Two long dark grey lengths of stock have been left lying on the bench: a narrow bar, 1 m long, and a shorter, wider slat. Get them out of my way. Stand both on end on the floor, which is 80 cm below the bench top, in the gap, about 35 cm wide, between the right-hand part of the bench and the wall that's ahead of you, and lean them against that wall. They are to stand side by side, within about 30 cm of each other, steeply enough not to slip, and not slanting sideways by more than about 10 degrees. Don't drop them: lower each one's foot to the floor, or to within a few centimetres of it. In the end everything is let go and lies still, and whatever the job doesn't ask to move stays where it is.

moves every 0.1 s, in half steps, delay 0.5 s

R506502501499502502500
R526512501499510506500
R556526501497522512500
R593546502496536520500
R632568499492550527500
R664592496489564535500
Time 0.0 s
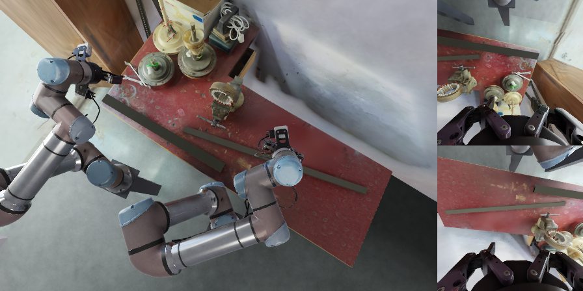C577 R565742304518588544408498540088 L399739379518587545408499540088

R689620492487576540500
R708646485485588544500
R664620485487570534500
R669640478485576533500
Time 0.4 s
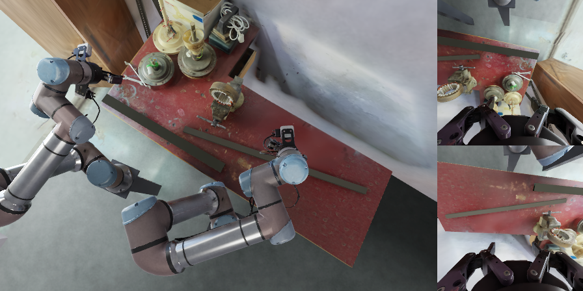C577 R572745304517590541413494549088 L399739379518587545408499540088

R671662468483580534500
R682694458481590538500
R644660465484572530500
R641678457483576529500
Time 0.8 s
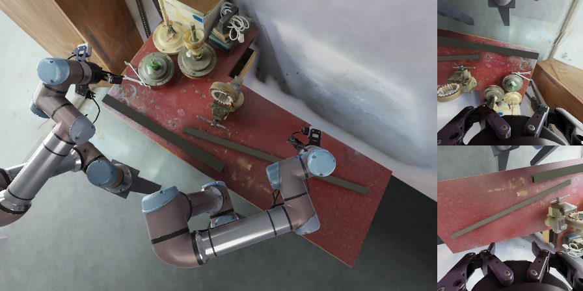C577 R592757303513594533431485571088 L399739379518587545408499540088

R633690451481578529500
R631710442479584528500
R600668452482566521500
R590670450482564521500
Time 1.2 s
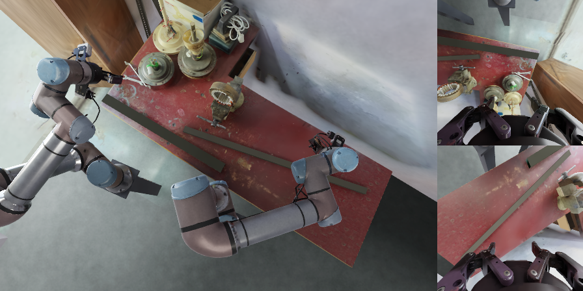C577 R612776300508597523461482590088 L399739379518587545408499540088

R576664451481560518500
R567660451482558516500
R557646455483552514500
R542614464487540510500
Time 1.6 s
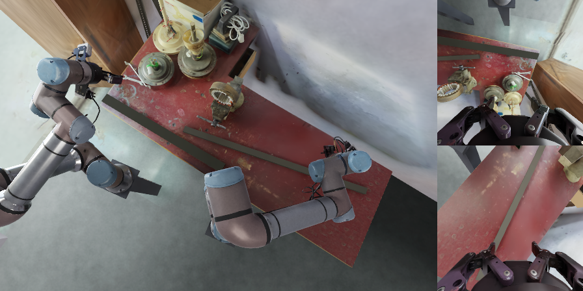C577 R631801294501599512498488599088 L399739379518587545408499540088

R527576475492526508500
R515544485496516505500
R509524491497508503500
R504512495
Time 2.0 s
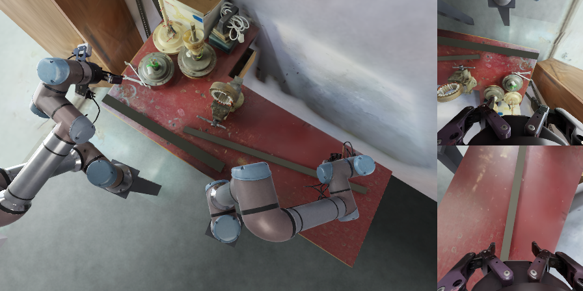C577 R638818289497600506520495598088 L399739379518587545408499540088

R503506497
R503502499
hold
hold
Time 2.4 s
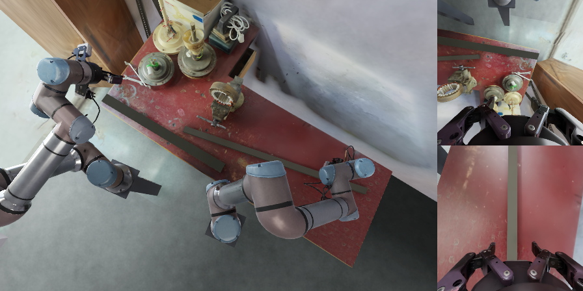C577 R642829285493600503533500594088 L399739379518587545408499540088

hold
hold
hold
R498510499500500500467
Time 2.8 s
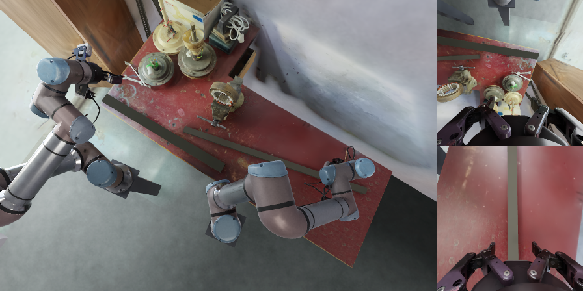C577 R643830285493600502534501594088 L399739379518587545408499540088

R498518499501500498467
R498526499501500498467
R498530499
R498532499502500501474
R498530499502500501491
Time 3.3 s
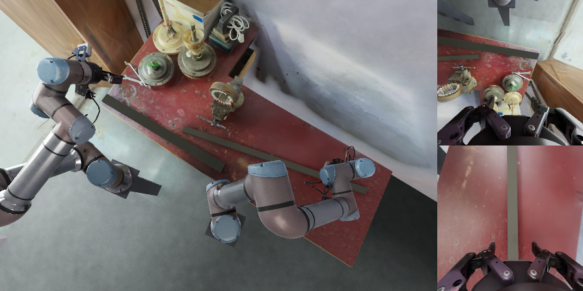C577 R643830285493600502534501594088 L399739379518587545408499540088

R498528499
R499526497
R499522497
R501520498
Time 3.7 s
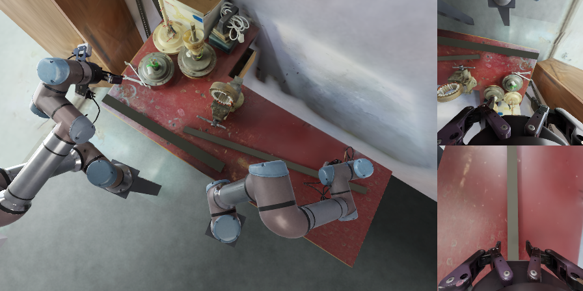C577 R643833285494600502534500594054 L399739379518587545408499540088

R501518498
R500518500
R498516499
R498514499
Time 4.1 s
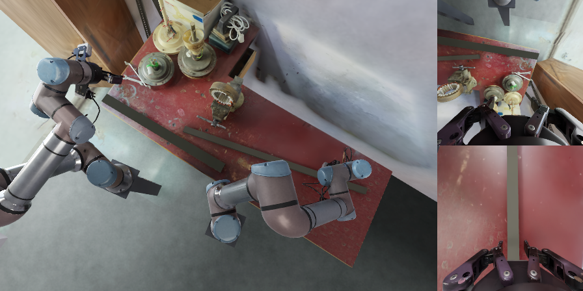C577 R643836285493600502534500594054 L399739379518587545408499540088

R498514499
R498512499
R498512499
R500508500
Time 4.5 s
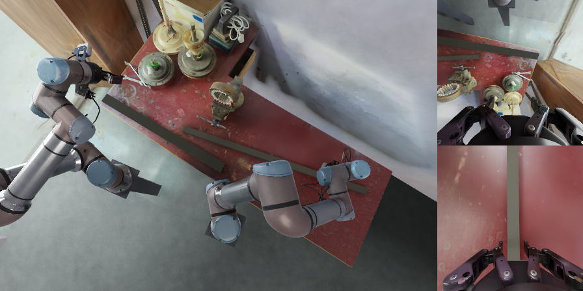C577 R643838285493600502534500594054 L399739379518587545408499540088

R500508500
R500508500
R500508500
R498510499
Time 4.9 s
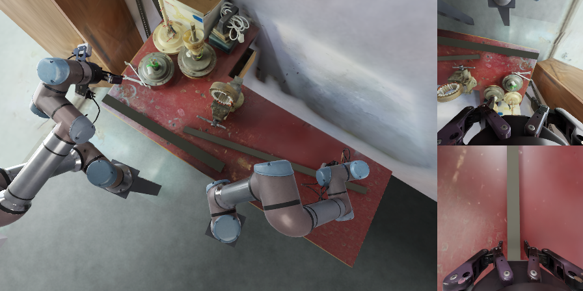C577 R642839285493600502534500594054 L399739379518587545408499540088

R498510499
R498510499
R498510499
R500510500
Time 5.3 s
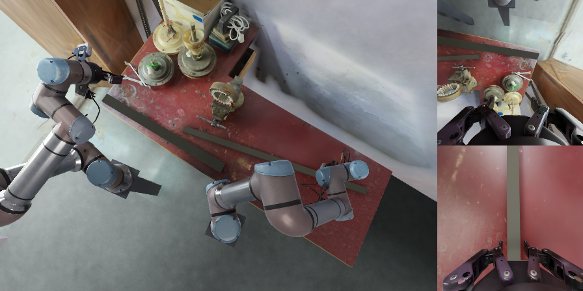C577 R643840285493600502534500594054 L399739379518587545408499540088

R500508500
R500506500500500500460
R500504500500500500460
R498502499500500500460
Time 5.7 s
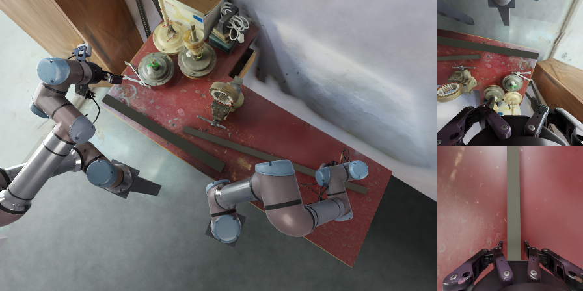C577 R642841285493600502534500594054 L399739379518587545408499540088

hold
R498500499500500500460
R496494498500500500466
R498494499500500500466
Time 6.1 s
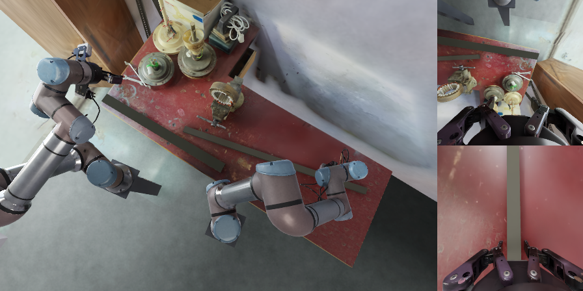C577 R643842285493600502534500594054 L399739379518587545408499540088

R498494499500500500466
R498494499
R500496500
R501496498
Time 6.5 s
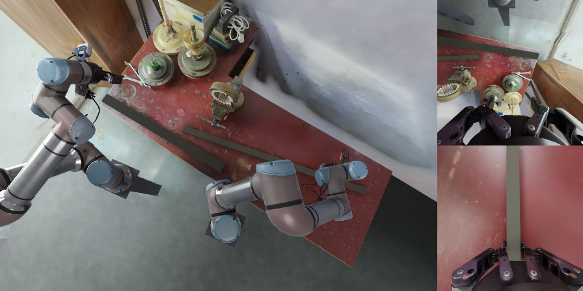C577 R643842285493600503534500594034 L399739379518587545408499540088

R501496498
R501496498
hold
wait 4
R504490500
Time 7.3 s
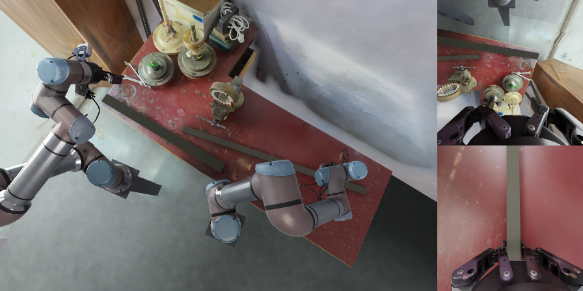C577 R642841285493600503534500594034 L399739379518587545408499540088

R510478498499500497490
R514468498
R519460495498500495490
R520456494496500494490
R520454494496500494490
R520454494497500492490
R520452494497500492490
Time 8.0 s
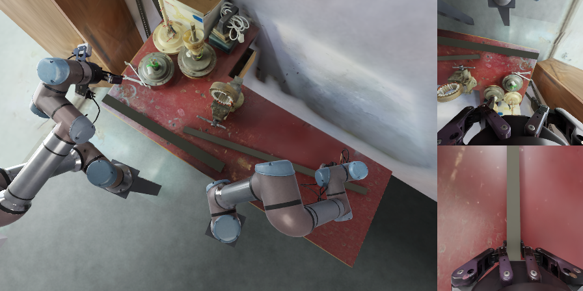C577 R643840285494600502534500594034 L399739379518587545408499540088

R515462496
R515462496
R515460496498500495490
R517458496
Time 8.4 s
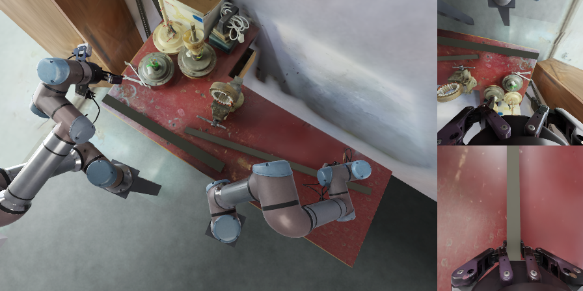C577 R645836284496600501534500594034 L399739379518587545408499540088

R517454496498500495490
R518452495498500495490
R518452495498500495490
R518452495499500493490
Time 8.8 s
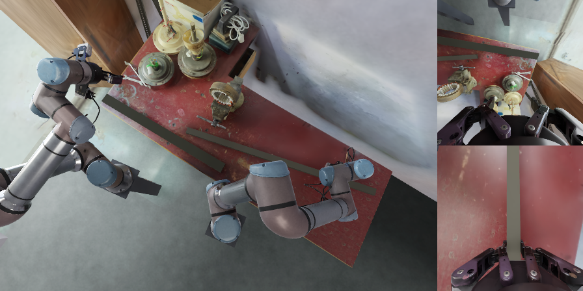C577 R647830283499600500534500594034 L399739379518587545408499540088

R518452495499500493490
R515462496498500495490
R514460498
R512460497498500495490
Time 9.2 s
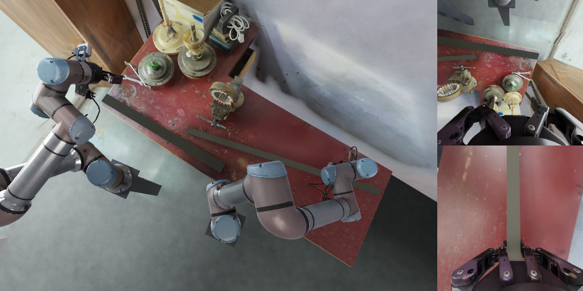C577 R648826283500600500534500594034 L399739379518587545408499540088

R512456497498500495490
R514454498498500495490
R514452498498500495490
R514450498498500495490
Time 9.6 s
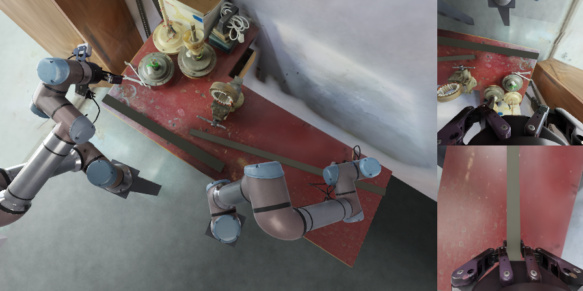C577 R650820282503600499534500594034 L399739379518587545408499540088

R514450498499500493490
R513450499499500493490
R511460500498500495490
R511460500
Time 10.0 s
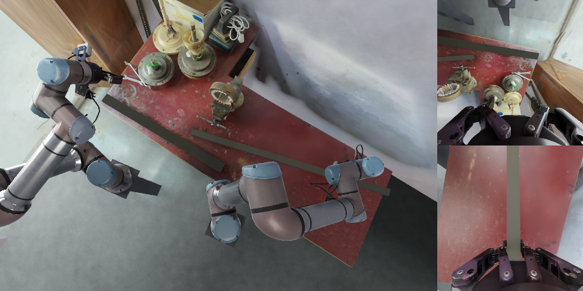C577 R652816282505600498534500594034 L399739379518587545408499540088

R509458500498500495490
R509456500
R509452500498500495490
R511450500498500495490
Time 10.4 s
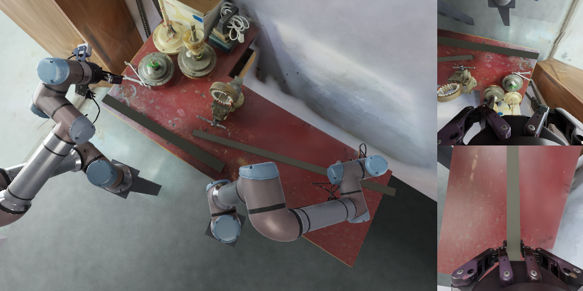C577 R653810281507600498534500594034 L399739379518587545408499540088

R511450500498500495490
R511448500498500495490
R511448500499500493490
R508458501498500495490
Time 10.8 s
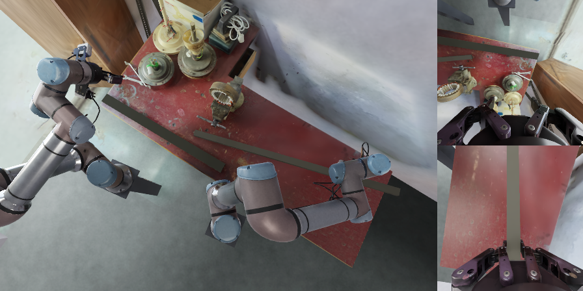C577 R654805281509600497534500594034 L399739379518587545408499540088

R508458501498500495490
R505458502
R505456502498500495490
R505452502498500495490
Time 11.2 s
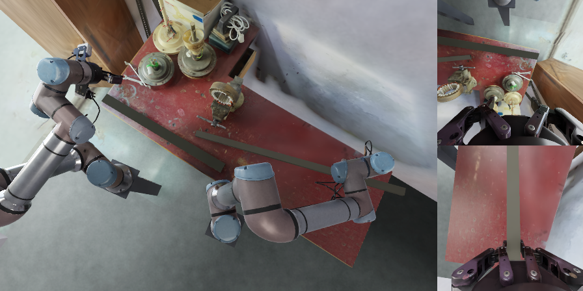C577 R656799281511599496534500594034 L399739379518587545408499540088

R507450503498500495490
R507448503498500495490
R507448503498500495490
R507448503498500495490
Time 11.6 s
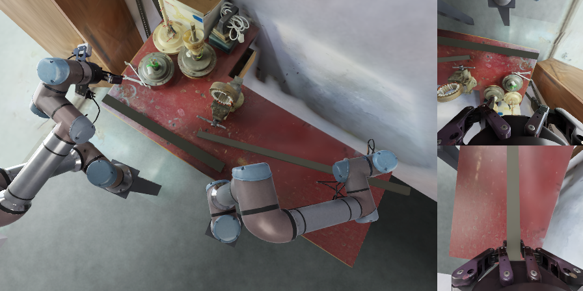C577 R657794281513599495534500594034 L399739379518587545408499540088

R505458502
R503458503498500495490
R503458503
R502454505498498495490
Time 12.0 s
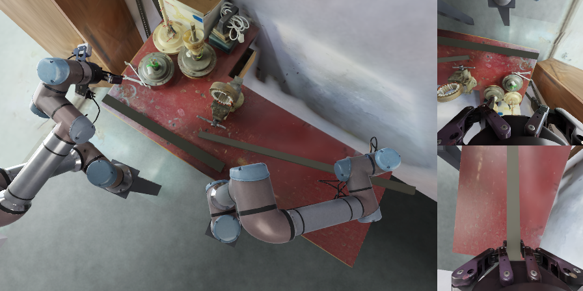C577 R657789281515599494534500594034 L399739379518587545408499540088

R502452505498498495490
R502450505498498495490
R502448505498498495490
R504448506499500493490
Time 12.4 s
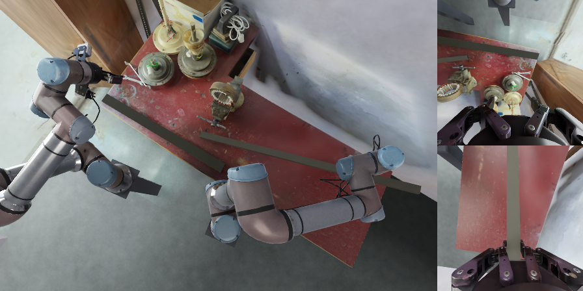C577 R658783281517598494534500594034 L399739379518587545408499540088

R504448506499500493490
R503458503
R502458505
R500458504500500496490
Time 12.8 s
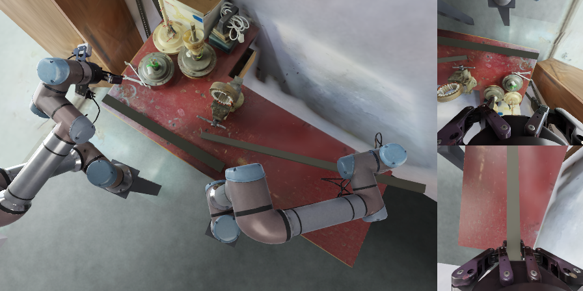C577 R658778281519598493533500594034 L399739379518587545408499540088

R499454506
R499452506498500495490
R499450508
R499448508498498495490
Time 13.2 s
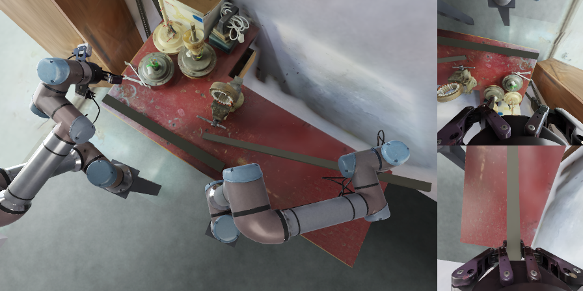C577 R658772282521598493533500594034 L399739379518587545408499540088

R499448508498498495490
R499448508498498495490
R499458506
R499458506
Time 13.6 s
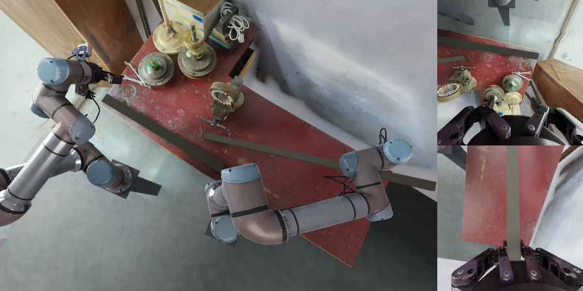C577 R658767282522597492533500594034 L399739379518587545408499540088

R499458508498500495490
R496454509
R496452509498500495490
R496450509
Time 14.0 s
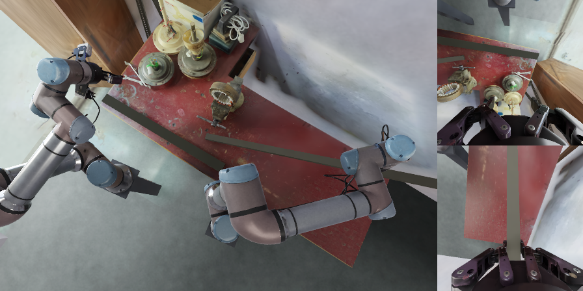C577 R658761283525597492532500595034 L399739379518587545408499540088

R496450509498498495490
R495448511498498495490
R495448511498498495490
R496458509
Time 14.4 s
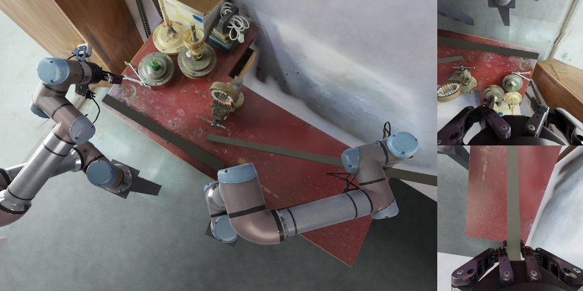C577 R658756284526596491532500595034 L399739379518587545408499540088

R496458509500500496490
R494458508500500496490
R493456510498500495490
R493452512
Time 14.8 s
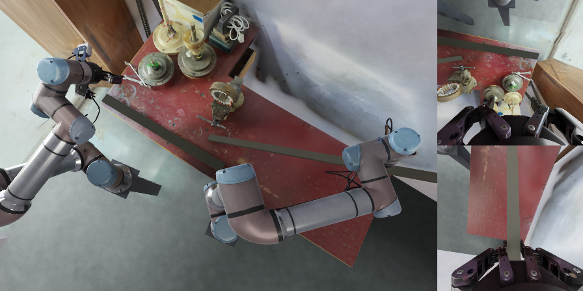C577 R657751284528596490532500595034 L399739379518587545408499540088

R493452512498498495490
R492450514498498495490
R492450514498498495490
R492450514499498493490
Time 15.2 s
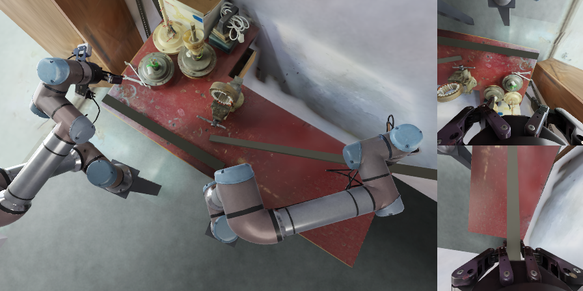C577 R657746285529595490531500595034 L399739379518587545408499540088

R493460510
R493460510
R493458512
R490456513500498496490
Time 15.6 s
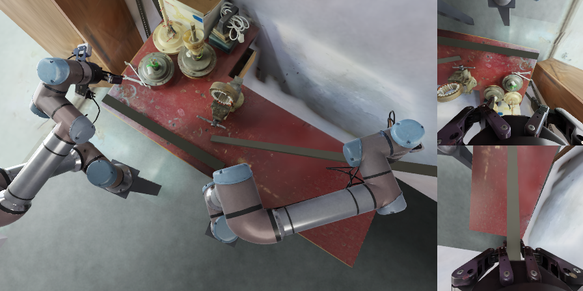C577 R656741287531594489531501595034 L399739379518587545408499540088

R490454513
R489452515498498495490
R489452515498498495490
R489450515498498495490
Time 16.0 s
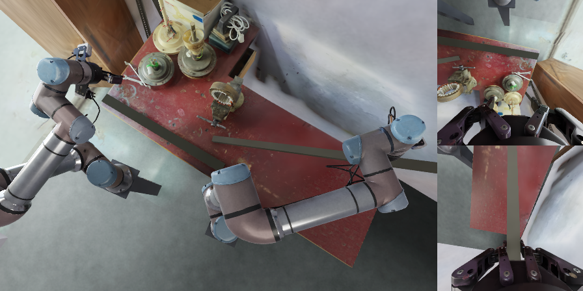C577 R655735288533594489530500595034 L399739379518587545408499540088

R489450515498498495490
R493460512
R492462514
R491462516500498496490
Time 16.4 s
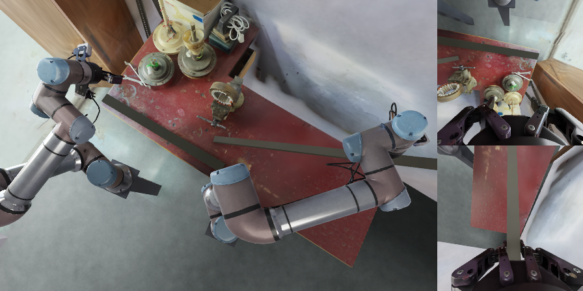C577 R654730289535593489529500596034 L399739379518587545408499540088

R490462517
R488460517498498495490
R488458517498498495490
R487456519498498495490
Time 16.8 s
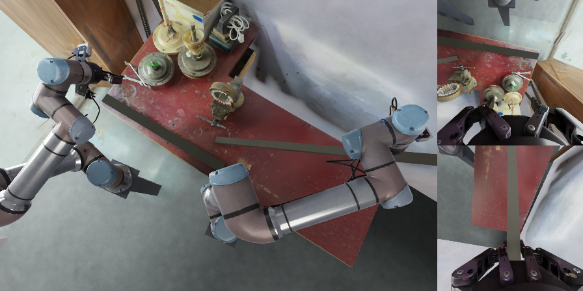C577 R653724291537592489529500596034 L399739379518587545408499540088

R487456519498498495490
R487456519498498495490
R491464516
R491466516
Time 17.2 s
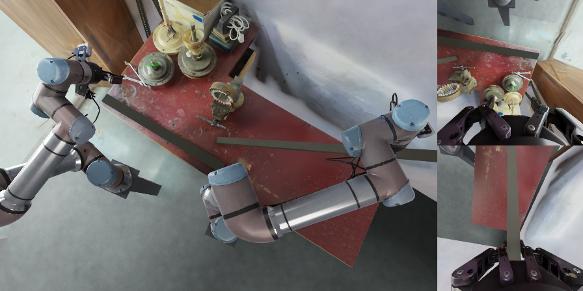C577 R651720292538592489528500596034 L399739379518587545408499540088

R490466517500498496490
R489462519
R487460520498498495490
R487458520498498495490
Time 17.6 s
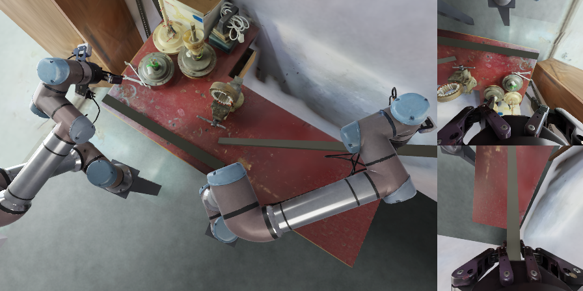C577 R650715294540591488527500596034 L399739379518587545408499540088

R487458520498496495490
R487458520498496495490
R487458520498496495490
R490466517
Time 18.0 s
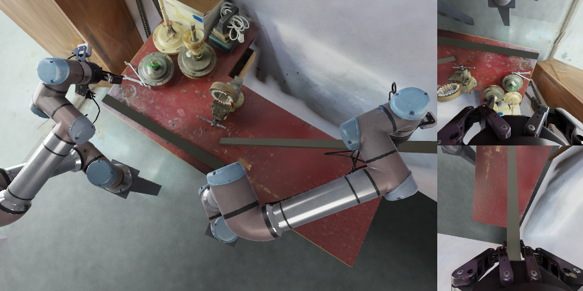C577 R648710296542590488526500596034 L399739379518587545408499540088

R490466517498498495490
R489466519
R487464520498498495490
R486462522499496493490
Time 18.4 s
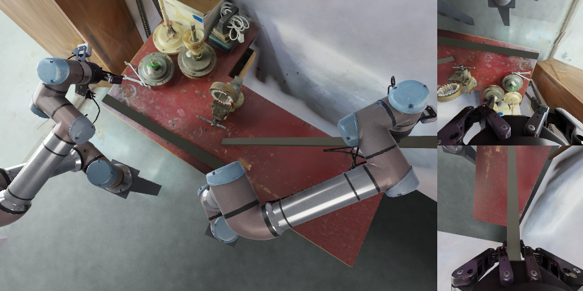C577 R646704299544589488525500597034 L399739379518587545408499540088

R485462524499496493490
R485460524499496493490
R485460524499496493490
R485460524500496496490
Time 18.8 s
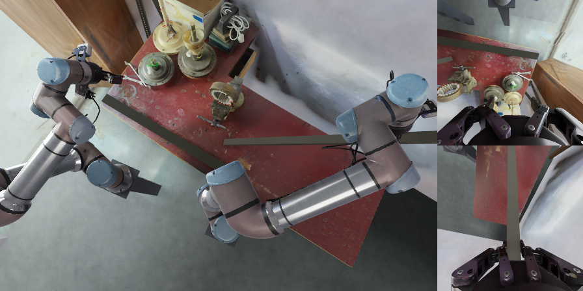C577 R645700301546588488524500597034 L399739379518587545408499540088

R488468521
R488468521500496496490
R488468523500496496490
R487466525499496493490
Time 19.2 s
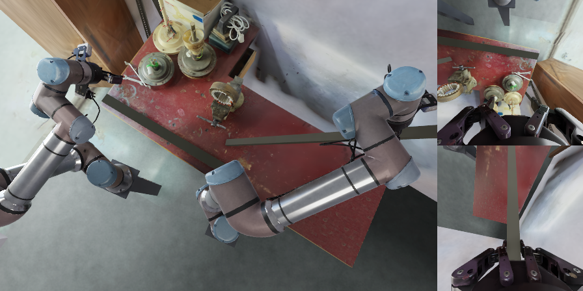C577 R643695303549587489522500597034 L399739379518587545408499540088

R484464526499496493490
R484462526499496493490
R484462526499496493490
R483462528499494493490
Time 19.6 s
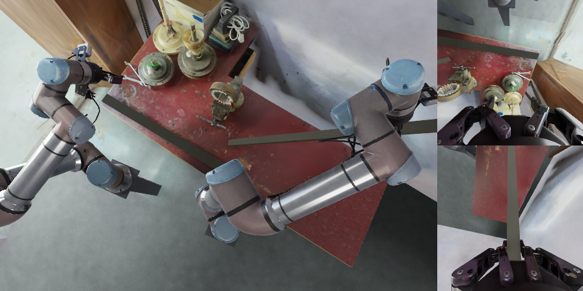C577 R641691305550586489521500598034 L399739379518587545408499540088

R483462528499494493490
R488470523498496495490
R488470523498496495490
R489470526498494495490
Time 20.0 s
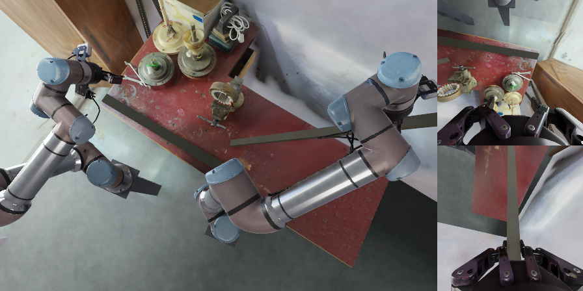C577 R639687308553584490519500598034 L399739379518587545408499540088

R488468527499494493490
R487466529499494493490
R484464530499494493490
R484464530499494493490
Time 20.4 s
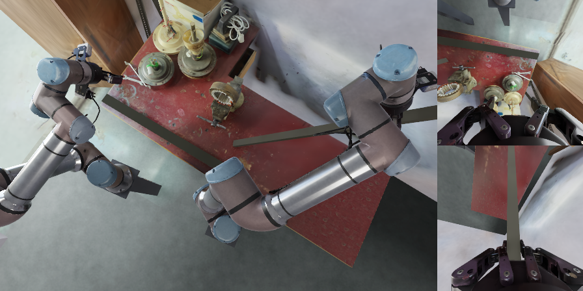C577 R638683311555583491517500599034 L399739379518587545408499540088

R484464530499492493490
R484464530499492493490
R487472525499494493490
R488472527499494493490
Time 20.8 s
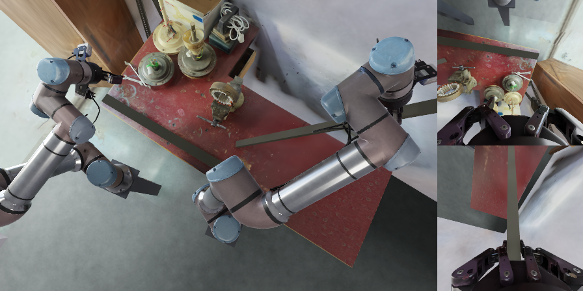C577 R636679314558581491515500599034 L399739379518587545408499540088

R488472527499492493490
R488470532500492491490
R487468534500490491490
R486468536500490491490
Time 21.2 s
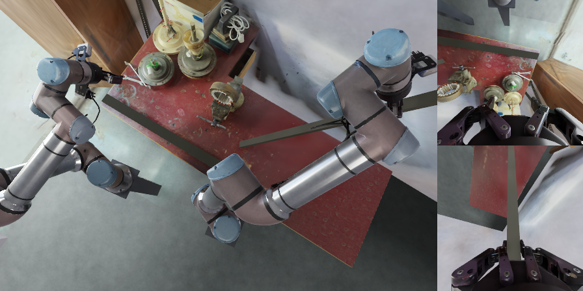C577 R634674317560579493512500599034 L399739379518587545408499540088

R486466536500490489490
R486466536500490489490
R486466536500490489490
R490472528500492491490
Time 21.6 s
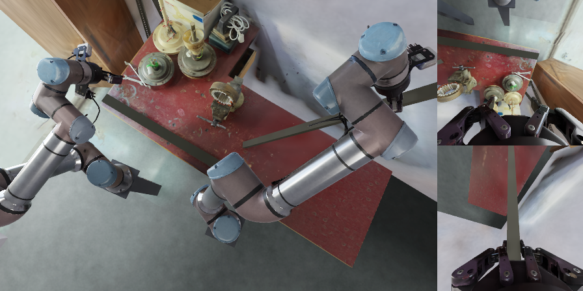C577 R632671320563578494509500600034 L399739379518587545408499540088

R489472530500490491490
R491474531500488491490
R491472535500486489490
R490470537500486489490
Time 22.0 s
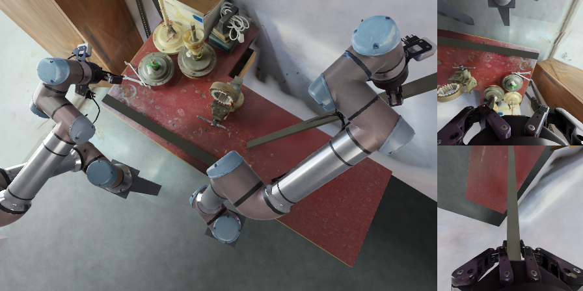C577 R631667324566575497505500600034 L399739379518587545408499540088

R489468539501486487490
R489468541501484487490
R489468539501484487490
R490470542502482486490
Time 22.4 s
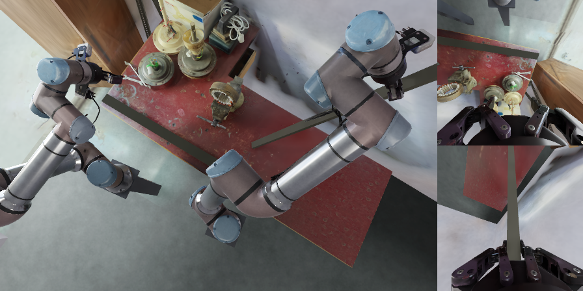C577 R629663327569573500501500600034 L399739379518587545408499540088

R490472542502482486490
R490470543502480486490
R488468543503478484490
R490470543503478484490
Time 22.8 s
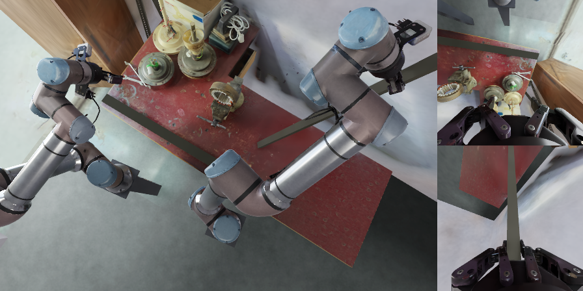C577 R628660332572569504494500600034 L399739379518587545408499540088

R491470544504474482490
R491470544504470482490
R492470547504466480490
R493476536505472485490
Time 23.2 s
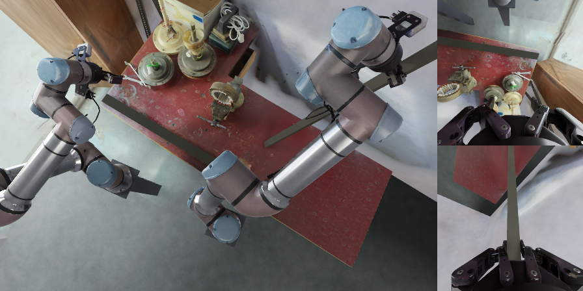C577 R627657336575565510487500599034 L399739379518587545408499540088

R495476537507466484490
R496478538508460482490
R497482531507464484490
R497480536507460484490
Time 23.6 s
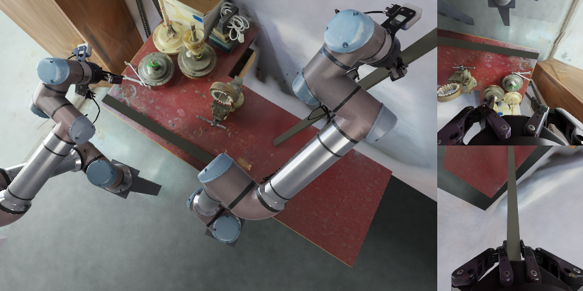C577 R626653342578559520475500597034 L399739379518587545408499540088

R496480538509458484490
R498480534508462486490
R498478539508460486490
R501478542510460487490
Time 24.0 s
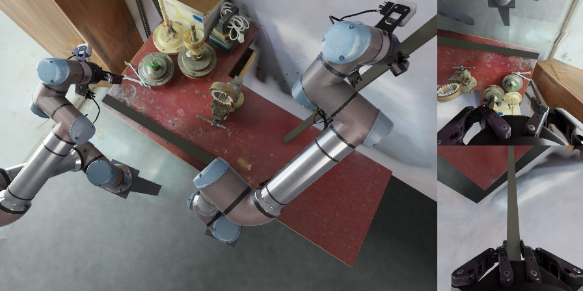C577 R625651347578553533461500592034 L399739379518587545408499540088

R502478545510458487490
R504480545509460489490
R506480546509462489490
R506480546509464491490
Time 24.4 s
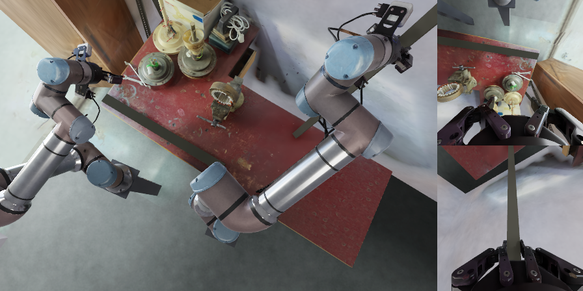C577 R625649351575548546448500585034 L399739379518587545408499540088

R508484547508468492490
R508490541507474494490
R510488537506480496490
R511490533504484495490
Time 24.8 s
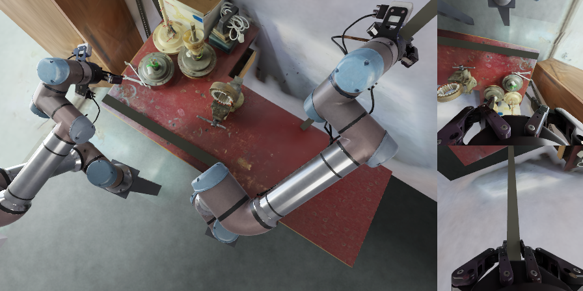C577 R626647356567542561433500574034 L399739379518587545408499540088

R512492532503488497490
R513492530503490497490
R512494527503492497490
R513494525503494497490
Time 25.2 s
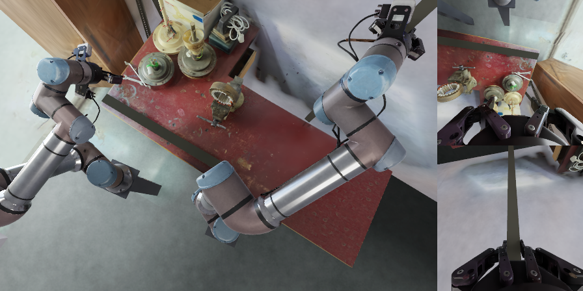C577 R627645361560539570424500565034 L399739379518587545408499540088

R512494523503494499490
R510494522503494499490
R509496519
R507496518
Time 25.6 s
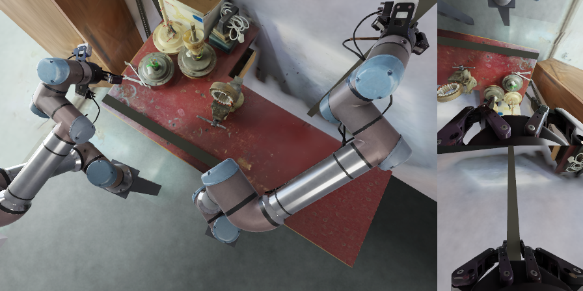C577 R628645365557537573421500562034 L399739379518587545408499540088

R506498516501496498490
R506496516
R504498515
R504498515501496498490
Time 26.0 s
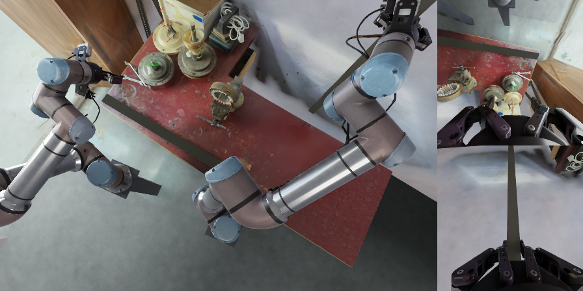C577 R629644368555536575420500560034 L399739379518587545408499540088

R503498512
R501498512
R501496512
R502496510503496499490
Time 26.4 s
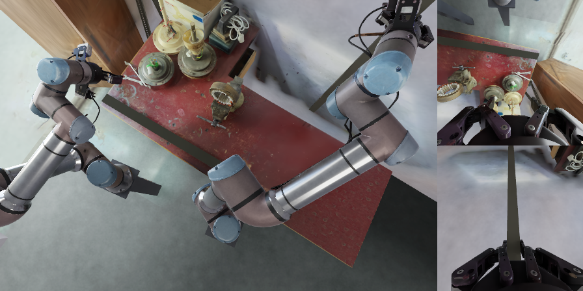C577 R630644369555536576419500559034 L399739379518587545408499540088

R502496510
R501498512
R504496511
R505496509
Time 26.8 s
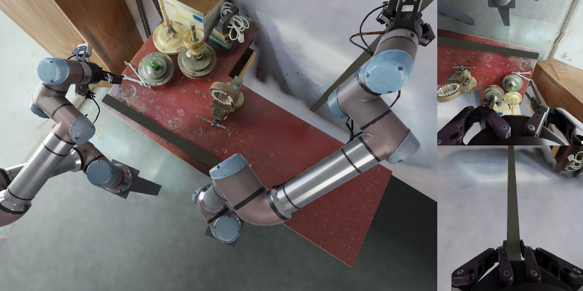C577 R631644370554536576418500558034 L399739379518587545408499540088

R504496511
R502496510
R502498510500498500490
R501498507
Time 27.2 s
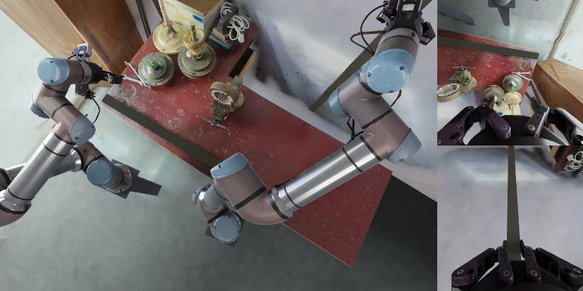C577 R631644371553535577418500557034 L399739379518587545408499540088

R500498504
R498498504
hold
hold
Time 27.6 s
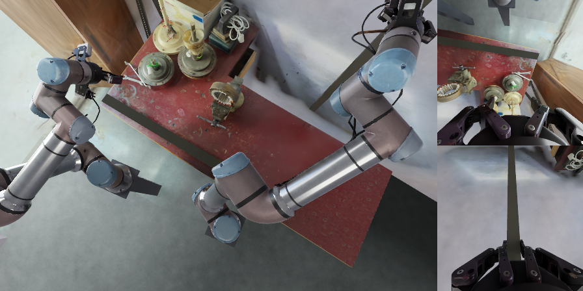C577 R632644372553535577418500557034 L399739379518587545408499540088

hold
R508510508
R529542524
R560592546497500501490
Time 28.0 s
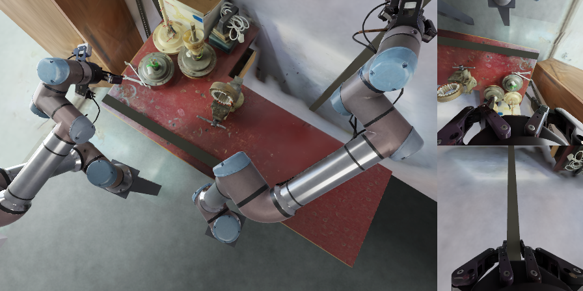C577 R632643373553535578417500556034 L399739379518587545408499540088

R596656575496500505490
R626726601492500508490
R605696584493500506490
R617750597490500507490
R583692569493500506490
R594756583490500507490
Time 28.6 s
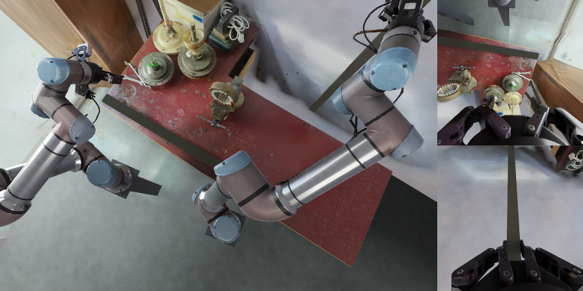C577 R635648375552535578417500556034 L399739379518587545408499540088

R569702561493500506490
R579776574490500507490
R556718555493502506490
R558796563490502507490
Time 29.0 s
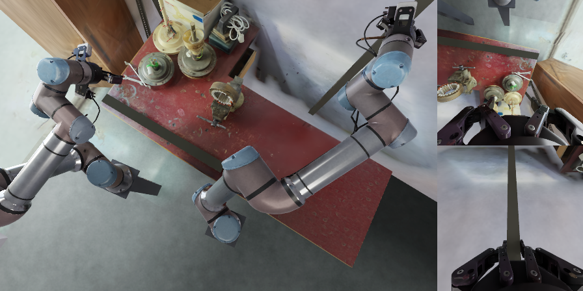C577 R649673386551539577417499556034 L399739379518587545408499540088

R541734546491502505490
R535810548489500506490
R522742534491500505490
R511812529489500506490
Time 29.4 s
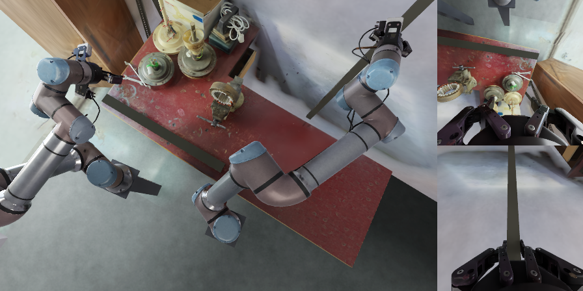C577 R659700395550543575417499556034 L399739379518587545408499540088

R503742519491500505490
R486804511490500507490
R484734506491500505490
R467786496490500507490
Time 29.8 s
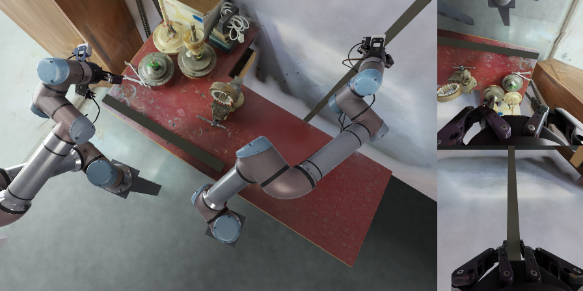C577 R665732402549546574417499556034 L399739379518587545408499540087

R470718493491500505490
R452760481490500507490
R460698482491500505490
R442730472491500505490
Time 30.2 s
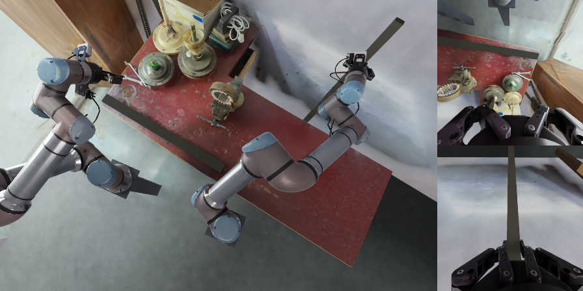C577 R666765405548550572417499556034 L399739379518587545408499540087

R427740461490500507490
R438692466491500505490
R432688461491500505490
R436660461492500503490
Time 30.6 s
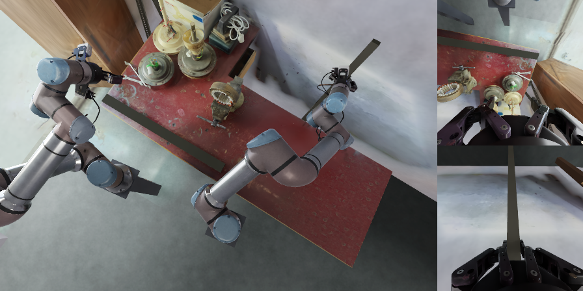C577 R661798404546555570417499556034 L399739379518587545408499540087

R447628466495500502490
R461590474
R475556482
R487530490
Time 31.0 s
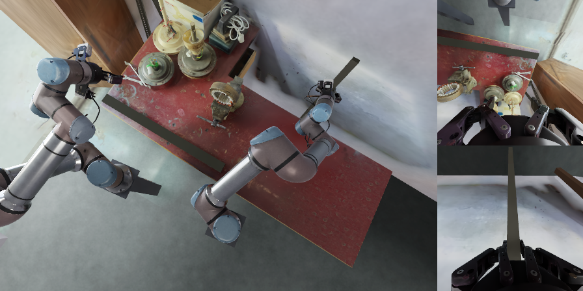C577 R654823400545558568417499556034 L399739379518587545408499540087

R492516494
R495508498
R496504498
hold
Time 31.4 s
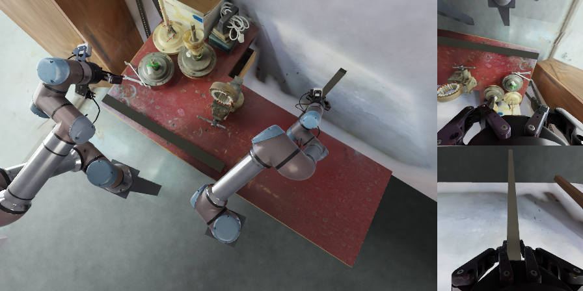C577 R648838397544560567417500556034 L399739379518587545408499540087

hold
hold
hold
hold
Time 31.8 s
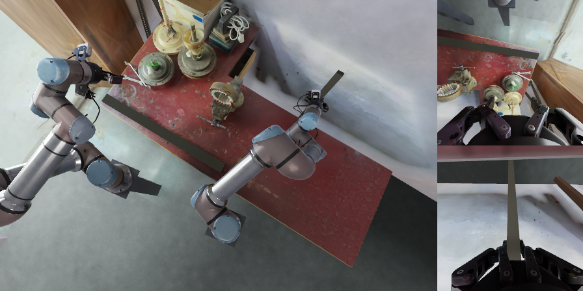C577 R648839396544560567417500555034 L399739379518587545408499540087

hold
R507504510
R513508519499500502490
R518514528
R523520532497502503490
R524522535
R525522537
R525522537497502503490
R525522537
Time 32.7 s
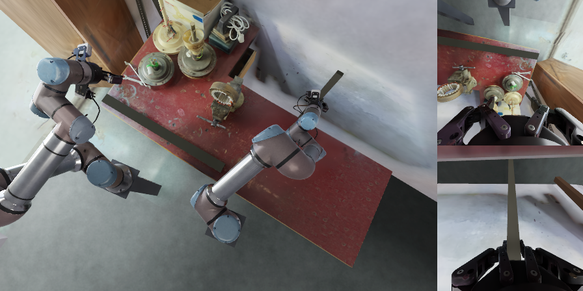C577 R648840397544560566417500556034 L399739379518587545408499540087

R525522537497500503490
R525524537
R525524537
R525524537497500503490
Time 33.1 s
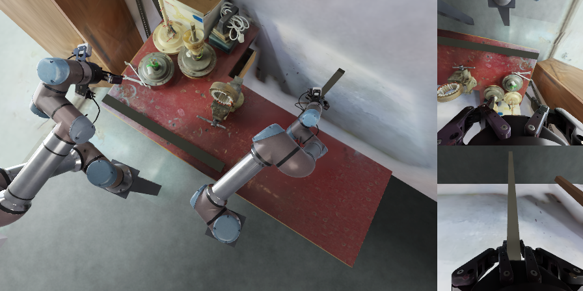C577 R651842401544561565417500556034 L399739379518587545408499540087

R525524537
R524522539
R518522530
R513520521
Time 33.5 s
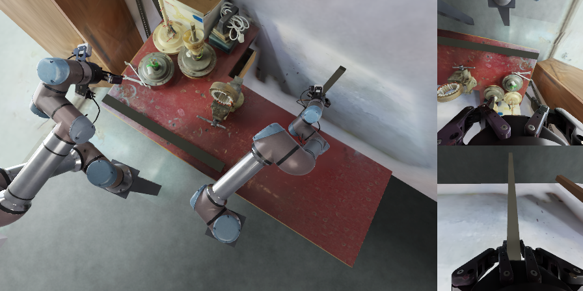C577 R654845405544563565417500556034 L399739379518587545408499540087

R506520511
R504518506
R506518507497500501490
R509518510
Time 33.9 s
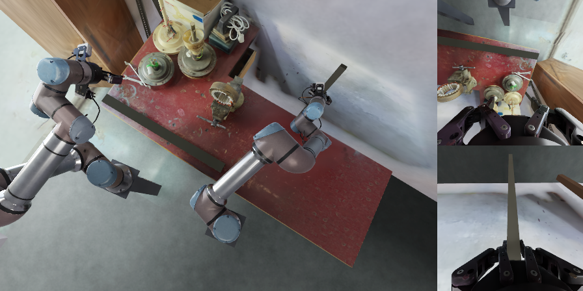C577 R657848410543564564417499556034 L399739379518587545408499540087

R512520516
R513520519
R514520522
R514520522
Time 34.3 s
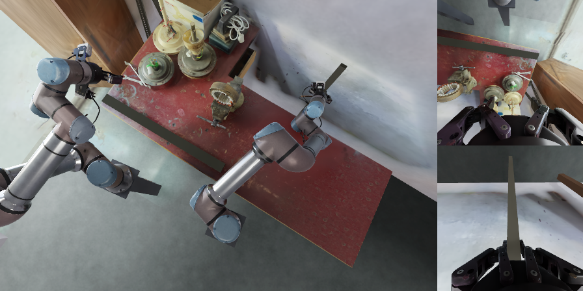C577 R658849412543564564417499556034 L399739379518587545408499540087

R513520521
R511520516497500503490
R509520515
R508520512
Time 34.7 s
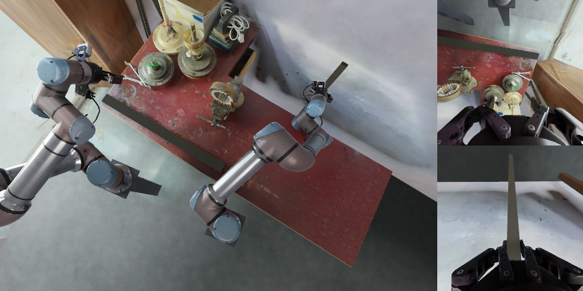C577 R659850414543564564417500556034 L399739379518587545408499540087

R508520512
R507520510
R507520510497500503490
R505520509
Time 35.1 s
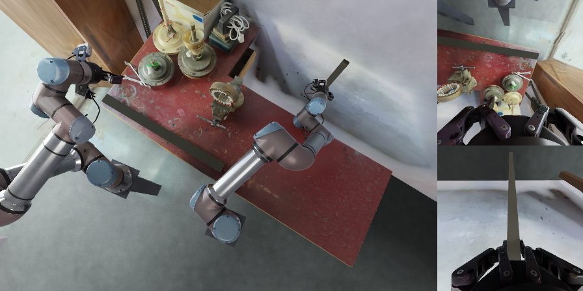C577 R661850417543564564417500556034 L399739379518587545408499540087

R506520507
R504520506
R504520506
R503520503
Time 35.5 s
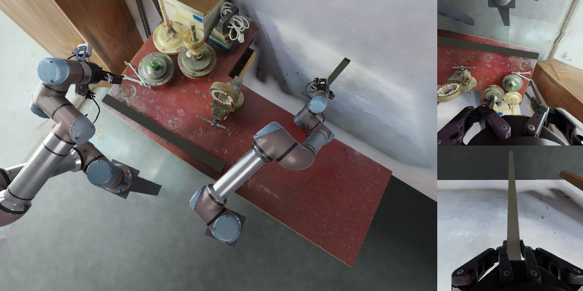C577 R663850419543564564417500556034 L399739379518587545408499540087

R503520503497500503490
R501520503
R501520503
R501520503
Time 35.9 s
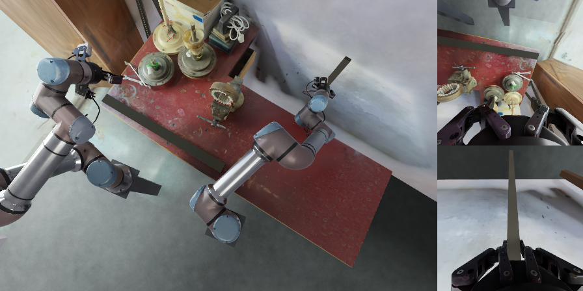C577 R664851420543564563417500556034 L399739379518587545408499540087

R501520503
R501520503
R501520503
R501520503496500505490
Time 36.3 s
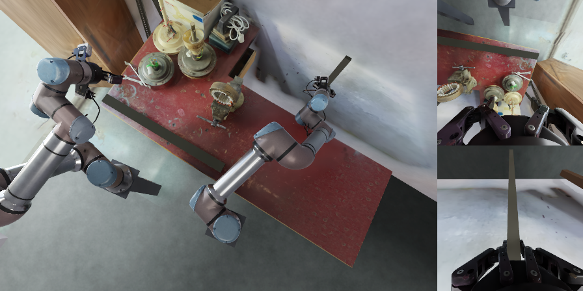C577 R664851421543564563417500556034 L399739379518587545408499540087

R501520503
R502520501
R500518500
R498518499
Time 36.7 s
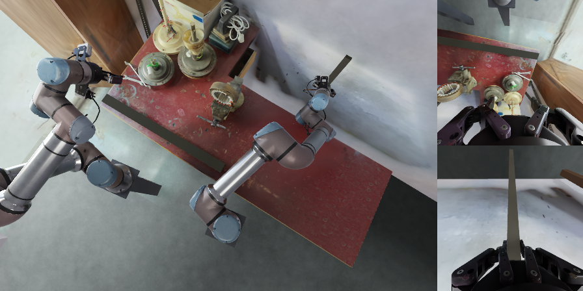C577 R665851422543564563417500556034 L399739379518587545408499540087

R497518497
R497518497
R497518497
R497518497
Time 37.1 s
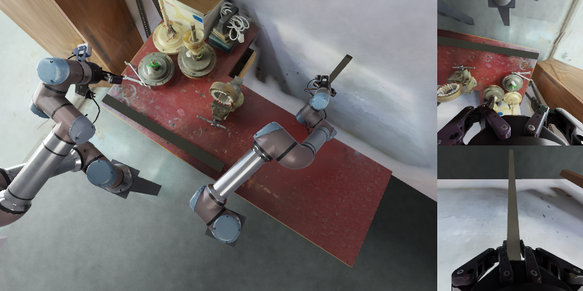C577 R665851423543565563417500556034 L399739379518587545408499540087

R497518497
R495518496
R495518496
R495518496
R495518496
R495518496
R495518496
R495510496497500501517
R495502496497500501517
R497502497497500501524
R497502497497500501524
R499504497497500501524
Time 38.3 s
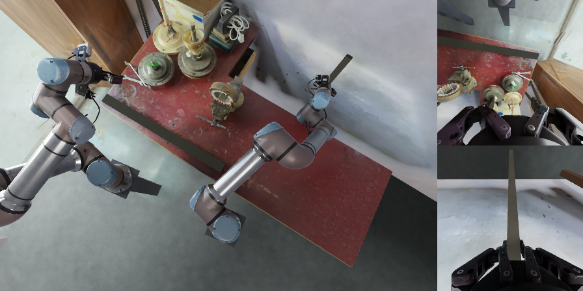C577 R666851423543565563417500556034 L399739379518587545408499540087

R499500497499500502510
hold
hold
hold
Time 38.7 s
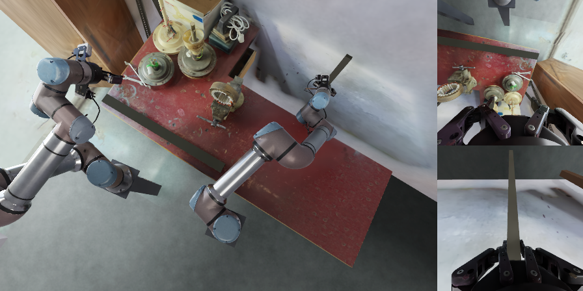C577 R665851423542566562417500556041 L399739379518587545408499540087

hold
hold
hold
hold
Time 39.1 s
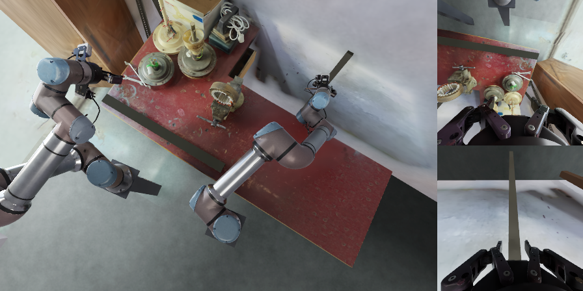C577 R665851423542566562417500556058 L399739379518587545408499540087

hold
R499488497
R498476495
R495466491
R494460489
R493456486
R493454486
R493454486
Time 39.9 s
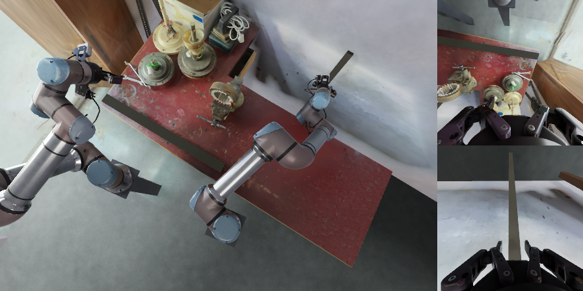C577 R665851422542566562417500556058 L399739379518587545408499540087

R493452486
R494462489
R495474491
R498484495
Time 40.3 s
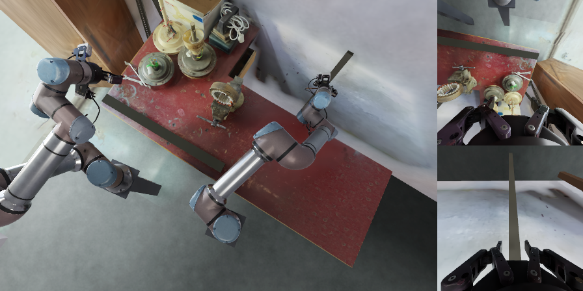C577 R664847421542566562417499556058 L399739379518587545408499540087

R499492497
R500496500
hold
hold
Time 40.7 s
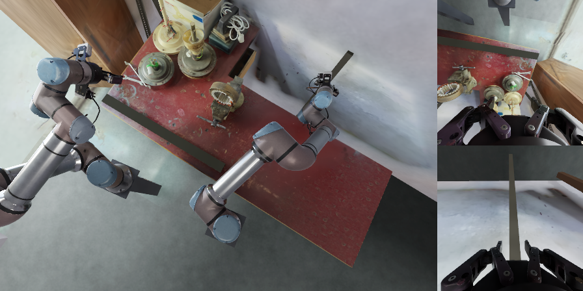C577 R664841419542566562417499556058 L399739379518587545408499540087

hold
R496496500
R484488497500504504500
R464476493501508512500
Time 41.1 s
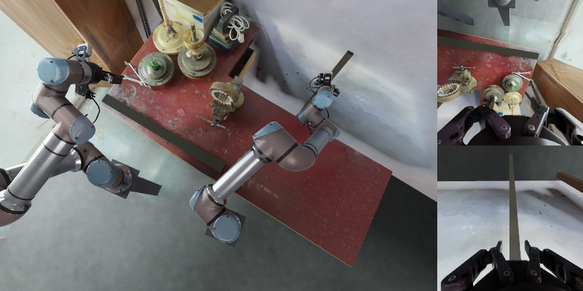C577 R663840419542566562417500556058 L399739379518587545408499540087

R438464486501514522500
R411448478502518531500
R381434467500524539500
R352422454500530546500
R323414435499536552500
R296412417497544557500
R272412393495548561500
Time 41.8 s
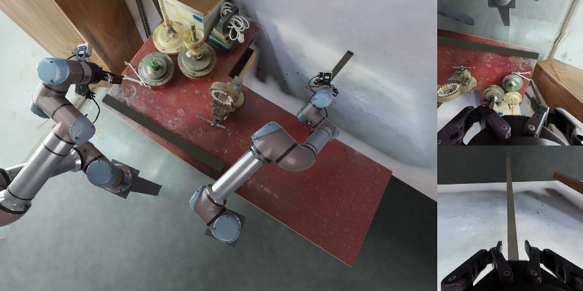C577 R660837418541568561419496559058 L399739379518587545408499540087

R318434411494540548500
R301440391493542550500
R282446369491546551500
R325460390491538540500
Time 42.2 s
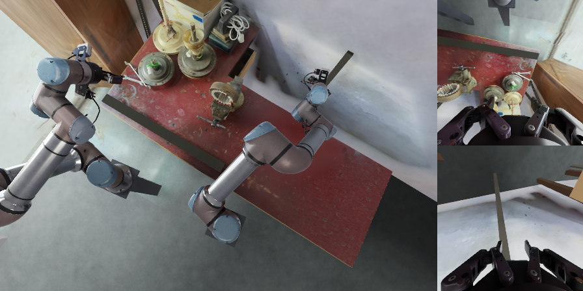C577 R644828413534575557429482567058 L399739379518587545408499540087

R298462363490544543500
R277470336486550546500
R318480363488542536500
R293488334485548539500
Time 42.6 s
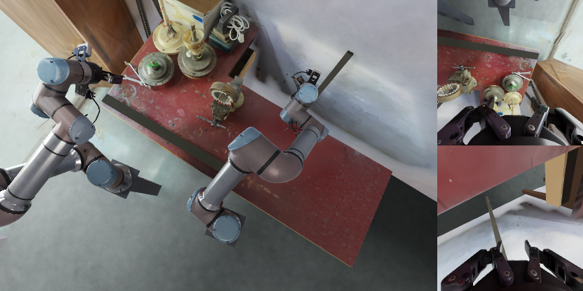C577 R620819401526583550448469579058 L399739379518587545408499540087

R278500310480552539500
R322504343484542532500
R303514317481548533500
R295526296478552534500
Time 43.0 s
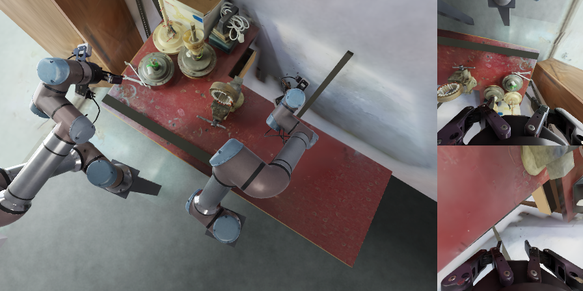C577 R592813383517590541473465589058 L399739379518587545408499540087

R335524333482542527500
R324536313479546528500
R321548301477548527500
R359542339480538520500
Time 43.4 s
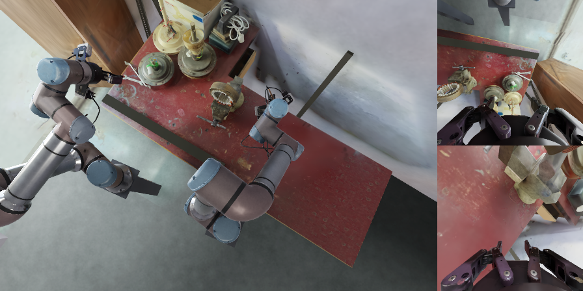C577 R571812365511594533493468594058 L399739379518587545408499540087

R354550326479540519500
R358558322477540518500
R357566314477542518500
R364570318476542516500
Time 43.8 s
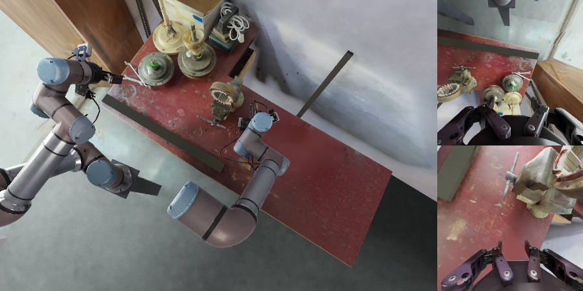C577 R547815341504597523518477596058 L399739379518587545408499540087

R380566336479538513500
R405558364483532510500
R431544399486522507500
R457530435491514505500
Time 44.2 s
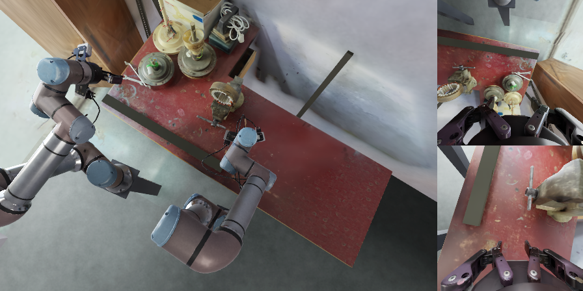C577 R531820323499599515533486593058 L399739379518587545408499540087

R475518463495508502500
R487510481
R493506490
R498504495
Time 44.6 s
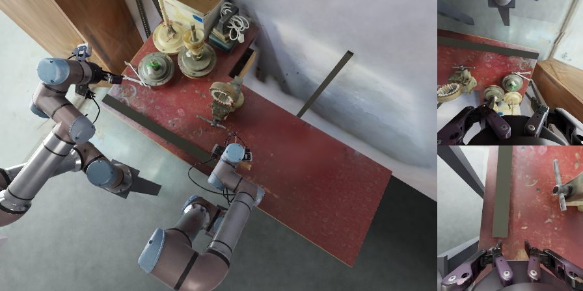C577 R516828303495600507548497588058 L399739379518587545408499540087

R499502497
hold
hold
hold
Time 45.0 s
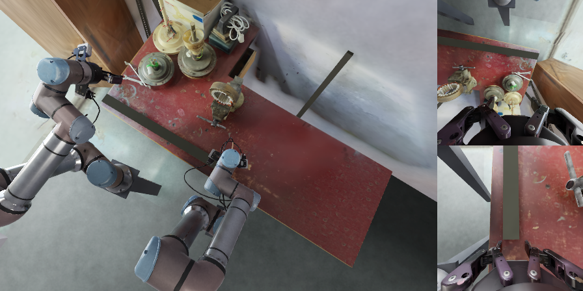C577 R512830297494600504552499585058 L399739379518587545408499540087

R491506505500500500514
R480510511499500502514
R471514516500500500514
R465516520500500500514
R464516521500500500508
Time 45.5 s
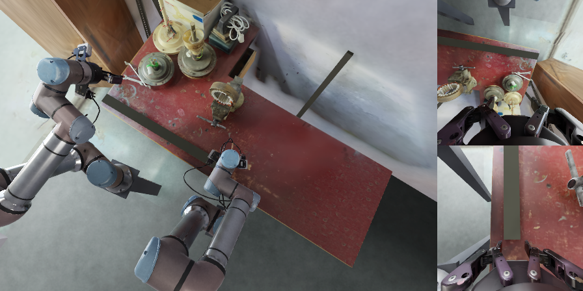C577 R512831296494600504552500585058 L399739379518587545408499540087

R467514520
R470514519
R472512518
R475512517
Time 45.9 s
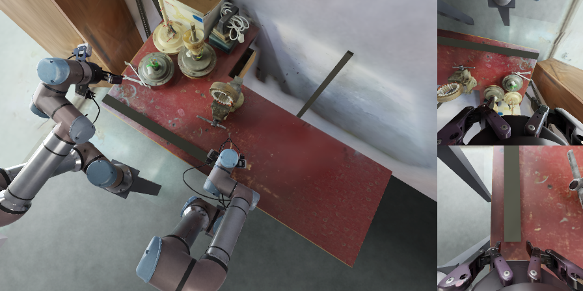C577 R510832297494600503552500585068 L399739379518587545408499540087

R480508515
R486512511
R492514508
R496516505
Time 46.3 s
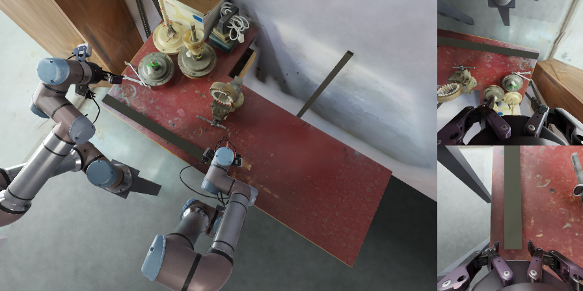C577 R506834299494600503552500585072 L399739379518587545408499540087

R499516502
R500516500
R500516500
R500514500
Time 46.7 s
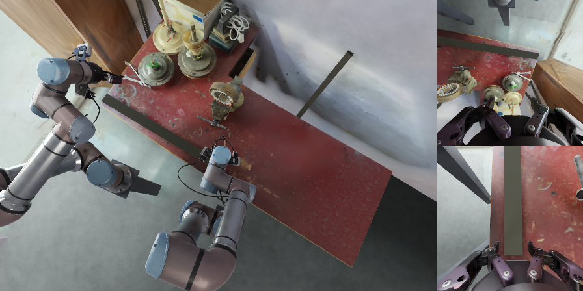C577 R503835301494600503552500585072 L399739379518587545408499540087

R500514500
R500512500
R500512500
R500510500
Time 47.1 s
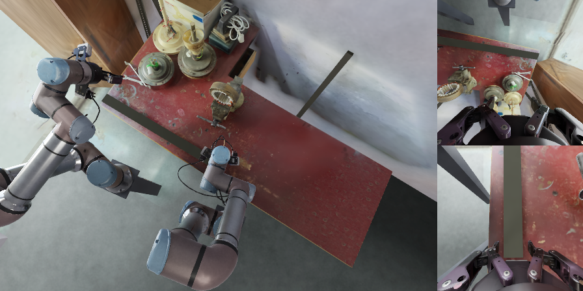C577 R503837301494600503552500585072 L399739379518587545408499540087

R499508502
R499508502
R499508502
R502508501
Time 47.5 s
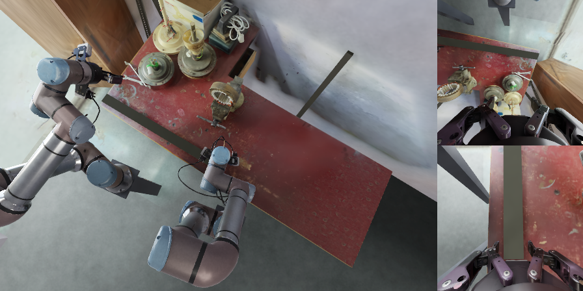C577 R503839301494600503552500585072 L399739379518587545408499540087

R502508501
R502508501
R502508501
R502508501
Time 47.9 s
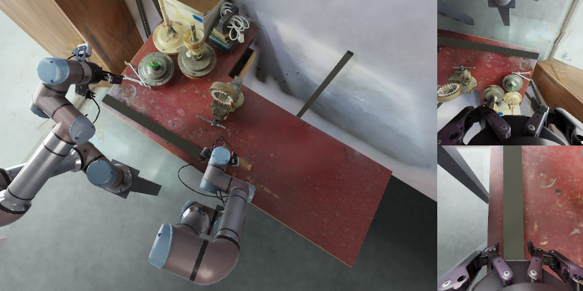C577 R503840301494600503552500585072 L399739379518587545408499540087

R500508500
R500506500
R500504500500500500460
R500504500500500500460
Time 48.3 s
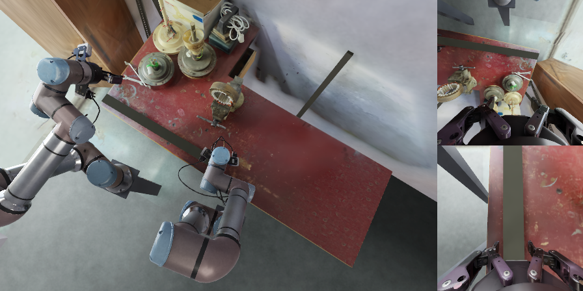C577 R503841301494600503552500585072 L399739379518587545408499540087

R502502501500500500460
hold
R502500501500500500460
R500500500500500500460
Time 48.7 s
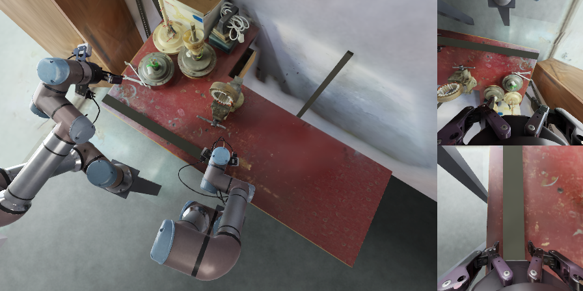C577 R503842301494600503552500585072 L399739379518587545408499540087

R500500500500500500460
R500500500500500500460
hold
hold
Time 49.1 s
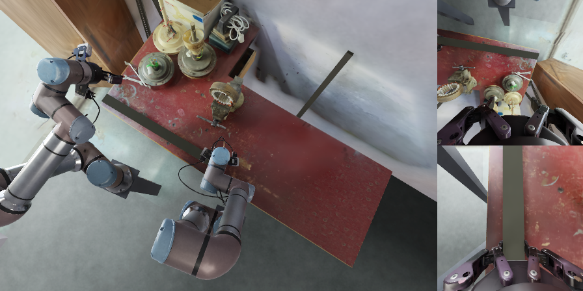C577 R503842301494600503552500585053 L399739379518587545408499540087

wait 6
R501488498
R503476499499500497490
R503464497497500497490
R507454499498500495490
R507450499496500494490
R507450499496500494490
R507448499496500494490
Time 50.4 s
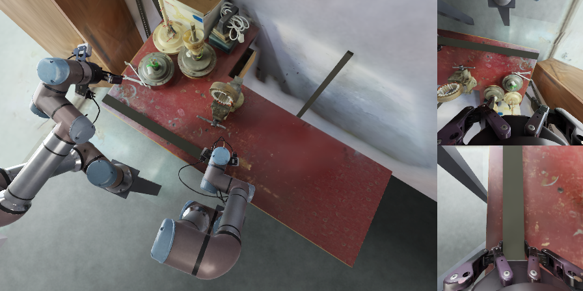C577 R503842301494600503552500585053 L399739379518587545408499540087

R505448498496500494490
R505456498
R505456498498500495490
R505456498
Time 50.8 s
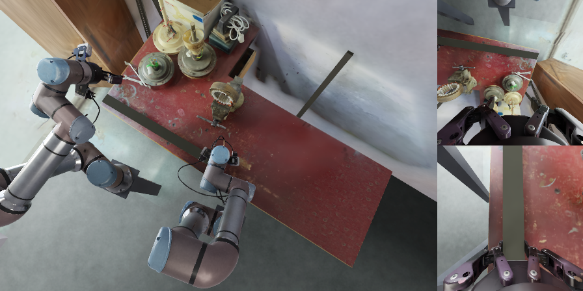C577 R504837301496600502552500585053 L399739379518587545408499540087

R505454498498500495490
R505450498498500495490
R507450499498500495490
R507448499498498495490
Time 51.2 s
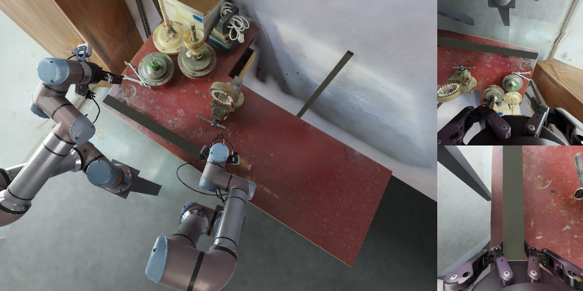C577 R505831300499600500552501585053 L399739379518587545408499540087

R507448499498498495490
R507448499496498494490
R504456500
R505456498
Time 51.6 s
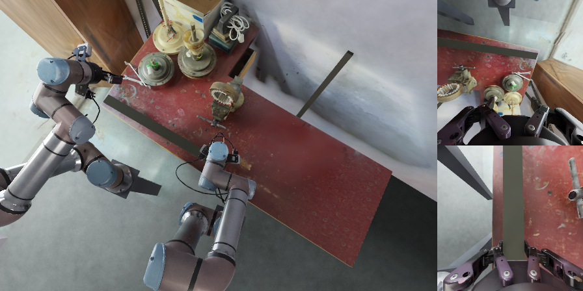C577 R505826300501600499552501585053 L399739379518587545408499540087

R505456498498500495490
R505452498
R505450498
R507448499498500495490
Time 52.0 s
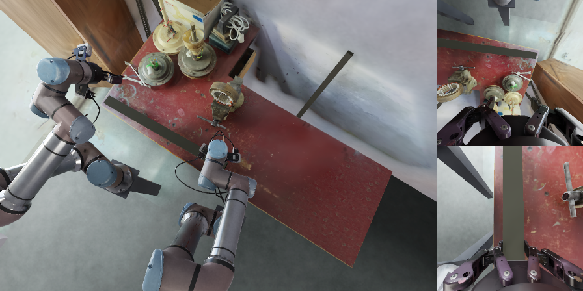C577 R506820300503600498552501585053 L399739379518587545408499540087

R507448499
R507448499498500495490
R507448499
R505456498
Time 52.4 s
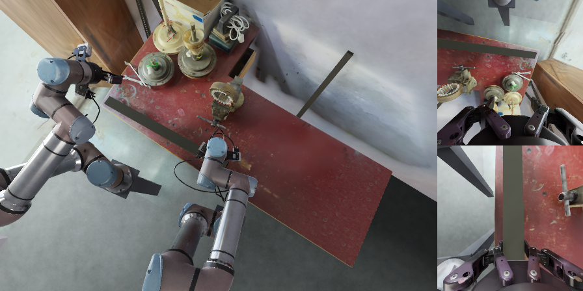C577 R507816299504600497552501586053 L399739379518587545408499540087

R505456498498500495490
R505456498
R507452499
R507450499498500495490
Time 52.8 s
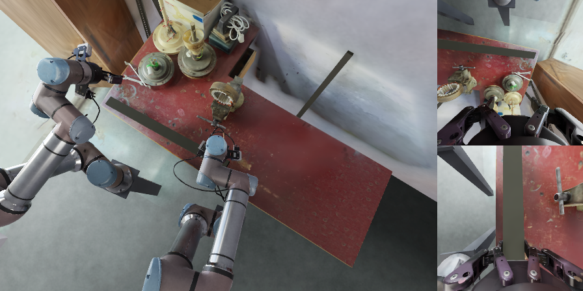C577 R508810299506600496552500585053 L399739379518587545408499540087

R507448499
R507448499
R507448499497500497490
R507448499
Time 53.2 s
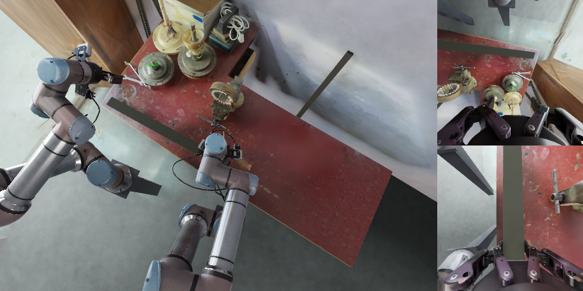C577 R508805299508600495552500585053 L399739379518587545408499540087

R504456500
R504456500499500497490
R505454498500498496490
R507452499
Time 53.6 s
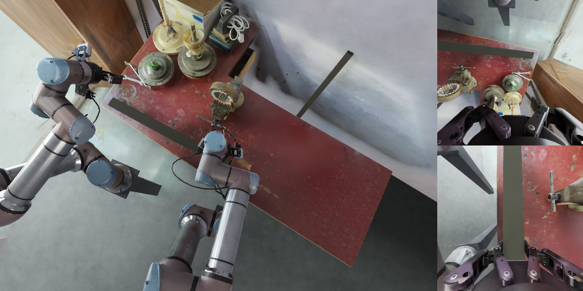C577 R509799299510599494552500585053 L399739379518587545408499540087

R507450499500498496490
R507448499
R507448499497500497490
R507448499
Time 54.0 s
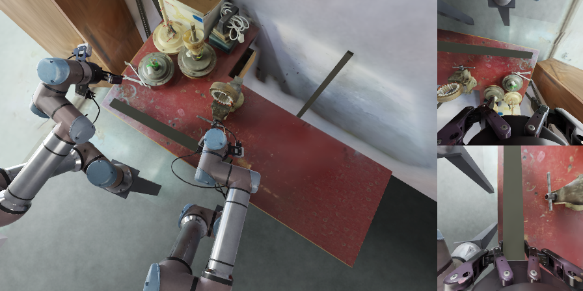C577 R510794299511599493552501585053 L399739379518587545408499540087

R507448499497500497490
R507456499
R507456499
R507456499499500497490
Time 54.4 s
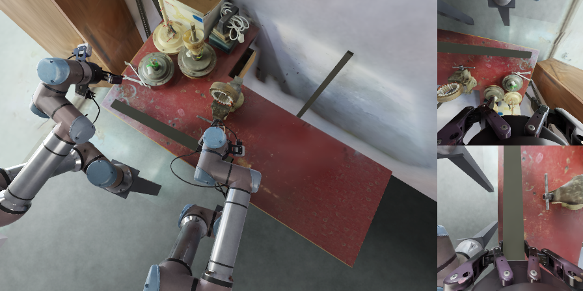C577 R511788298512599492551500586053 L399739379518587545408499540087

R507454499
R509452500499498497490
R509450500
R509448500500498496490
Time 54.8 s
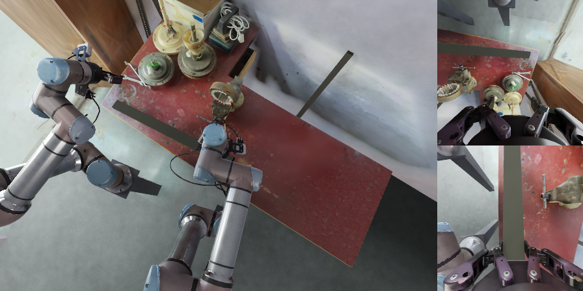C577 R512783298513599491551501586053 L399739379518587545408499540087

R509448500
R509448500498500495490
R507456499
R507456499
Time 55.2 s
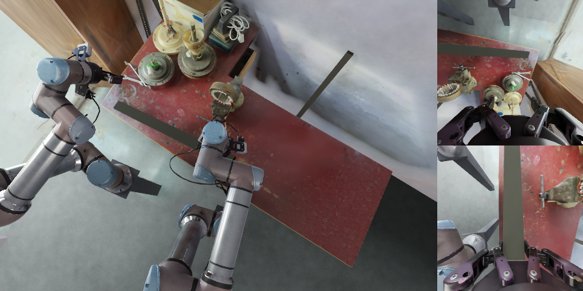C577 R513778298514599491551501586053 L399739379518587545408499540087

R507456499
R508454501
R508452501499498497490
R511450500
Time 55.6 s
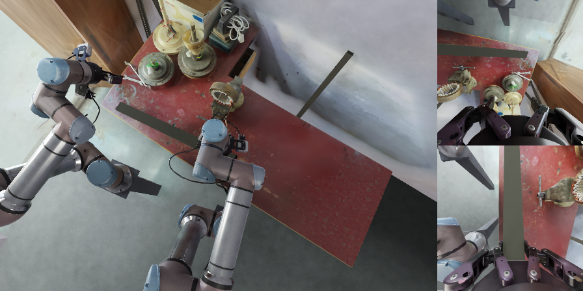C577 R514772298516598491551500586053 L399739379518587545408499540087

R509448500
R509448500
R509448500499500497490
R509458500
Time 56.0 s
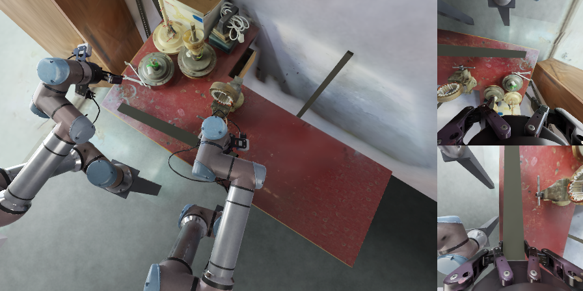C577 R515767298517598490551500586053 L399739379518587545408499540087

R509458500
R509456500499500497490
R511454500
R511450500499498497490
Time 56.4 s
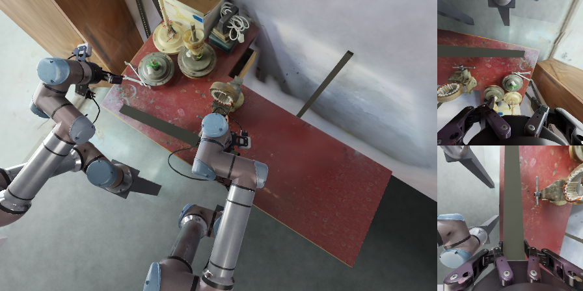C577 R516761298518598489550500586053 L399739379518587545408499540087

R511450500
R510448502499498497490
R510448502
R510448502499498497490
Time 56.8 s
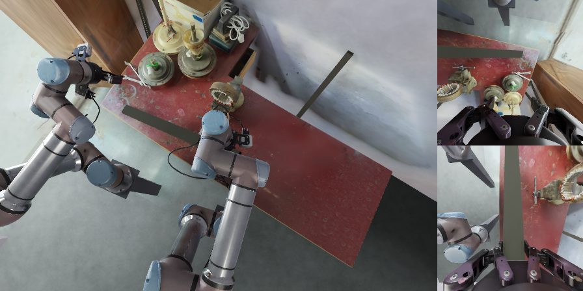C577 R517756298519598489550500586053 L399739379518587545408499540087

R508458501
R509458500
R511458500499498497490
R511454500
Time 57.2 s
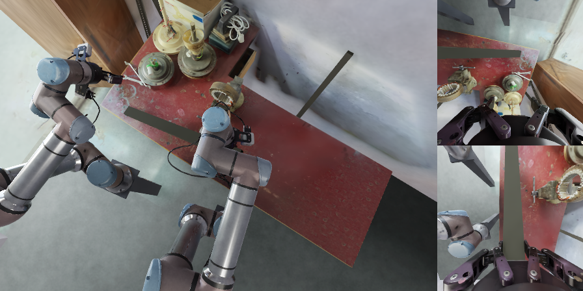C577 R518750299520597489550500587053 L399739379518587545408499540087

R513452501
R512450503497498497490
R512450503
R512450503
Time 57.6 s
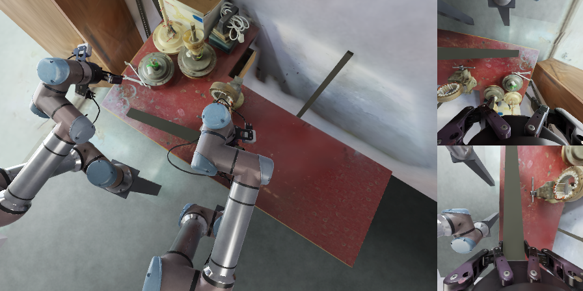C577 R519746299520597488549500587053 L399739379518587545408499540087

R512450503
R510458502
R510458502499498497490
R510458502
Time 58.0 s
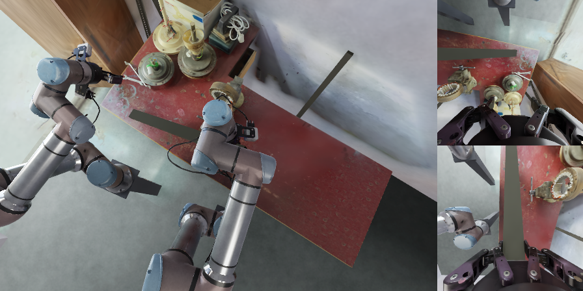C577 R521740299522597488548500587053 L399739379518587545408499540087

R512454503
R512452503499498497490
R514450504
R514450504499498497490
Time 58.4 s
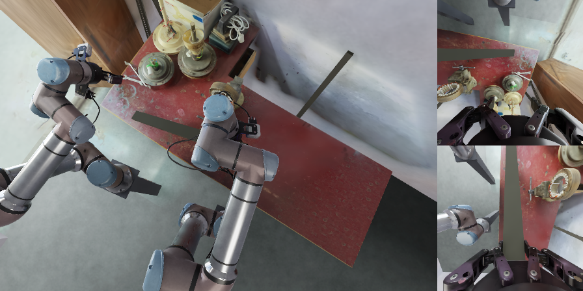C577 R522734300522597487548501588053 L399739379518587545408499540087

R514450504
R514450502499498497490
R510458502
R512458503499498497490
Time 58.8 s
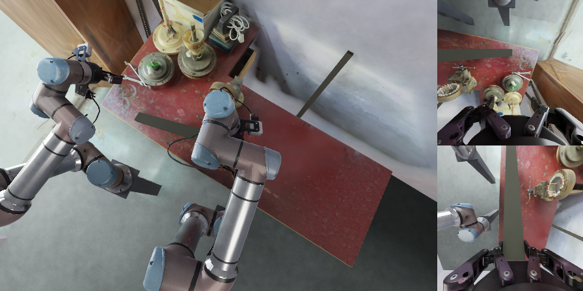C577 R523730300523596487547501588053 L399739379518587545408499540087

R512458503
R514456504500498496490
R515454505500496496490
R515452506
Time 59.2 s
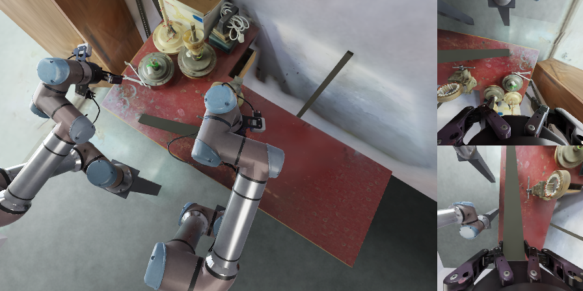C577 R525723301524596487547501588053 L399739379518587545408499540087

R515452506499496497490
R515450506497496497490
R515450506
R514458504
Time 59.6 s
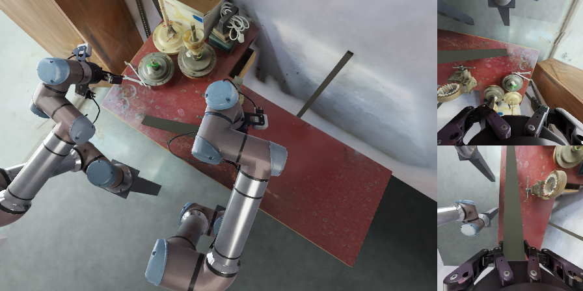C577 R527719302526596486546500589053 L399739379518587545408499540087

R514460504499498497490
R515460506499498497490
R515458506500496496490
R516454507500496496490
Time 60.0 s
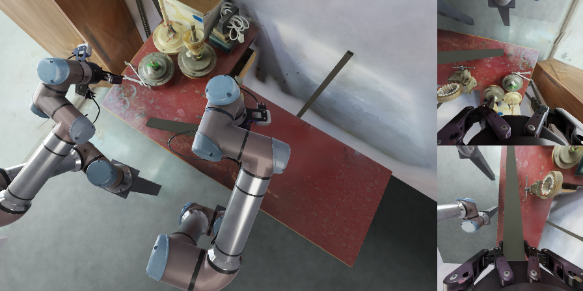C577 R528713303527595486544500590053 L399739379518587545408499540087

R518454508498496495490
R518452508498496495490
R517452510498496495490
R517452510497496497490
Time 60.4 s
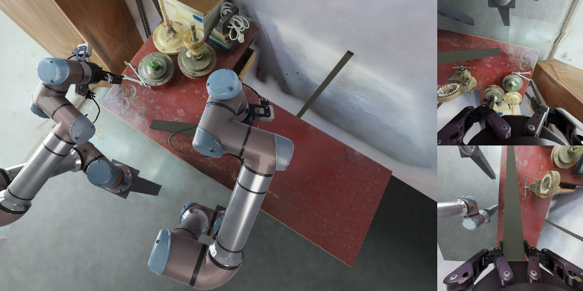C577 R530708304528595486543500590053 L399739379518587545408499540087

R515460506
R514462508499496497490
R516462509500496496490
R517460510500494496490
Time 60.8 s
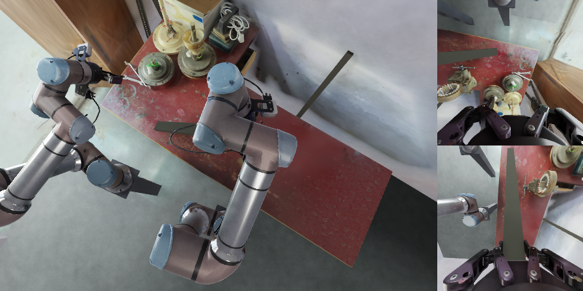C577 R532704305530594486542500591053 L399739379518587545408499540087

R519458511498494495490
R520456513498494495490
R520456513498494495490
R520454513498494495490
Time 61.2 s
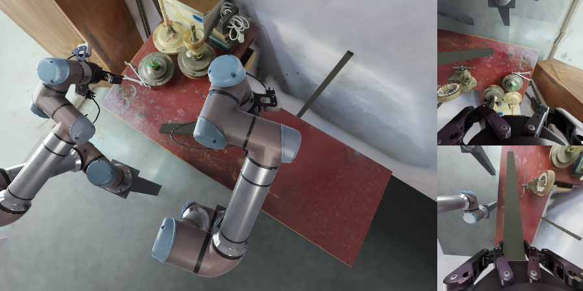C577 R534698306532594485540501591053 L399739379518587545408499540087

R520454513498494495490
R517462510498496495490
R519464511498494495490
R520464513498494495490
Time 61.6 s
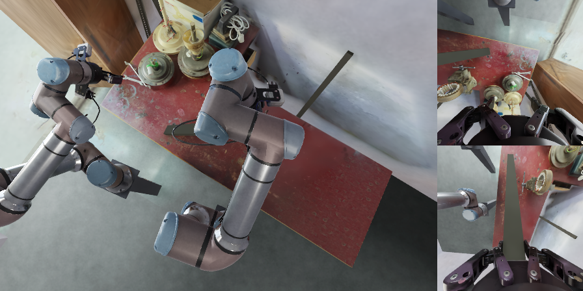C577 R536694308534593486538500592053 L399739379518587545408499540087

R521464516499492493490
R523462517499492493490
R523460517497492492490
R523460517497492492490
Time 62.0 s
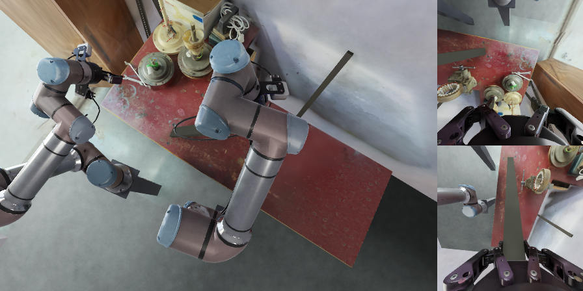C577 R539689310537592486536500593053 L399739379518587545408499540087

R522460519497492492490
R522460519497490492490
R520466515499492493490
R520468515499490493490
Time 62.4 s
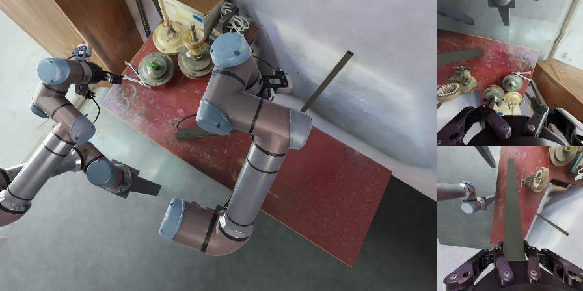C577 R541685312539591486534500594053 L399739379518587545408499540087

R521468518499490493490
R523468521498488490490
R525466522498488490490
R526466525499488488490
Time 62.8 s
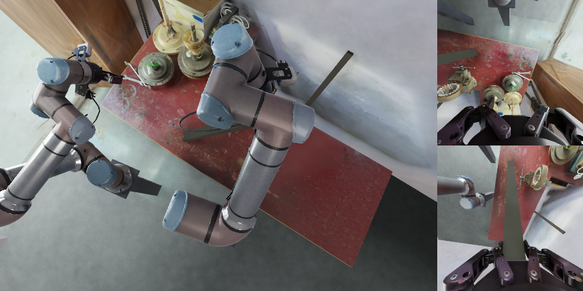C577 R544680314543589486530500595053 L399739379518587545408499540087

R526466525499488488490
R526466525499488488490
R524468524498488490490
R526468525499486488490
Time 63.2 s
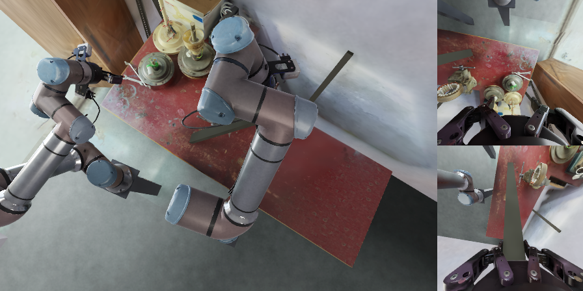C577 R547676317546588488526500597053 L399739379518587545408499540087

R526470525497484488490
R527470527498482486490
R529470528498482486490
R528470530498482486490
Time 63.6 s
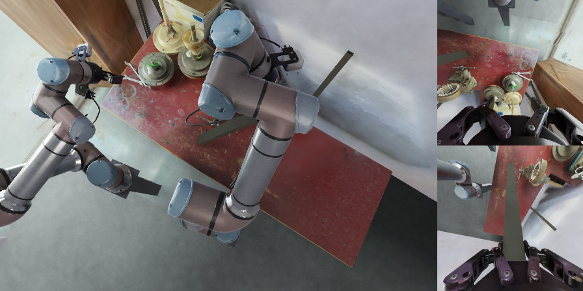C577 R550673320550586489522500598053 L399739379518587545408499540087

R528470530499482487490
R530472531499480487490
R529474533500476485490
R529476533500474485490
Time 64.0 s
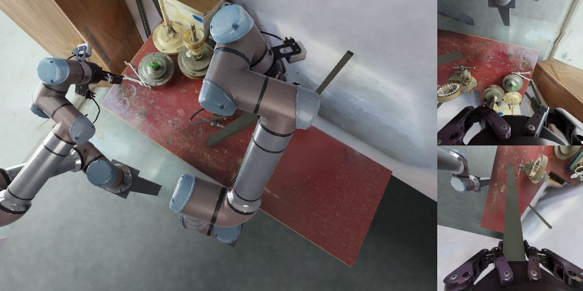C577 R553670323555583491515500599053 L399739379518587545408499540087

R530474531500472485490
R524478524501476487490
R526478525501474487490
R525480527501472487490
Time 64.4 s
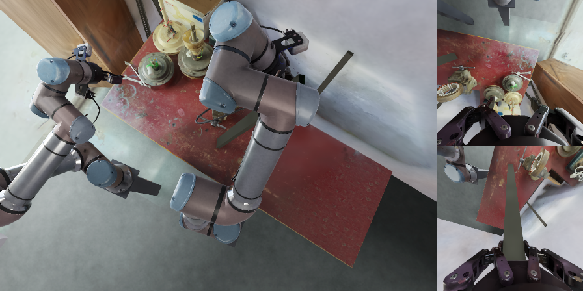C577 R557666328561579496506500600053 L399739379518587545408499540087

R526478529502468486490
R523482523501470487490
R524482526503470488490
R524484526503468488490
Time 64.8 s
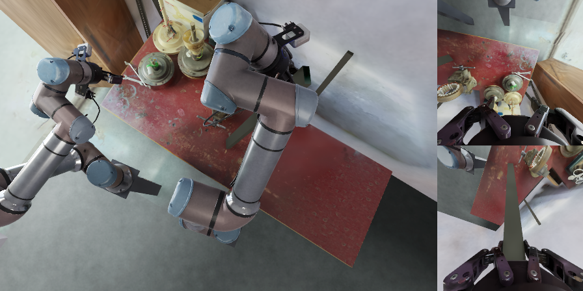C577 R561664332565576503495500600053 L399739379518587545408499540087

R526482529505468489490
R526482529504468491490
R526482531504468491490
R527484534503470493490
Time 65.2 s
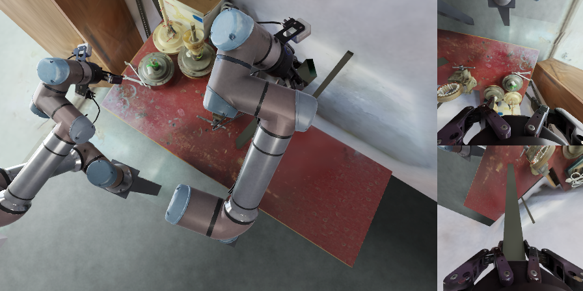C577 R564662335568573510484500599053 L399739379518587545408499540087

R527484534503470493490
R529484534503470493490
R523486528503474493490
R522486529503474493490
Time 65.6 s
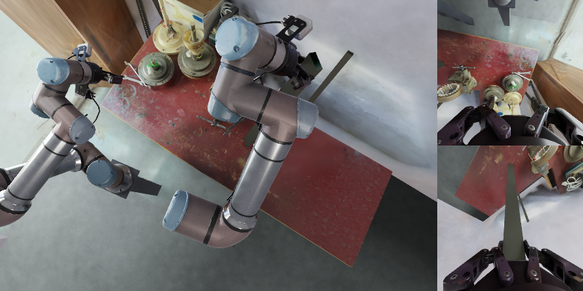C577 R567661339569570520471500596053 L399739379518587545408499540087

R524486530504476495490
R525486533504476495490
R527486534504474495490
R526486535504474495490
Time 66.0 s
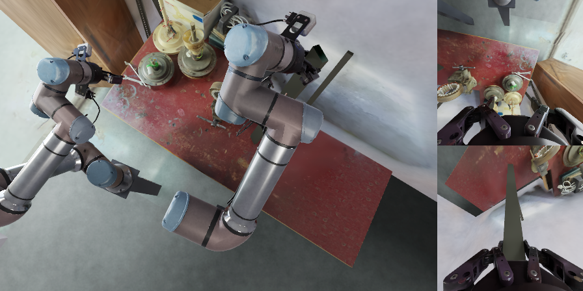C577 R570660343568567530460500591053 L399739379518587545408499540087

R522488529502478496490
R522490529502480496490
R523492532502482496490
R526492535503482497490
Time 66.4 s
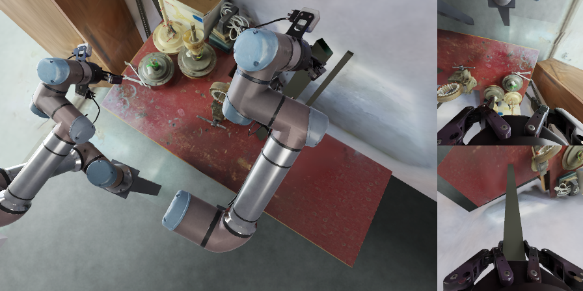C577 R574658348565565538449500586053 L399739379518587545408499540087

R526490535503480497490
R527490538503480497490
R527490538503480497490
R527490538503480499490
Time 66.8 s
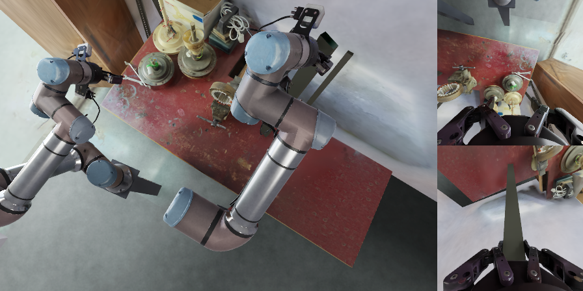C577 R577658352562564545441500581053 L399739379518587545408499540087

R527490538503482499490
R527490538503484499490
R527490538503484497490
R527490538503486497490
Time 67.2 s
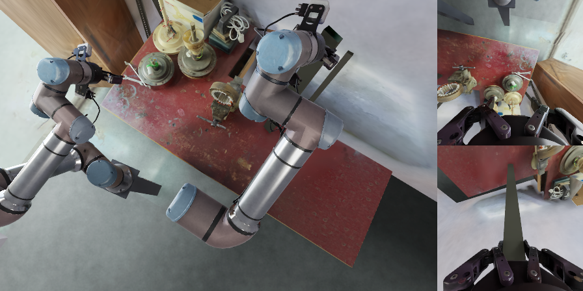C577 R580657357559563550435500576053 L399739379518587545408499540087

R527492538503486497490
R529492539503486497490
R529492539502486496490
R529492539502486496490
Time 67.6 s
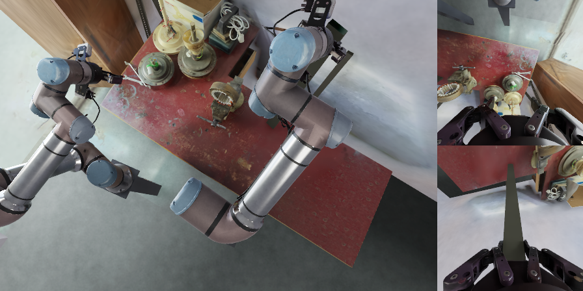C577 R583657361555563555430500571053 L399739379518587545408499540087

R521492531501488498490
R521492531503490499490
R521492531503492497490
R524494535503492497490
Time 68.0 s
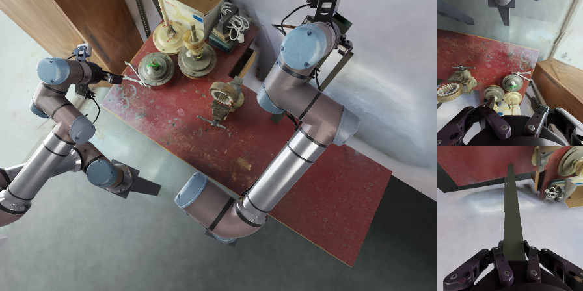C577 R587656366553562559426500567053 L399739379518587545408499540087

R525494537503492497490
R527494538503492497490
R526494540505492498490
R526494540505492498490
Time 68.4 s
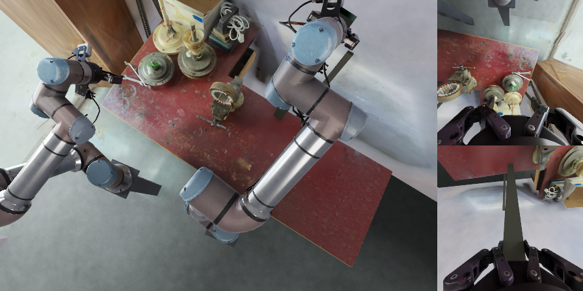C577 R590656371550561561422500563053 L399739379518587545408499540087

R527492538505492498490
R521492531503494497490
R520492529503496497490
R518494528
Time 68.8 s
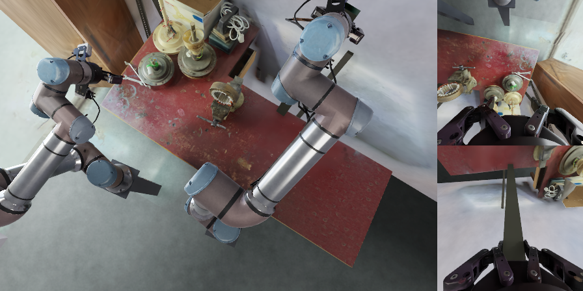C577 R593656375549560563421500561053 L399739379518587545408499540087

R518494528
R517494527503498499490
R516494524
R514496524
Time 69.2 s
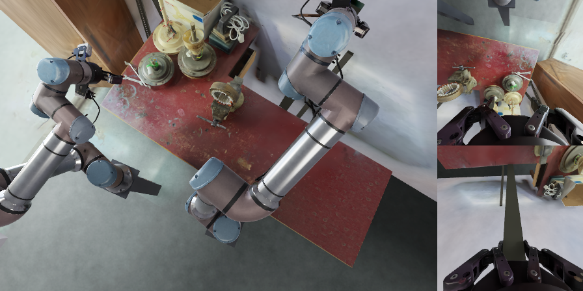C577 R596656379547559566419500559053 L399739379518587545408499540087

R513496521501498498490
R512496518
R511496516
R509494515
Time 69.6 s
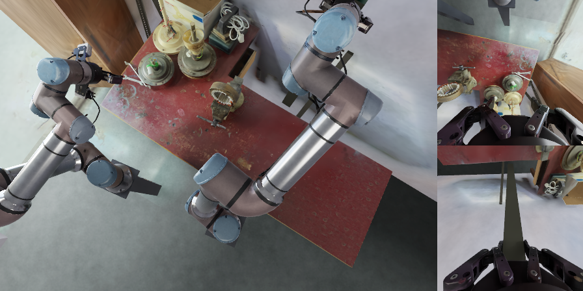C577 R598656383547558567419500558053 L399739379518587545408499540087

R507494514503498499490
R506494511
R504496511
R505494509
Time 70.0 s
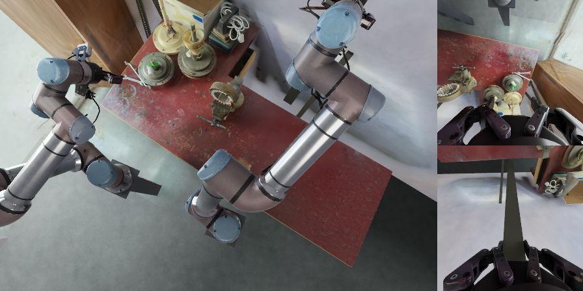C577 R600656386547557567418500557053 L399739379518587545408499540087

R503494508
R504494506
R504494506
R502496505
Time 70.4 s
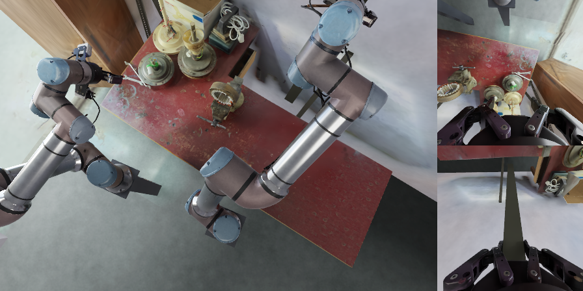C577 R601656388547557567418500557053 L399739379518587545408499540087

R502496505
R502496505
R502496505
R502494505
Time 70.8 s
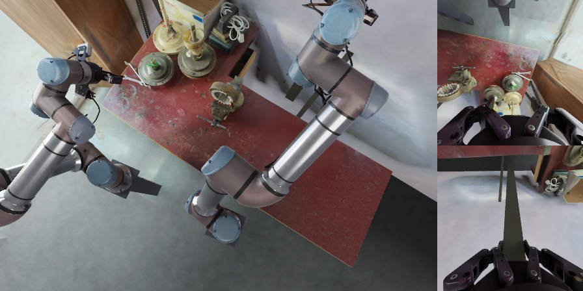C577 R602656389547557568418500557053 L399739379518587545408499540087

R502494505
R502494505
R502496505
R500496504
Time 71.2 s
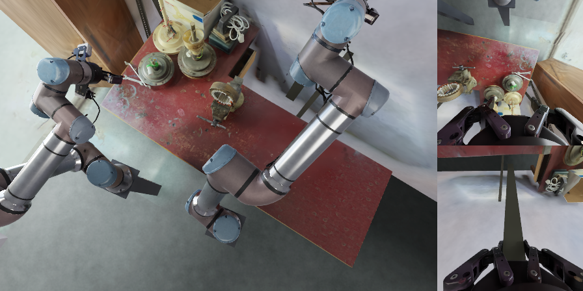C577 R603656389547557568418500557053 L399739379518587545408499540087

R498496504
R497496501
R497494501
R496494498
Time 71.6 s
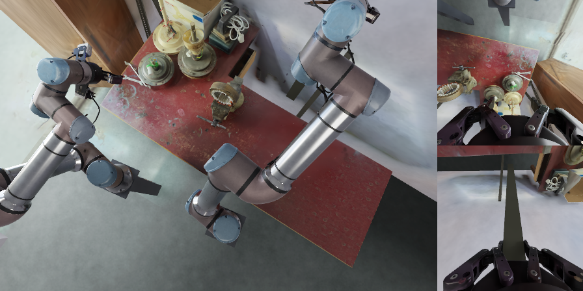C577 R604656390547557568418500557053 L399739379518587545408499540087

R496494498
R496496498
hold
hold
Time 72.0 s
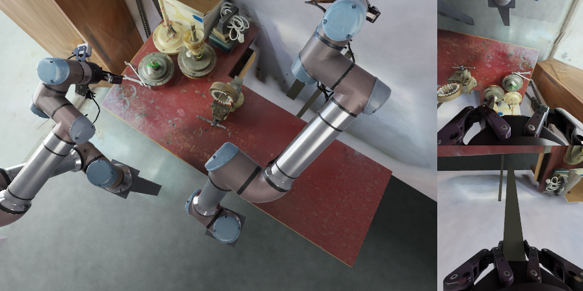C577 R604656391547557568418500557053 L399739379518587545408499540087

hold
hold
hold
hold
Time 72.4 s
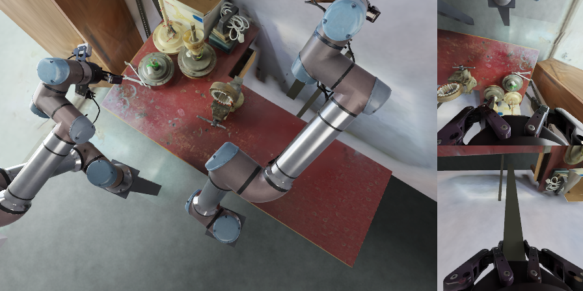C577 R603655391547557568418500557053 L399739379518587545408499540087

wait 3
R509512509
R528542532
R555594568497498503490
R588660609494498504490
R616736647490498507490
R598704624491500505490
R609762640490500507490
R577702602491500505490
R590770618490500507490
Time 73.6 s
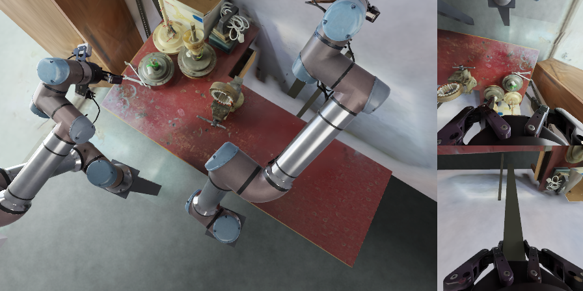C577 R607661395546557568418500557053 L399739379518587545408499540087

R568712589490500507490
R577792604490500509490
R557732578490500507490
R562814588488500508490
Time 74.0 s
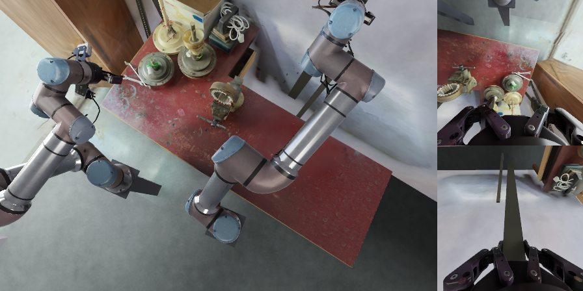C577 R620688412545560566417500556053 L399739379518587545408499540087

R544748563490500507490
R543828565488500508490
R530756546491500505490
R523830541490500509490
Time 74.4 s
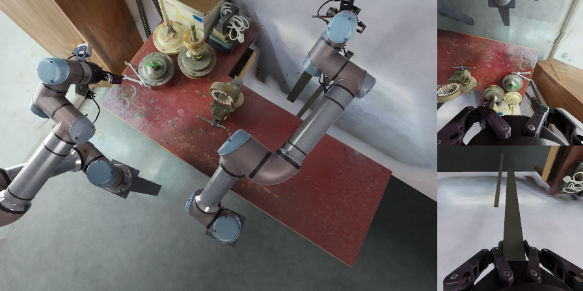C577 R628713422544563564417500556053 L399739379518587545408499540087

R514756528491500505490
R503820519490500509490
R498746510491500505490
R488800497490500507490
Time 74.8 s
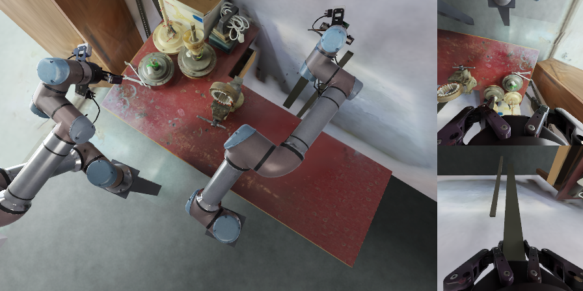C577 R635751432542568561417500556053 L399739379518587545408499540087

R487730494491500505490
R476770481490500507490
R479706482493500506490
R469732471490500507490
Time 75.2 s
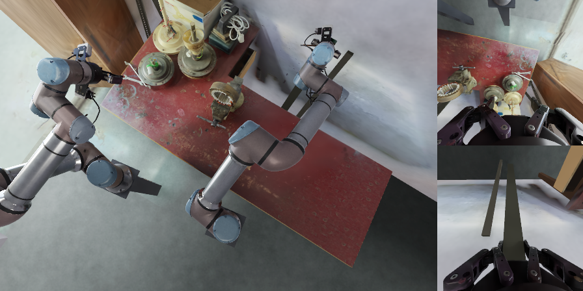C577 R637780435540570559417500556053 L399739379518587545408499540087

R462736462490500507490
R458728457491500505490
R463688460493500506490
R472630470
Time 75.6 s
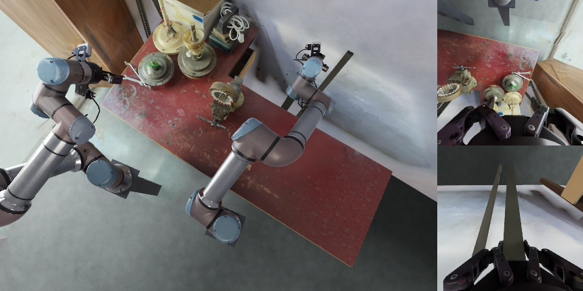C577 R635810434538573556417500556053 L399739379518587545408499540087

R482580481
R490546489
R493526495
R495516498
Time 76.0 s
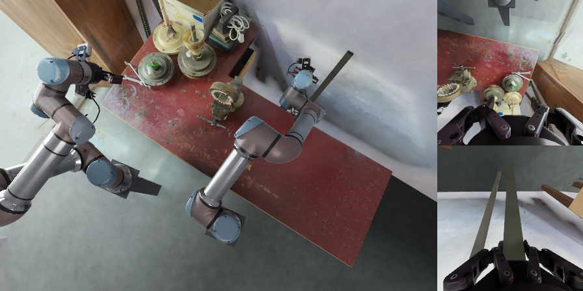C577 R631837431537576554417500556053 L399739379518587545408499540087

R496512498
R498508499
R498506499
hold
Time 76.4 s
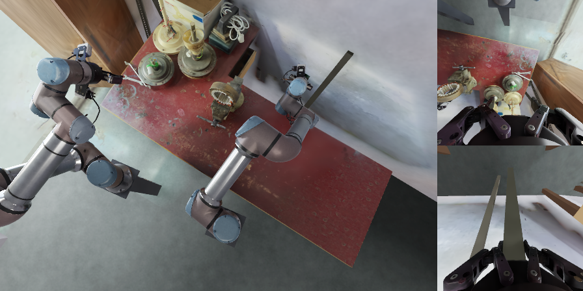C577 R629849428536577553418500557053 L399739379518587545408499540087

hold
hold
hold
hold
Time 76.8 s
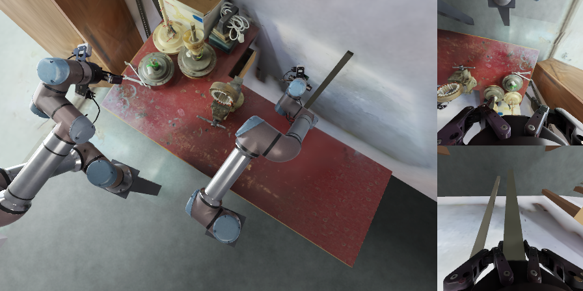C577 R628850428536577553418500557053 L399739379518587545408499540087

hold
hold
hold
hold
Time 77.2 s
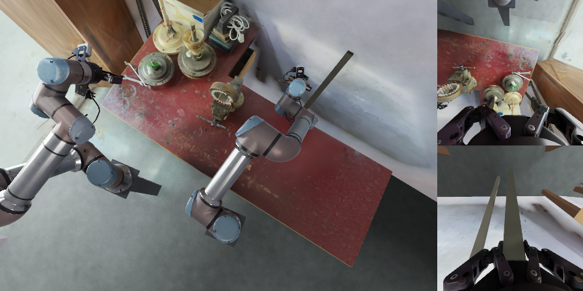C577 R628850428535577552417500556053 L399739379518587545408499540087

hold
hold
hold
R507504510
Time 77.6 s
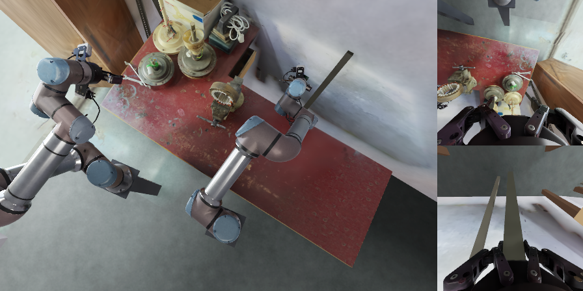C577 R628851428535577552417499556053 L399739379518587545408499540087

R512510518
R519514526
R521524531
R522526534501500498490
R524528535
R519524530
R519524530
R519524530
R521526531
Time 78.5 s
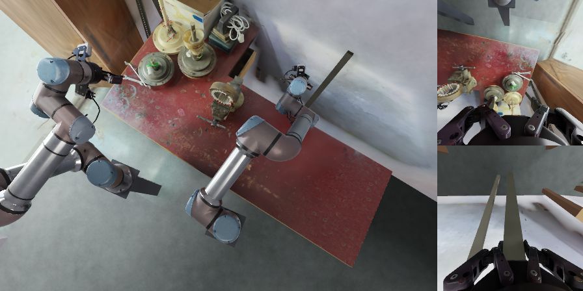C577 R631852431536577553417500556053 L399739379518587545408499540087

R522528534
R522528534
R524528535
R519524530
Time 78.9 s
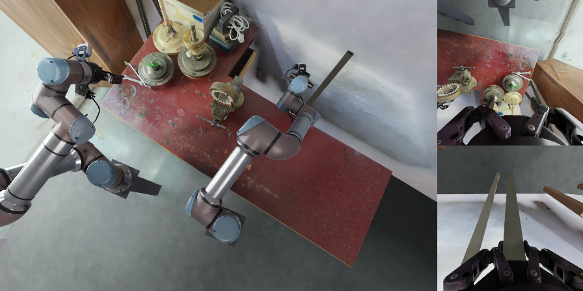C577 R633854434536577553417500556053 L399739379518587545408499540087

R513524521
R508522512
R504522506
R501522503
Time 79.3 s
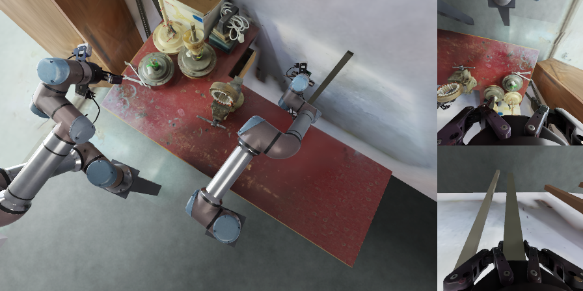C577 R636857439536577553417500556053 L399739379518587545408499540087

R504522506
R506520511
R511518516
R512514518
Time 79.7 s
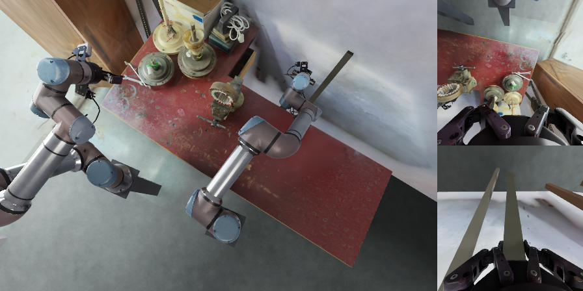C577 R638859441536577553417500556053 L399739379518587545408499540087

R513512519
R512510518
R510510517
R511510516
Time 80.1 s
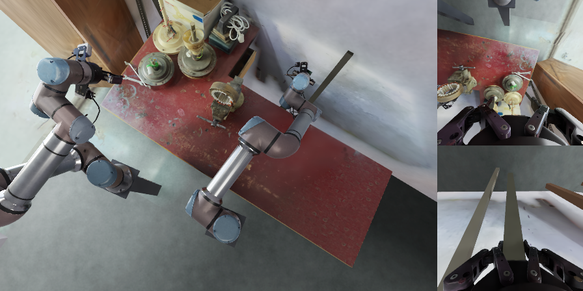C577 R638861442536577553417500556053 L399739379518587545408499540087

R509510515
R508510512
R506510511497500501490
R506510511
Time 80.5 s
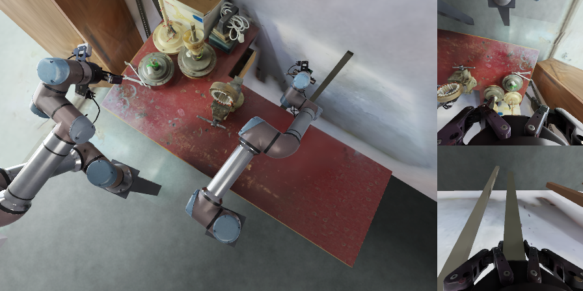C577 R640861444536577553417500556053 L399739379518587545408499540087

R505510509
R505510509
R506510507
R504510506
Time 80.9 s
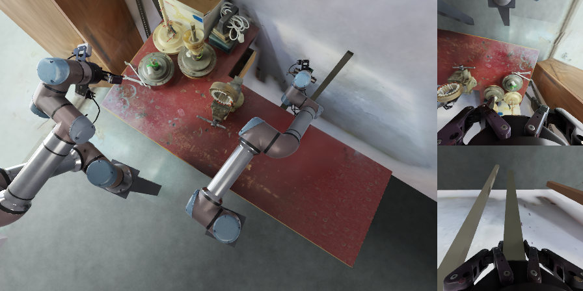C577 R641862446536577553417500556053 L399739379518587545408499540087

R504510506
R504510506
R504510506
R504510506
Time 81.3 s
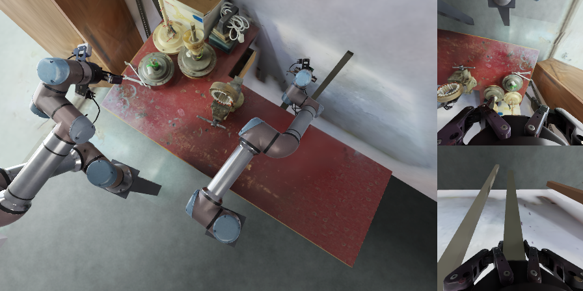C577 R642862447536577553417500556053 L399739379518587545408499540087

R502510505
R502510505
R502510505
R503510503497500501490
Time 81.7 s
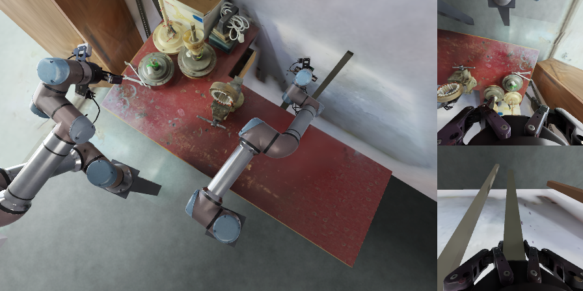C577 R642862448536577553417500556053 L399739379518587545408499540087

R503510503
R502510501
R500510500
R500508500
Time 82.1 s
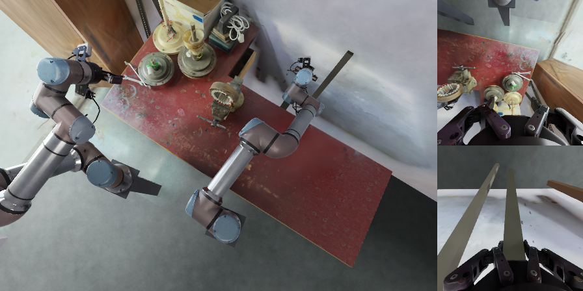C577 R643862449536577553417500556053 L399739379518587545408499540087

R498508499
R499508497
R499508497
R499508497
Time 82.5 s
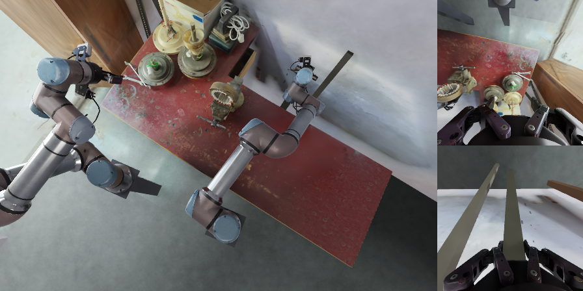C577 R643862450536577552417500556053 L399739379518587545408499540087

R499508497
R499508497
R499508497
R499508497
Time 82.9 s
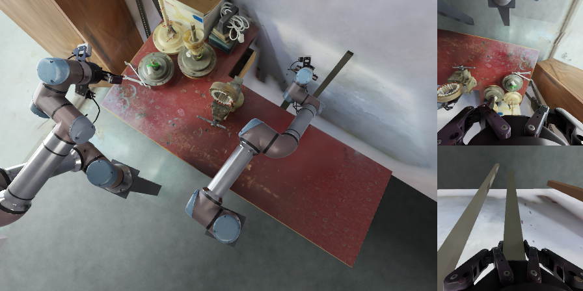C577 R644862450536577552417501556053 L399739379518587545408499540087

R499508497
R499504497499500502517
R499502497499500502517
R499502497499500502523
R496502498499500502523
R496502498499500502523
R500496500502500501510
R500496500
R500494500
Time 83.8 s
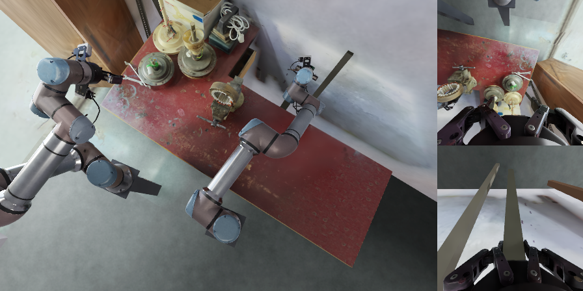C577 R644863450536577552417501556053 L399739379518587545408499540087

R502492501
R504492502
R504490502
R502494501
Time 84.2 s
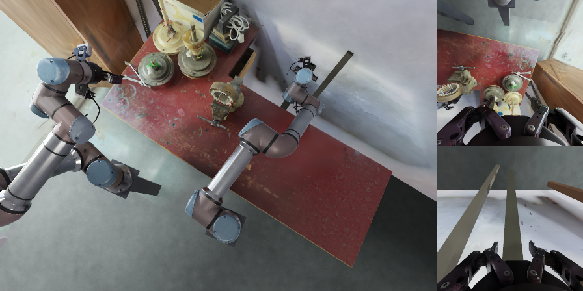C577 R643864449535578551417500556076 L399739379518587545408499540087

R502496501
hold
R499490497
R496480494
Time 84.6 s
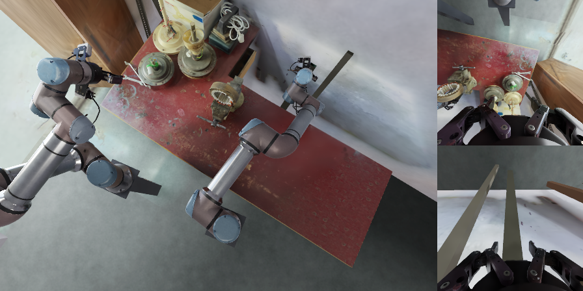C577 R643863449535578552417500556076 L399739379518587545408499540087

R494468489
R493464486
R492460483
R492458483
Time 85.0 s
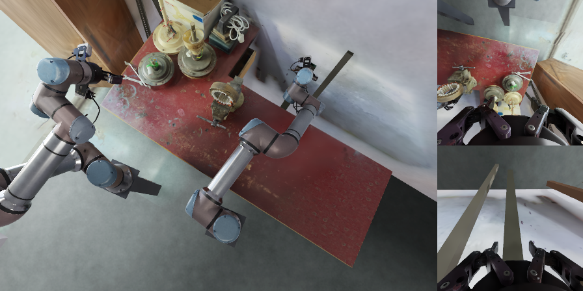C577 R643863449535578552417500556076 L399739379518587545408499540087

R492456483
R492456483
R492466488
R492466488
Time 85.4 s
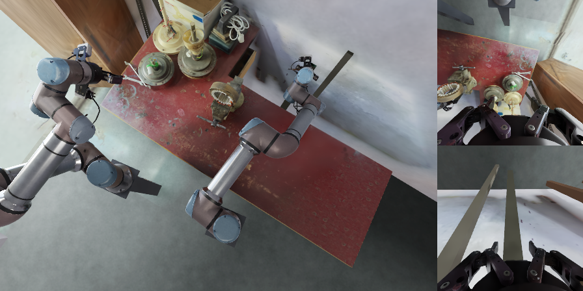C577 R643859449535578552417500556076 L399739379518587545408499540087

R492466488
R493462486
R494460484
R494458484
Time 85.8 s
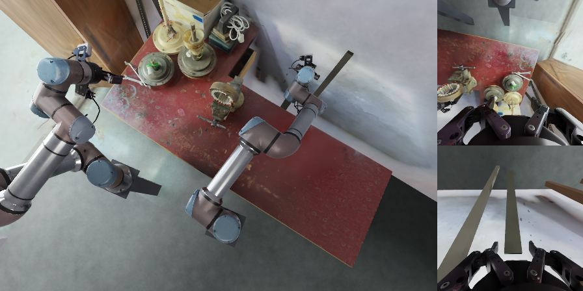C577 R642854447535578552417500556076 L399739379518587545408499540087

R494458484
R492456483
R492456483
R493466486
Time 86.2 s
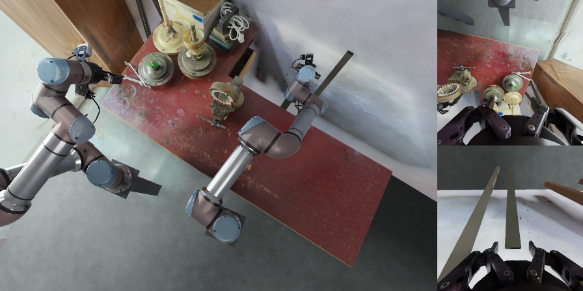C577 R641849445535578552417500556076 L399739379518587545408499540087

R495478491
R496490494
R497496497
hold
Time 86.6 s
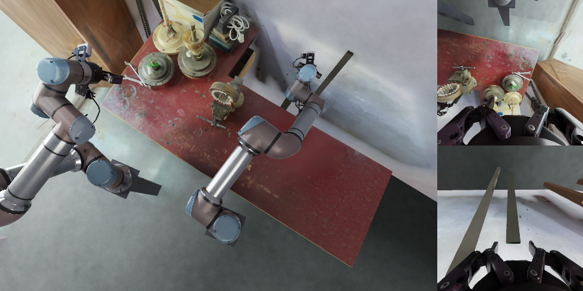C577 R641843444536578552417500556076 L399739379518587545408499540087

hold
R498504499
R498504499
hold
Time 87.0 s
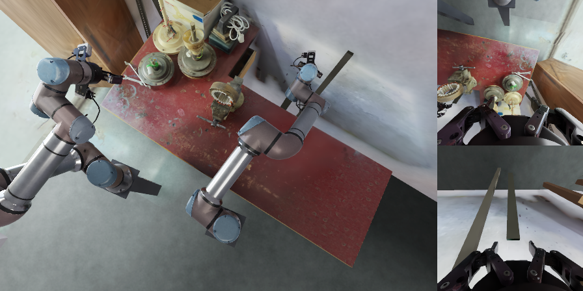C577 R640840442536578552417500556076 L399739379518587545408499540087

hold
hold
hold
hold
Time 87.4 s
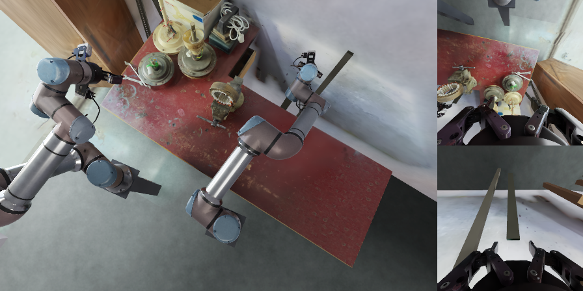C577 R640839442535578552417500556076 L399739379518587545408499540087

hold
hold
hold
hold
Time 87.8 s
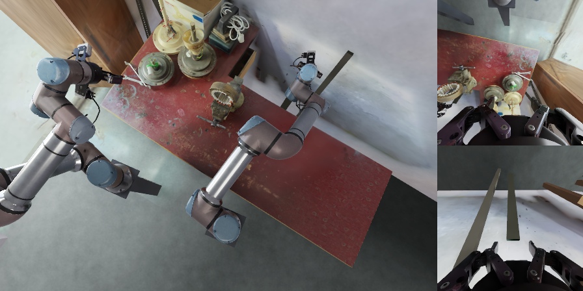C577 R640840442535578552417500556076 L399739379518587545408499540087

hold
hold
hold
hold
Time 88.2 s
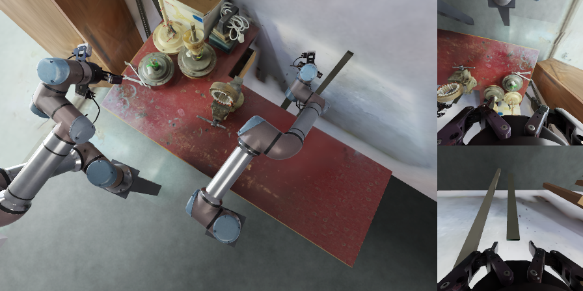C577 R640840442535578552417500556076 L399739379518587545408499540087

done
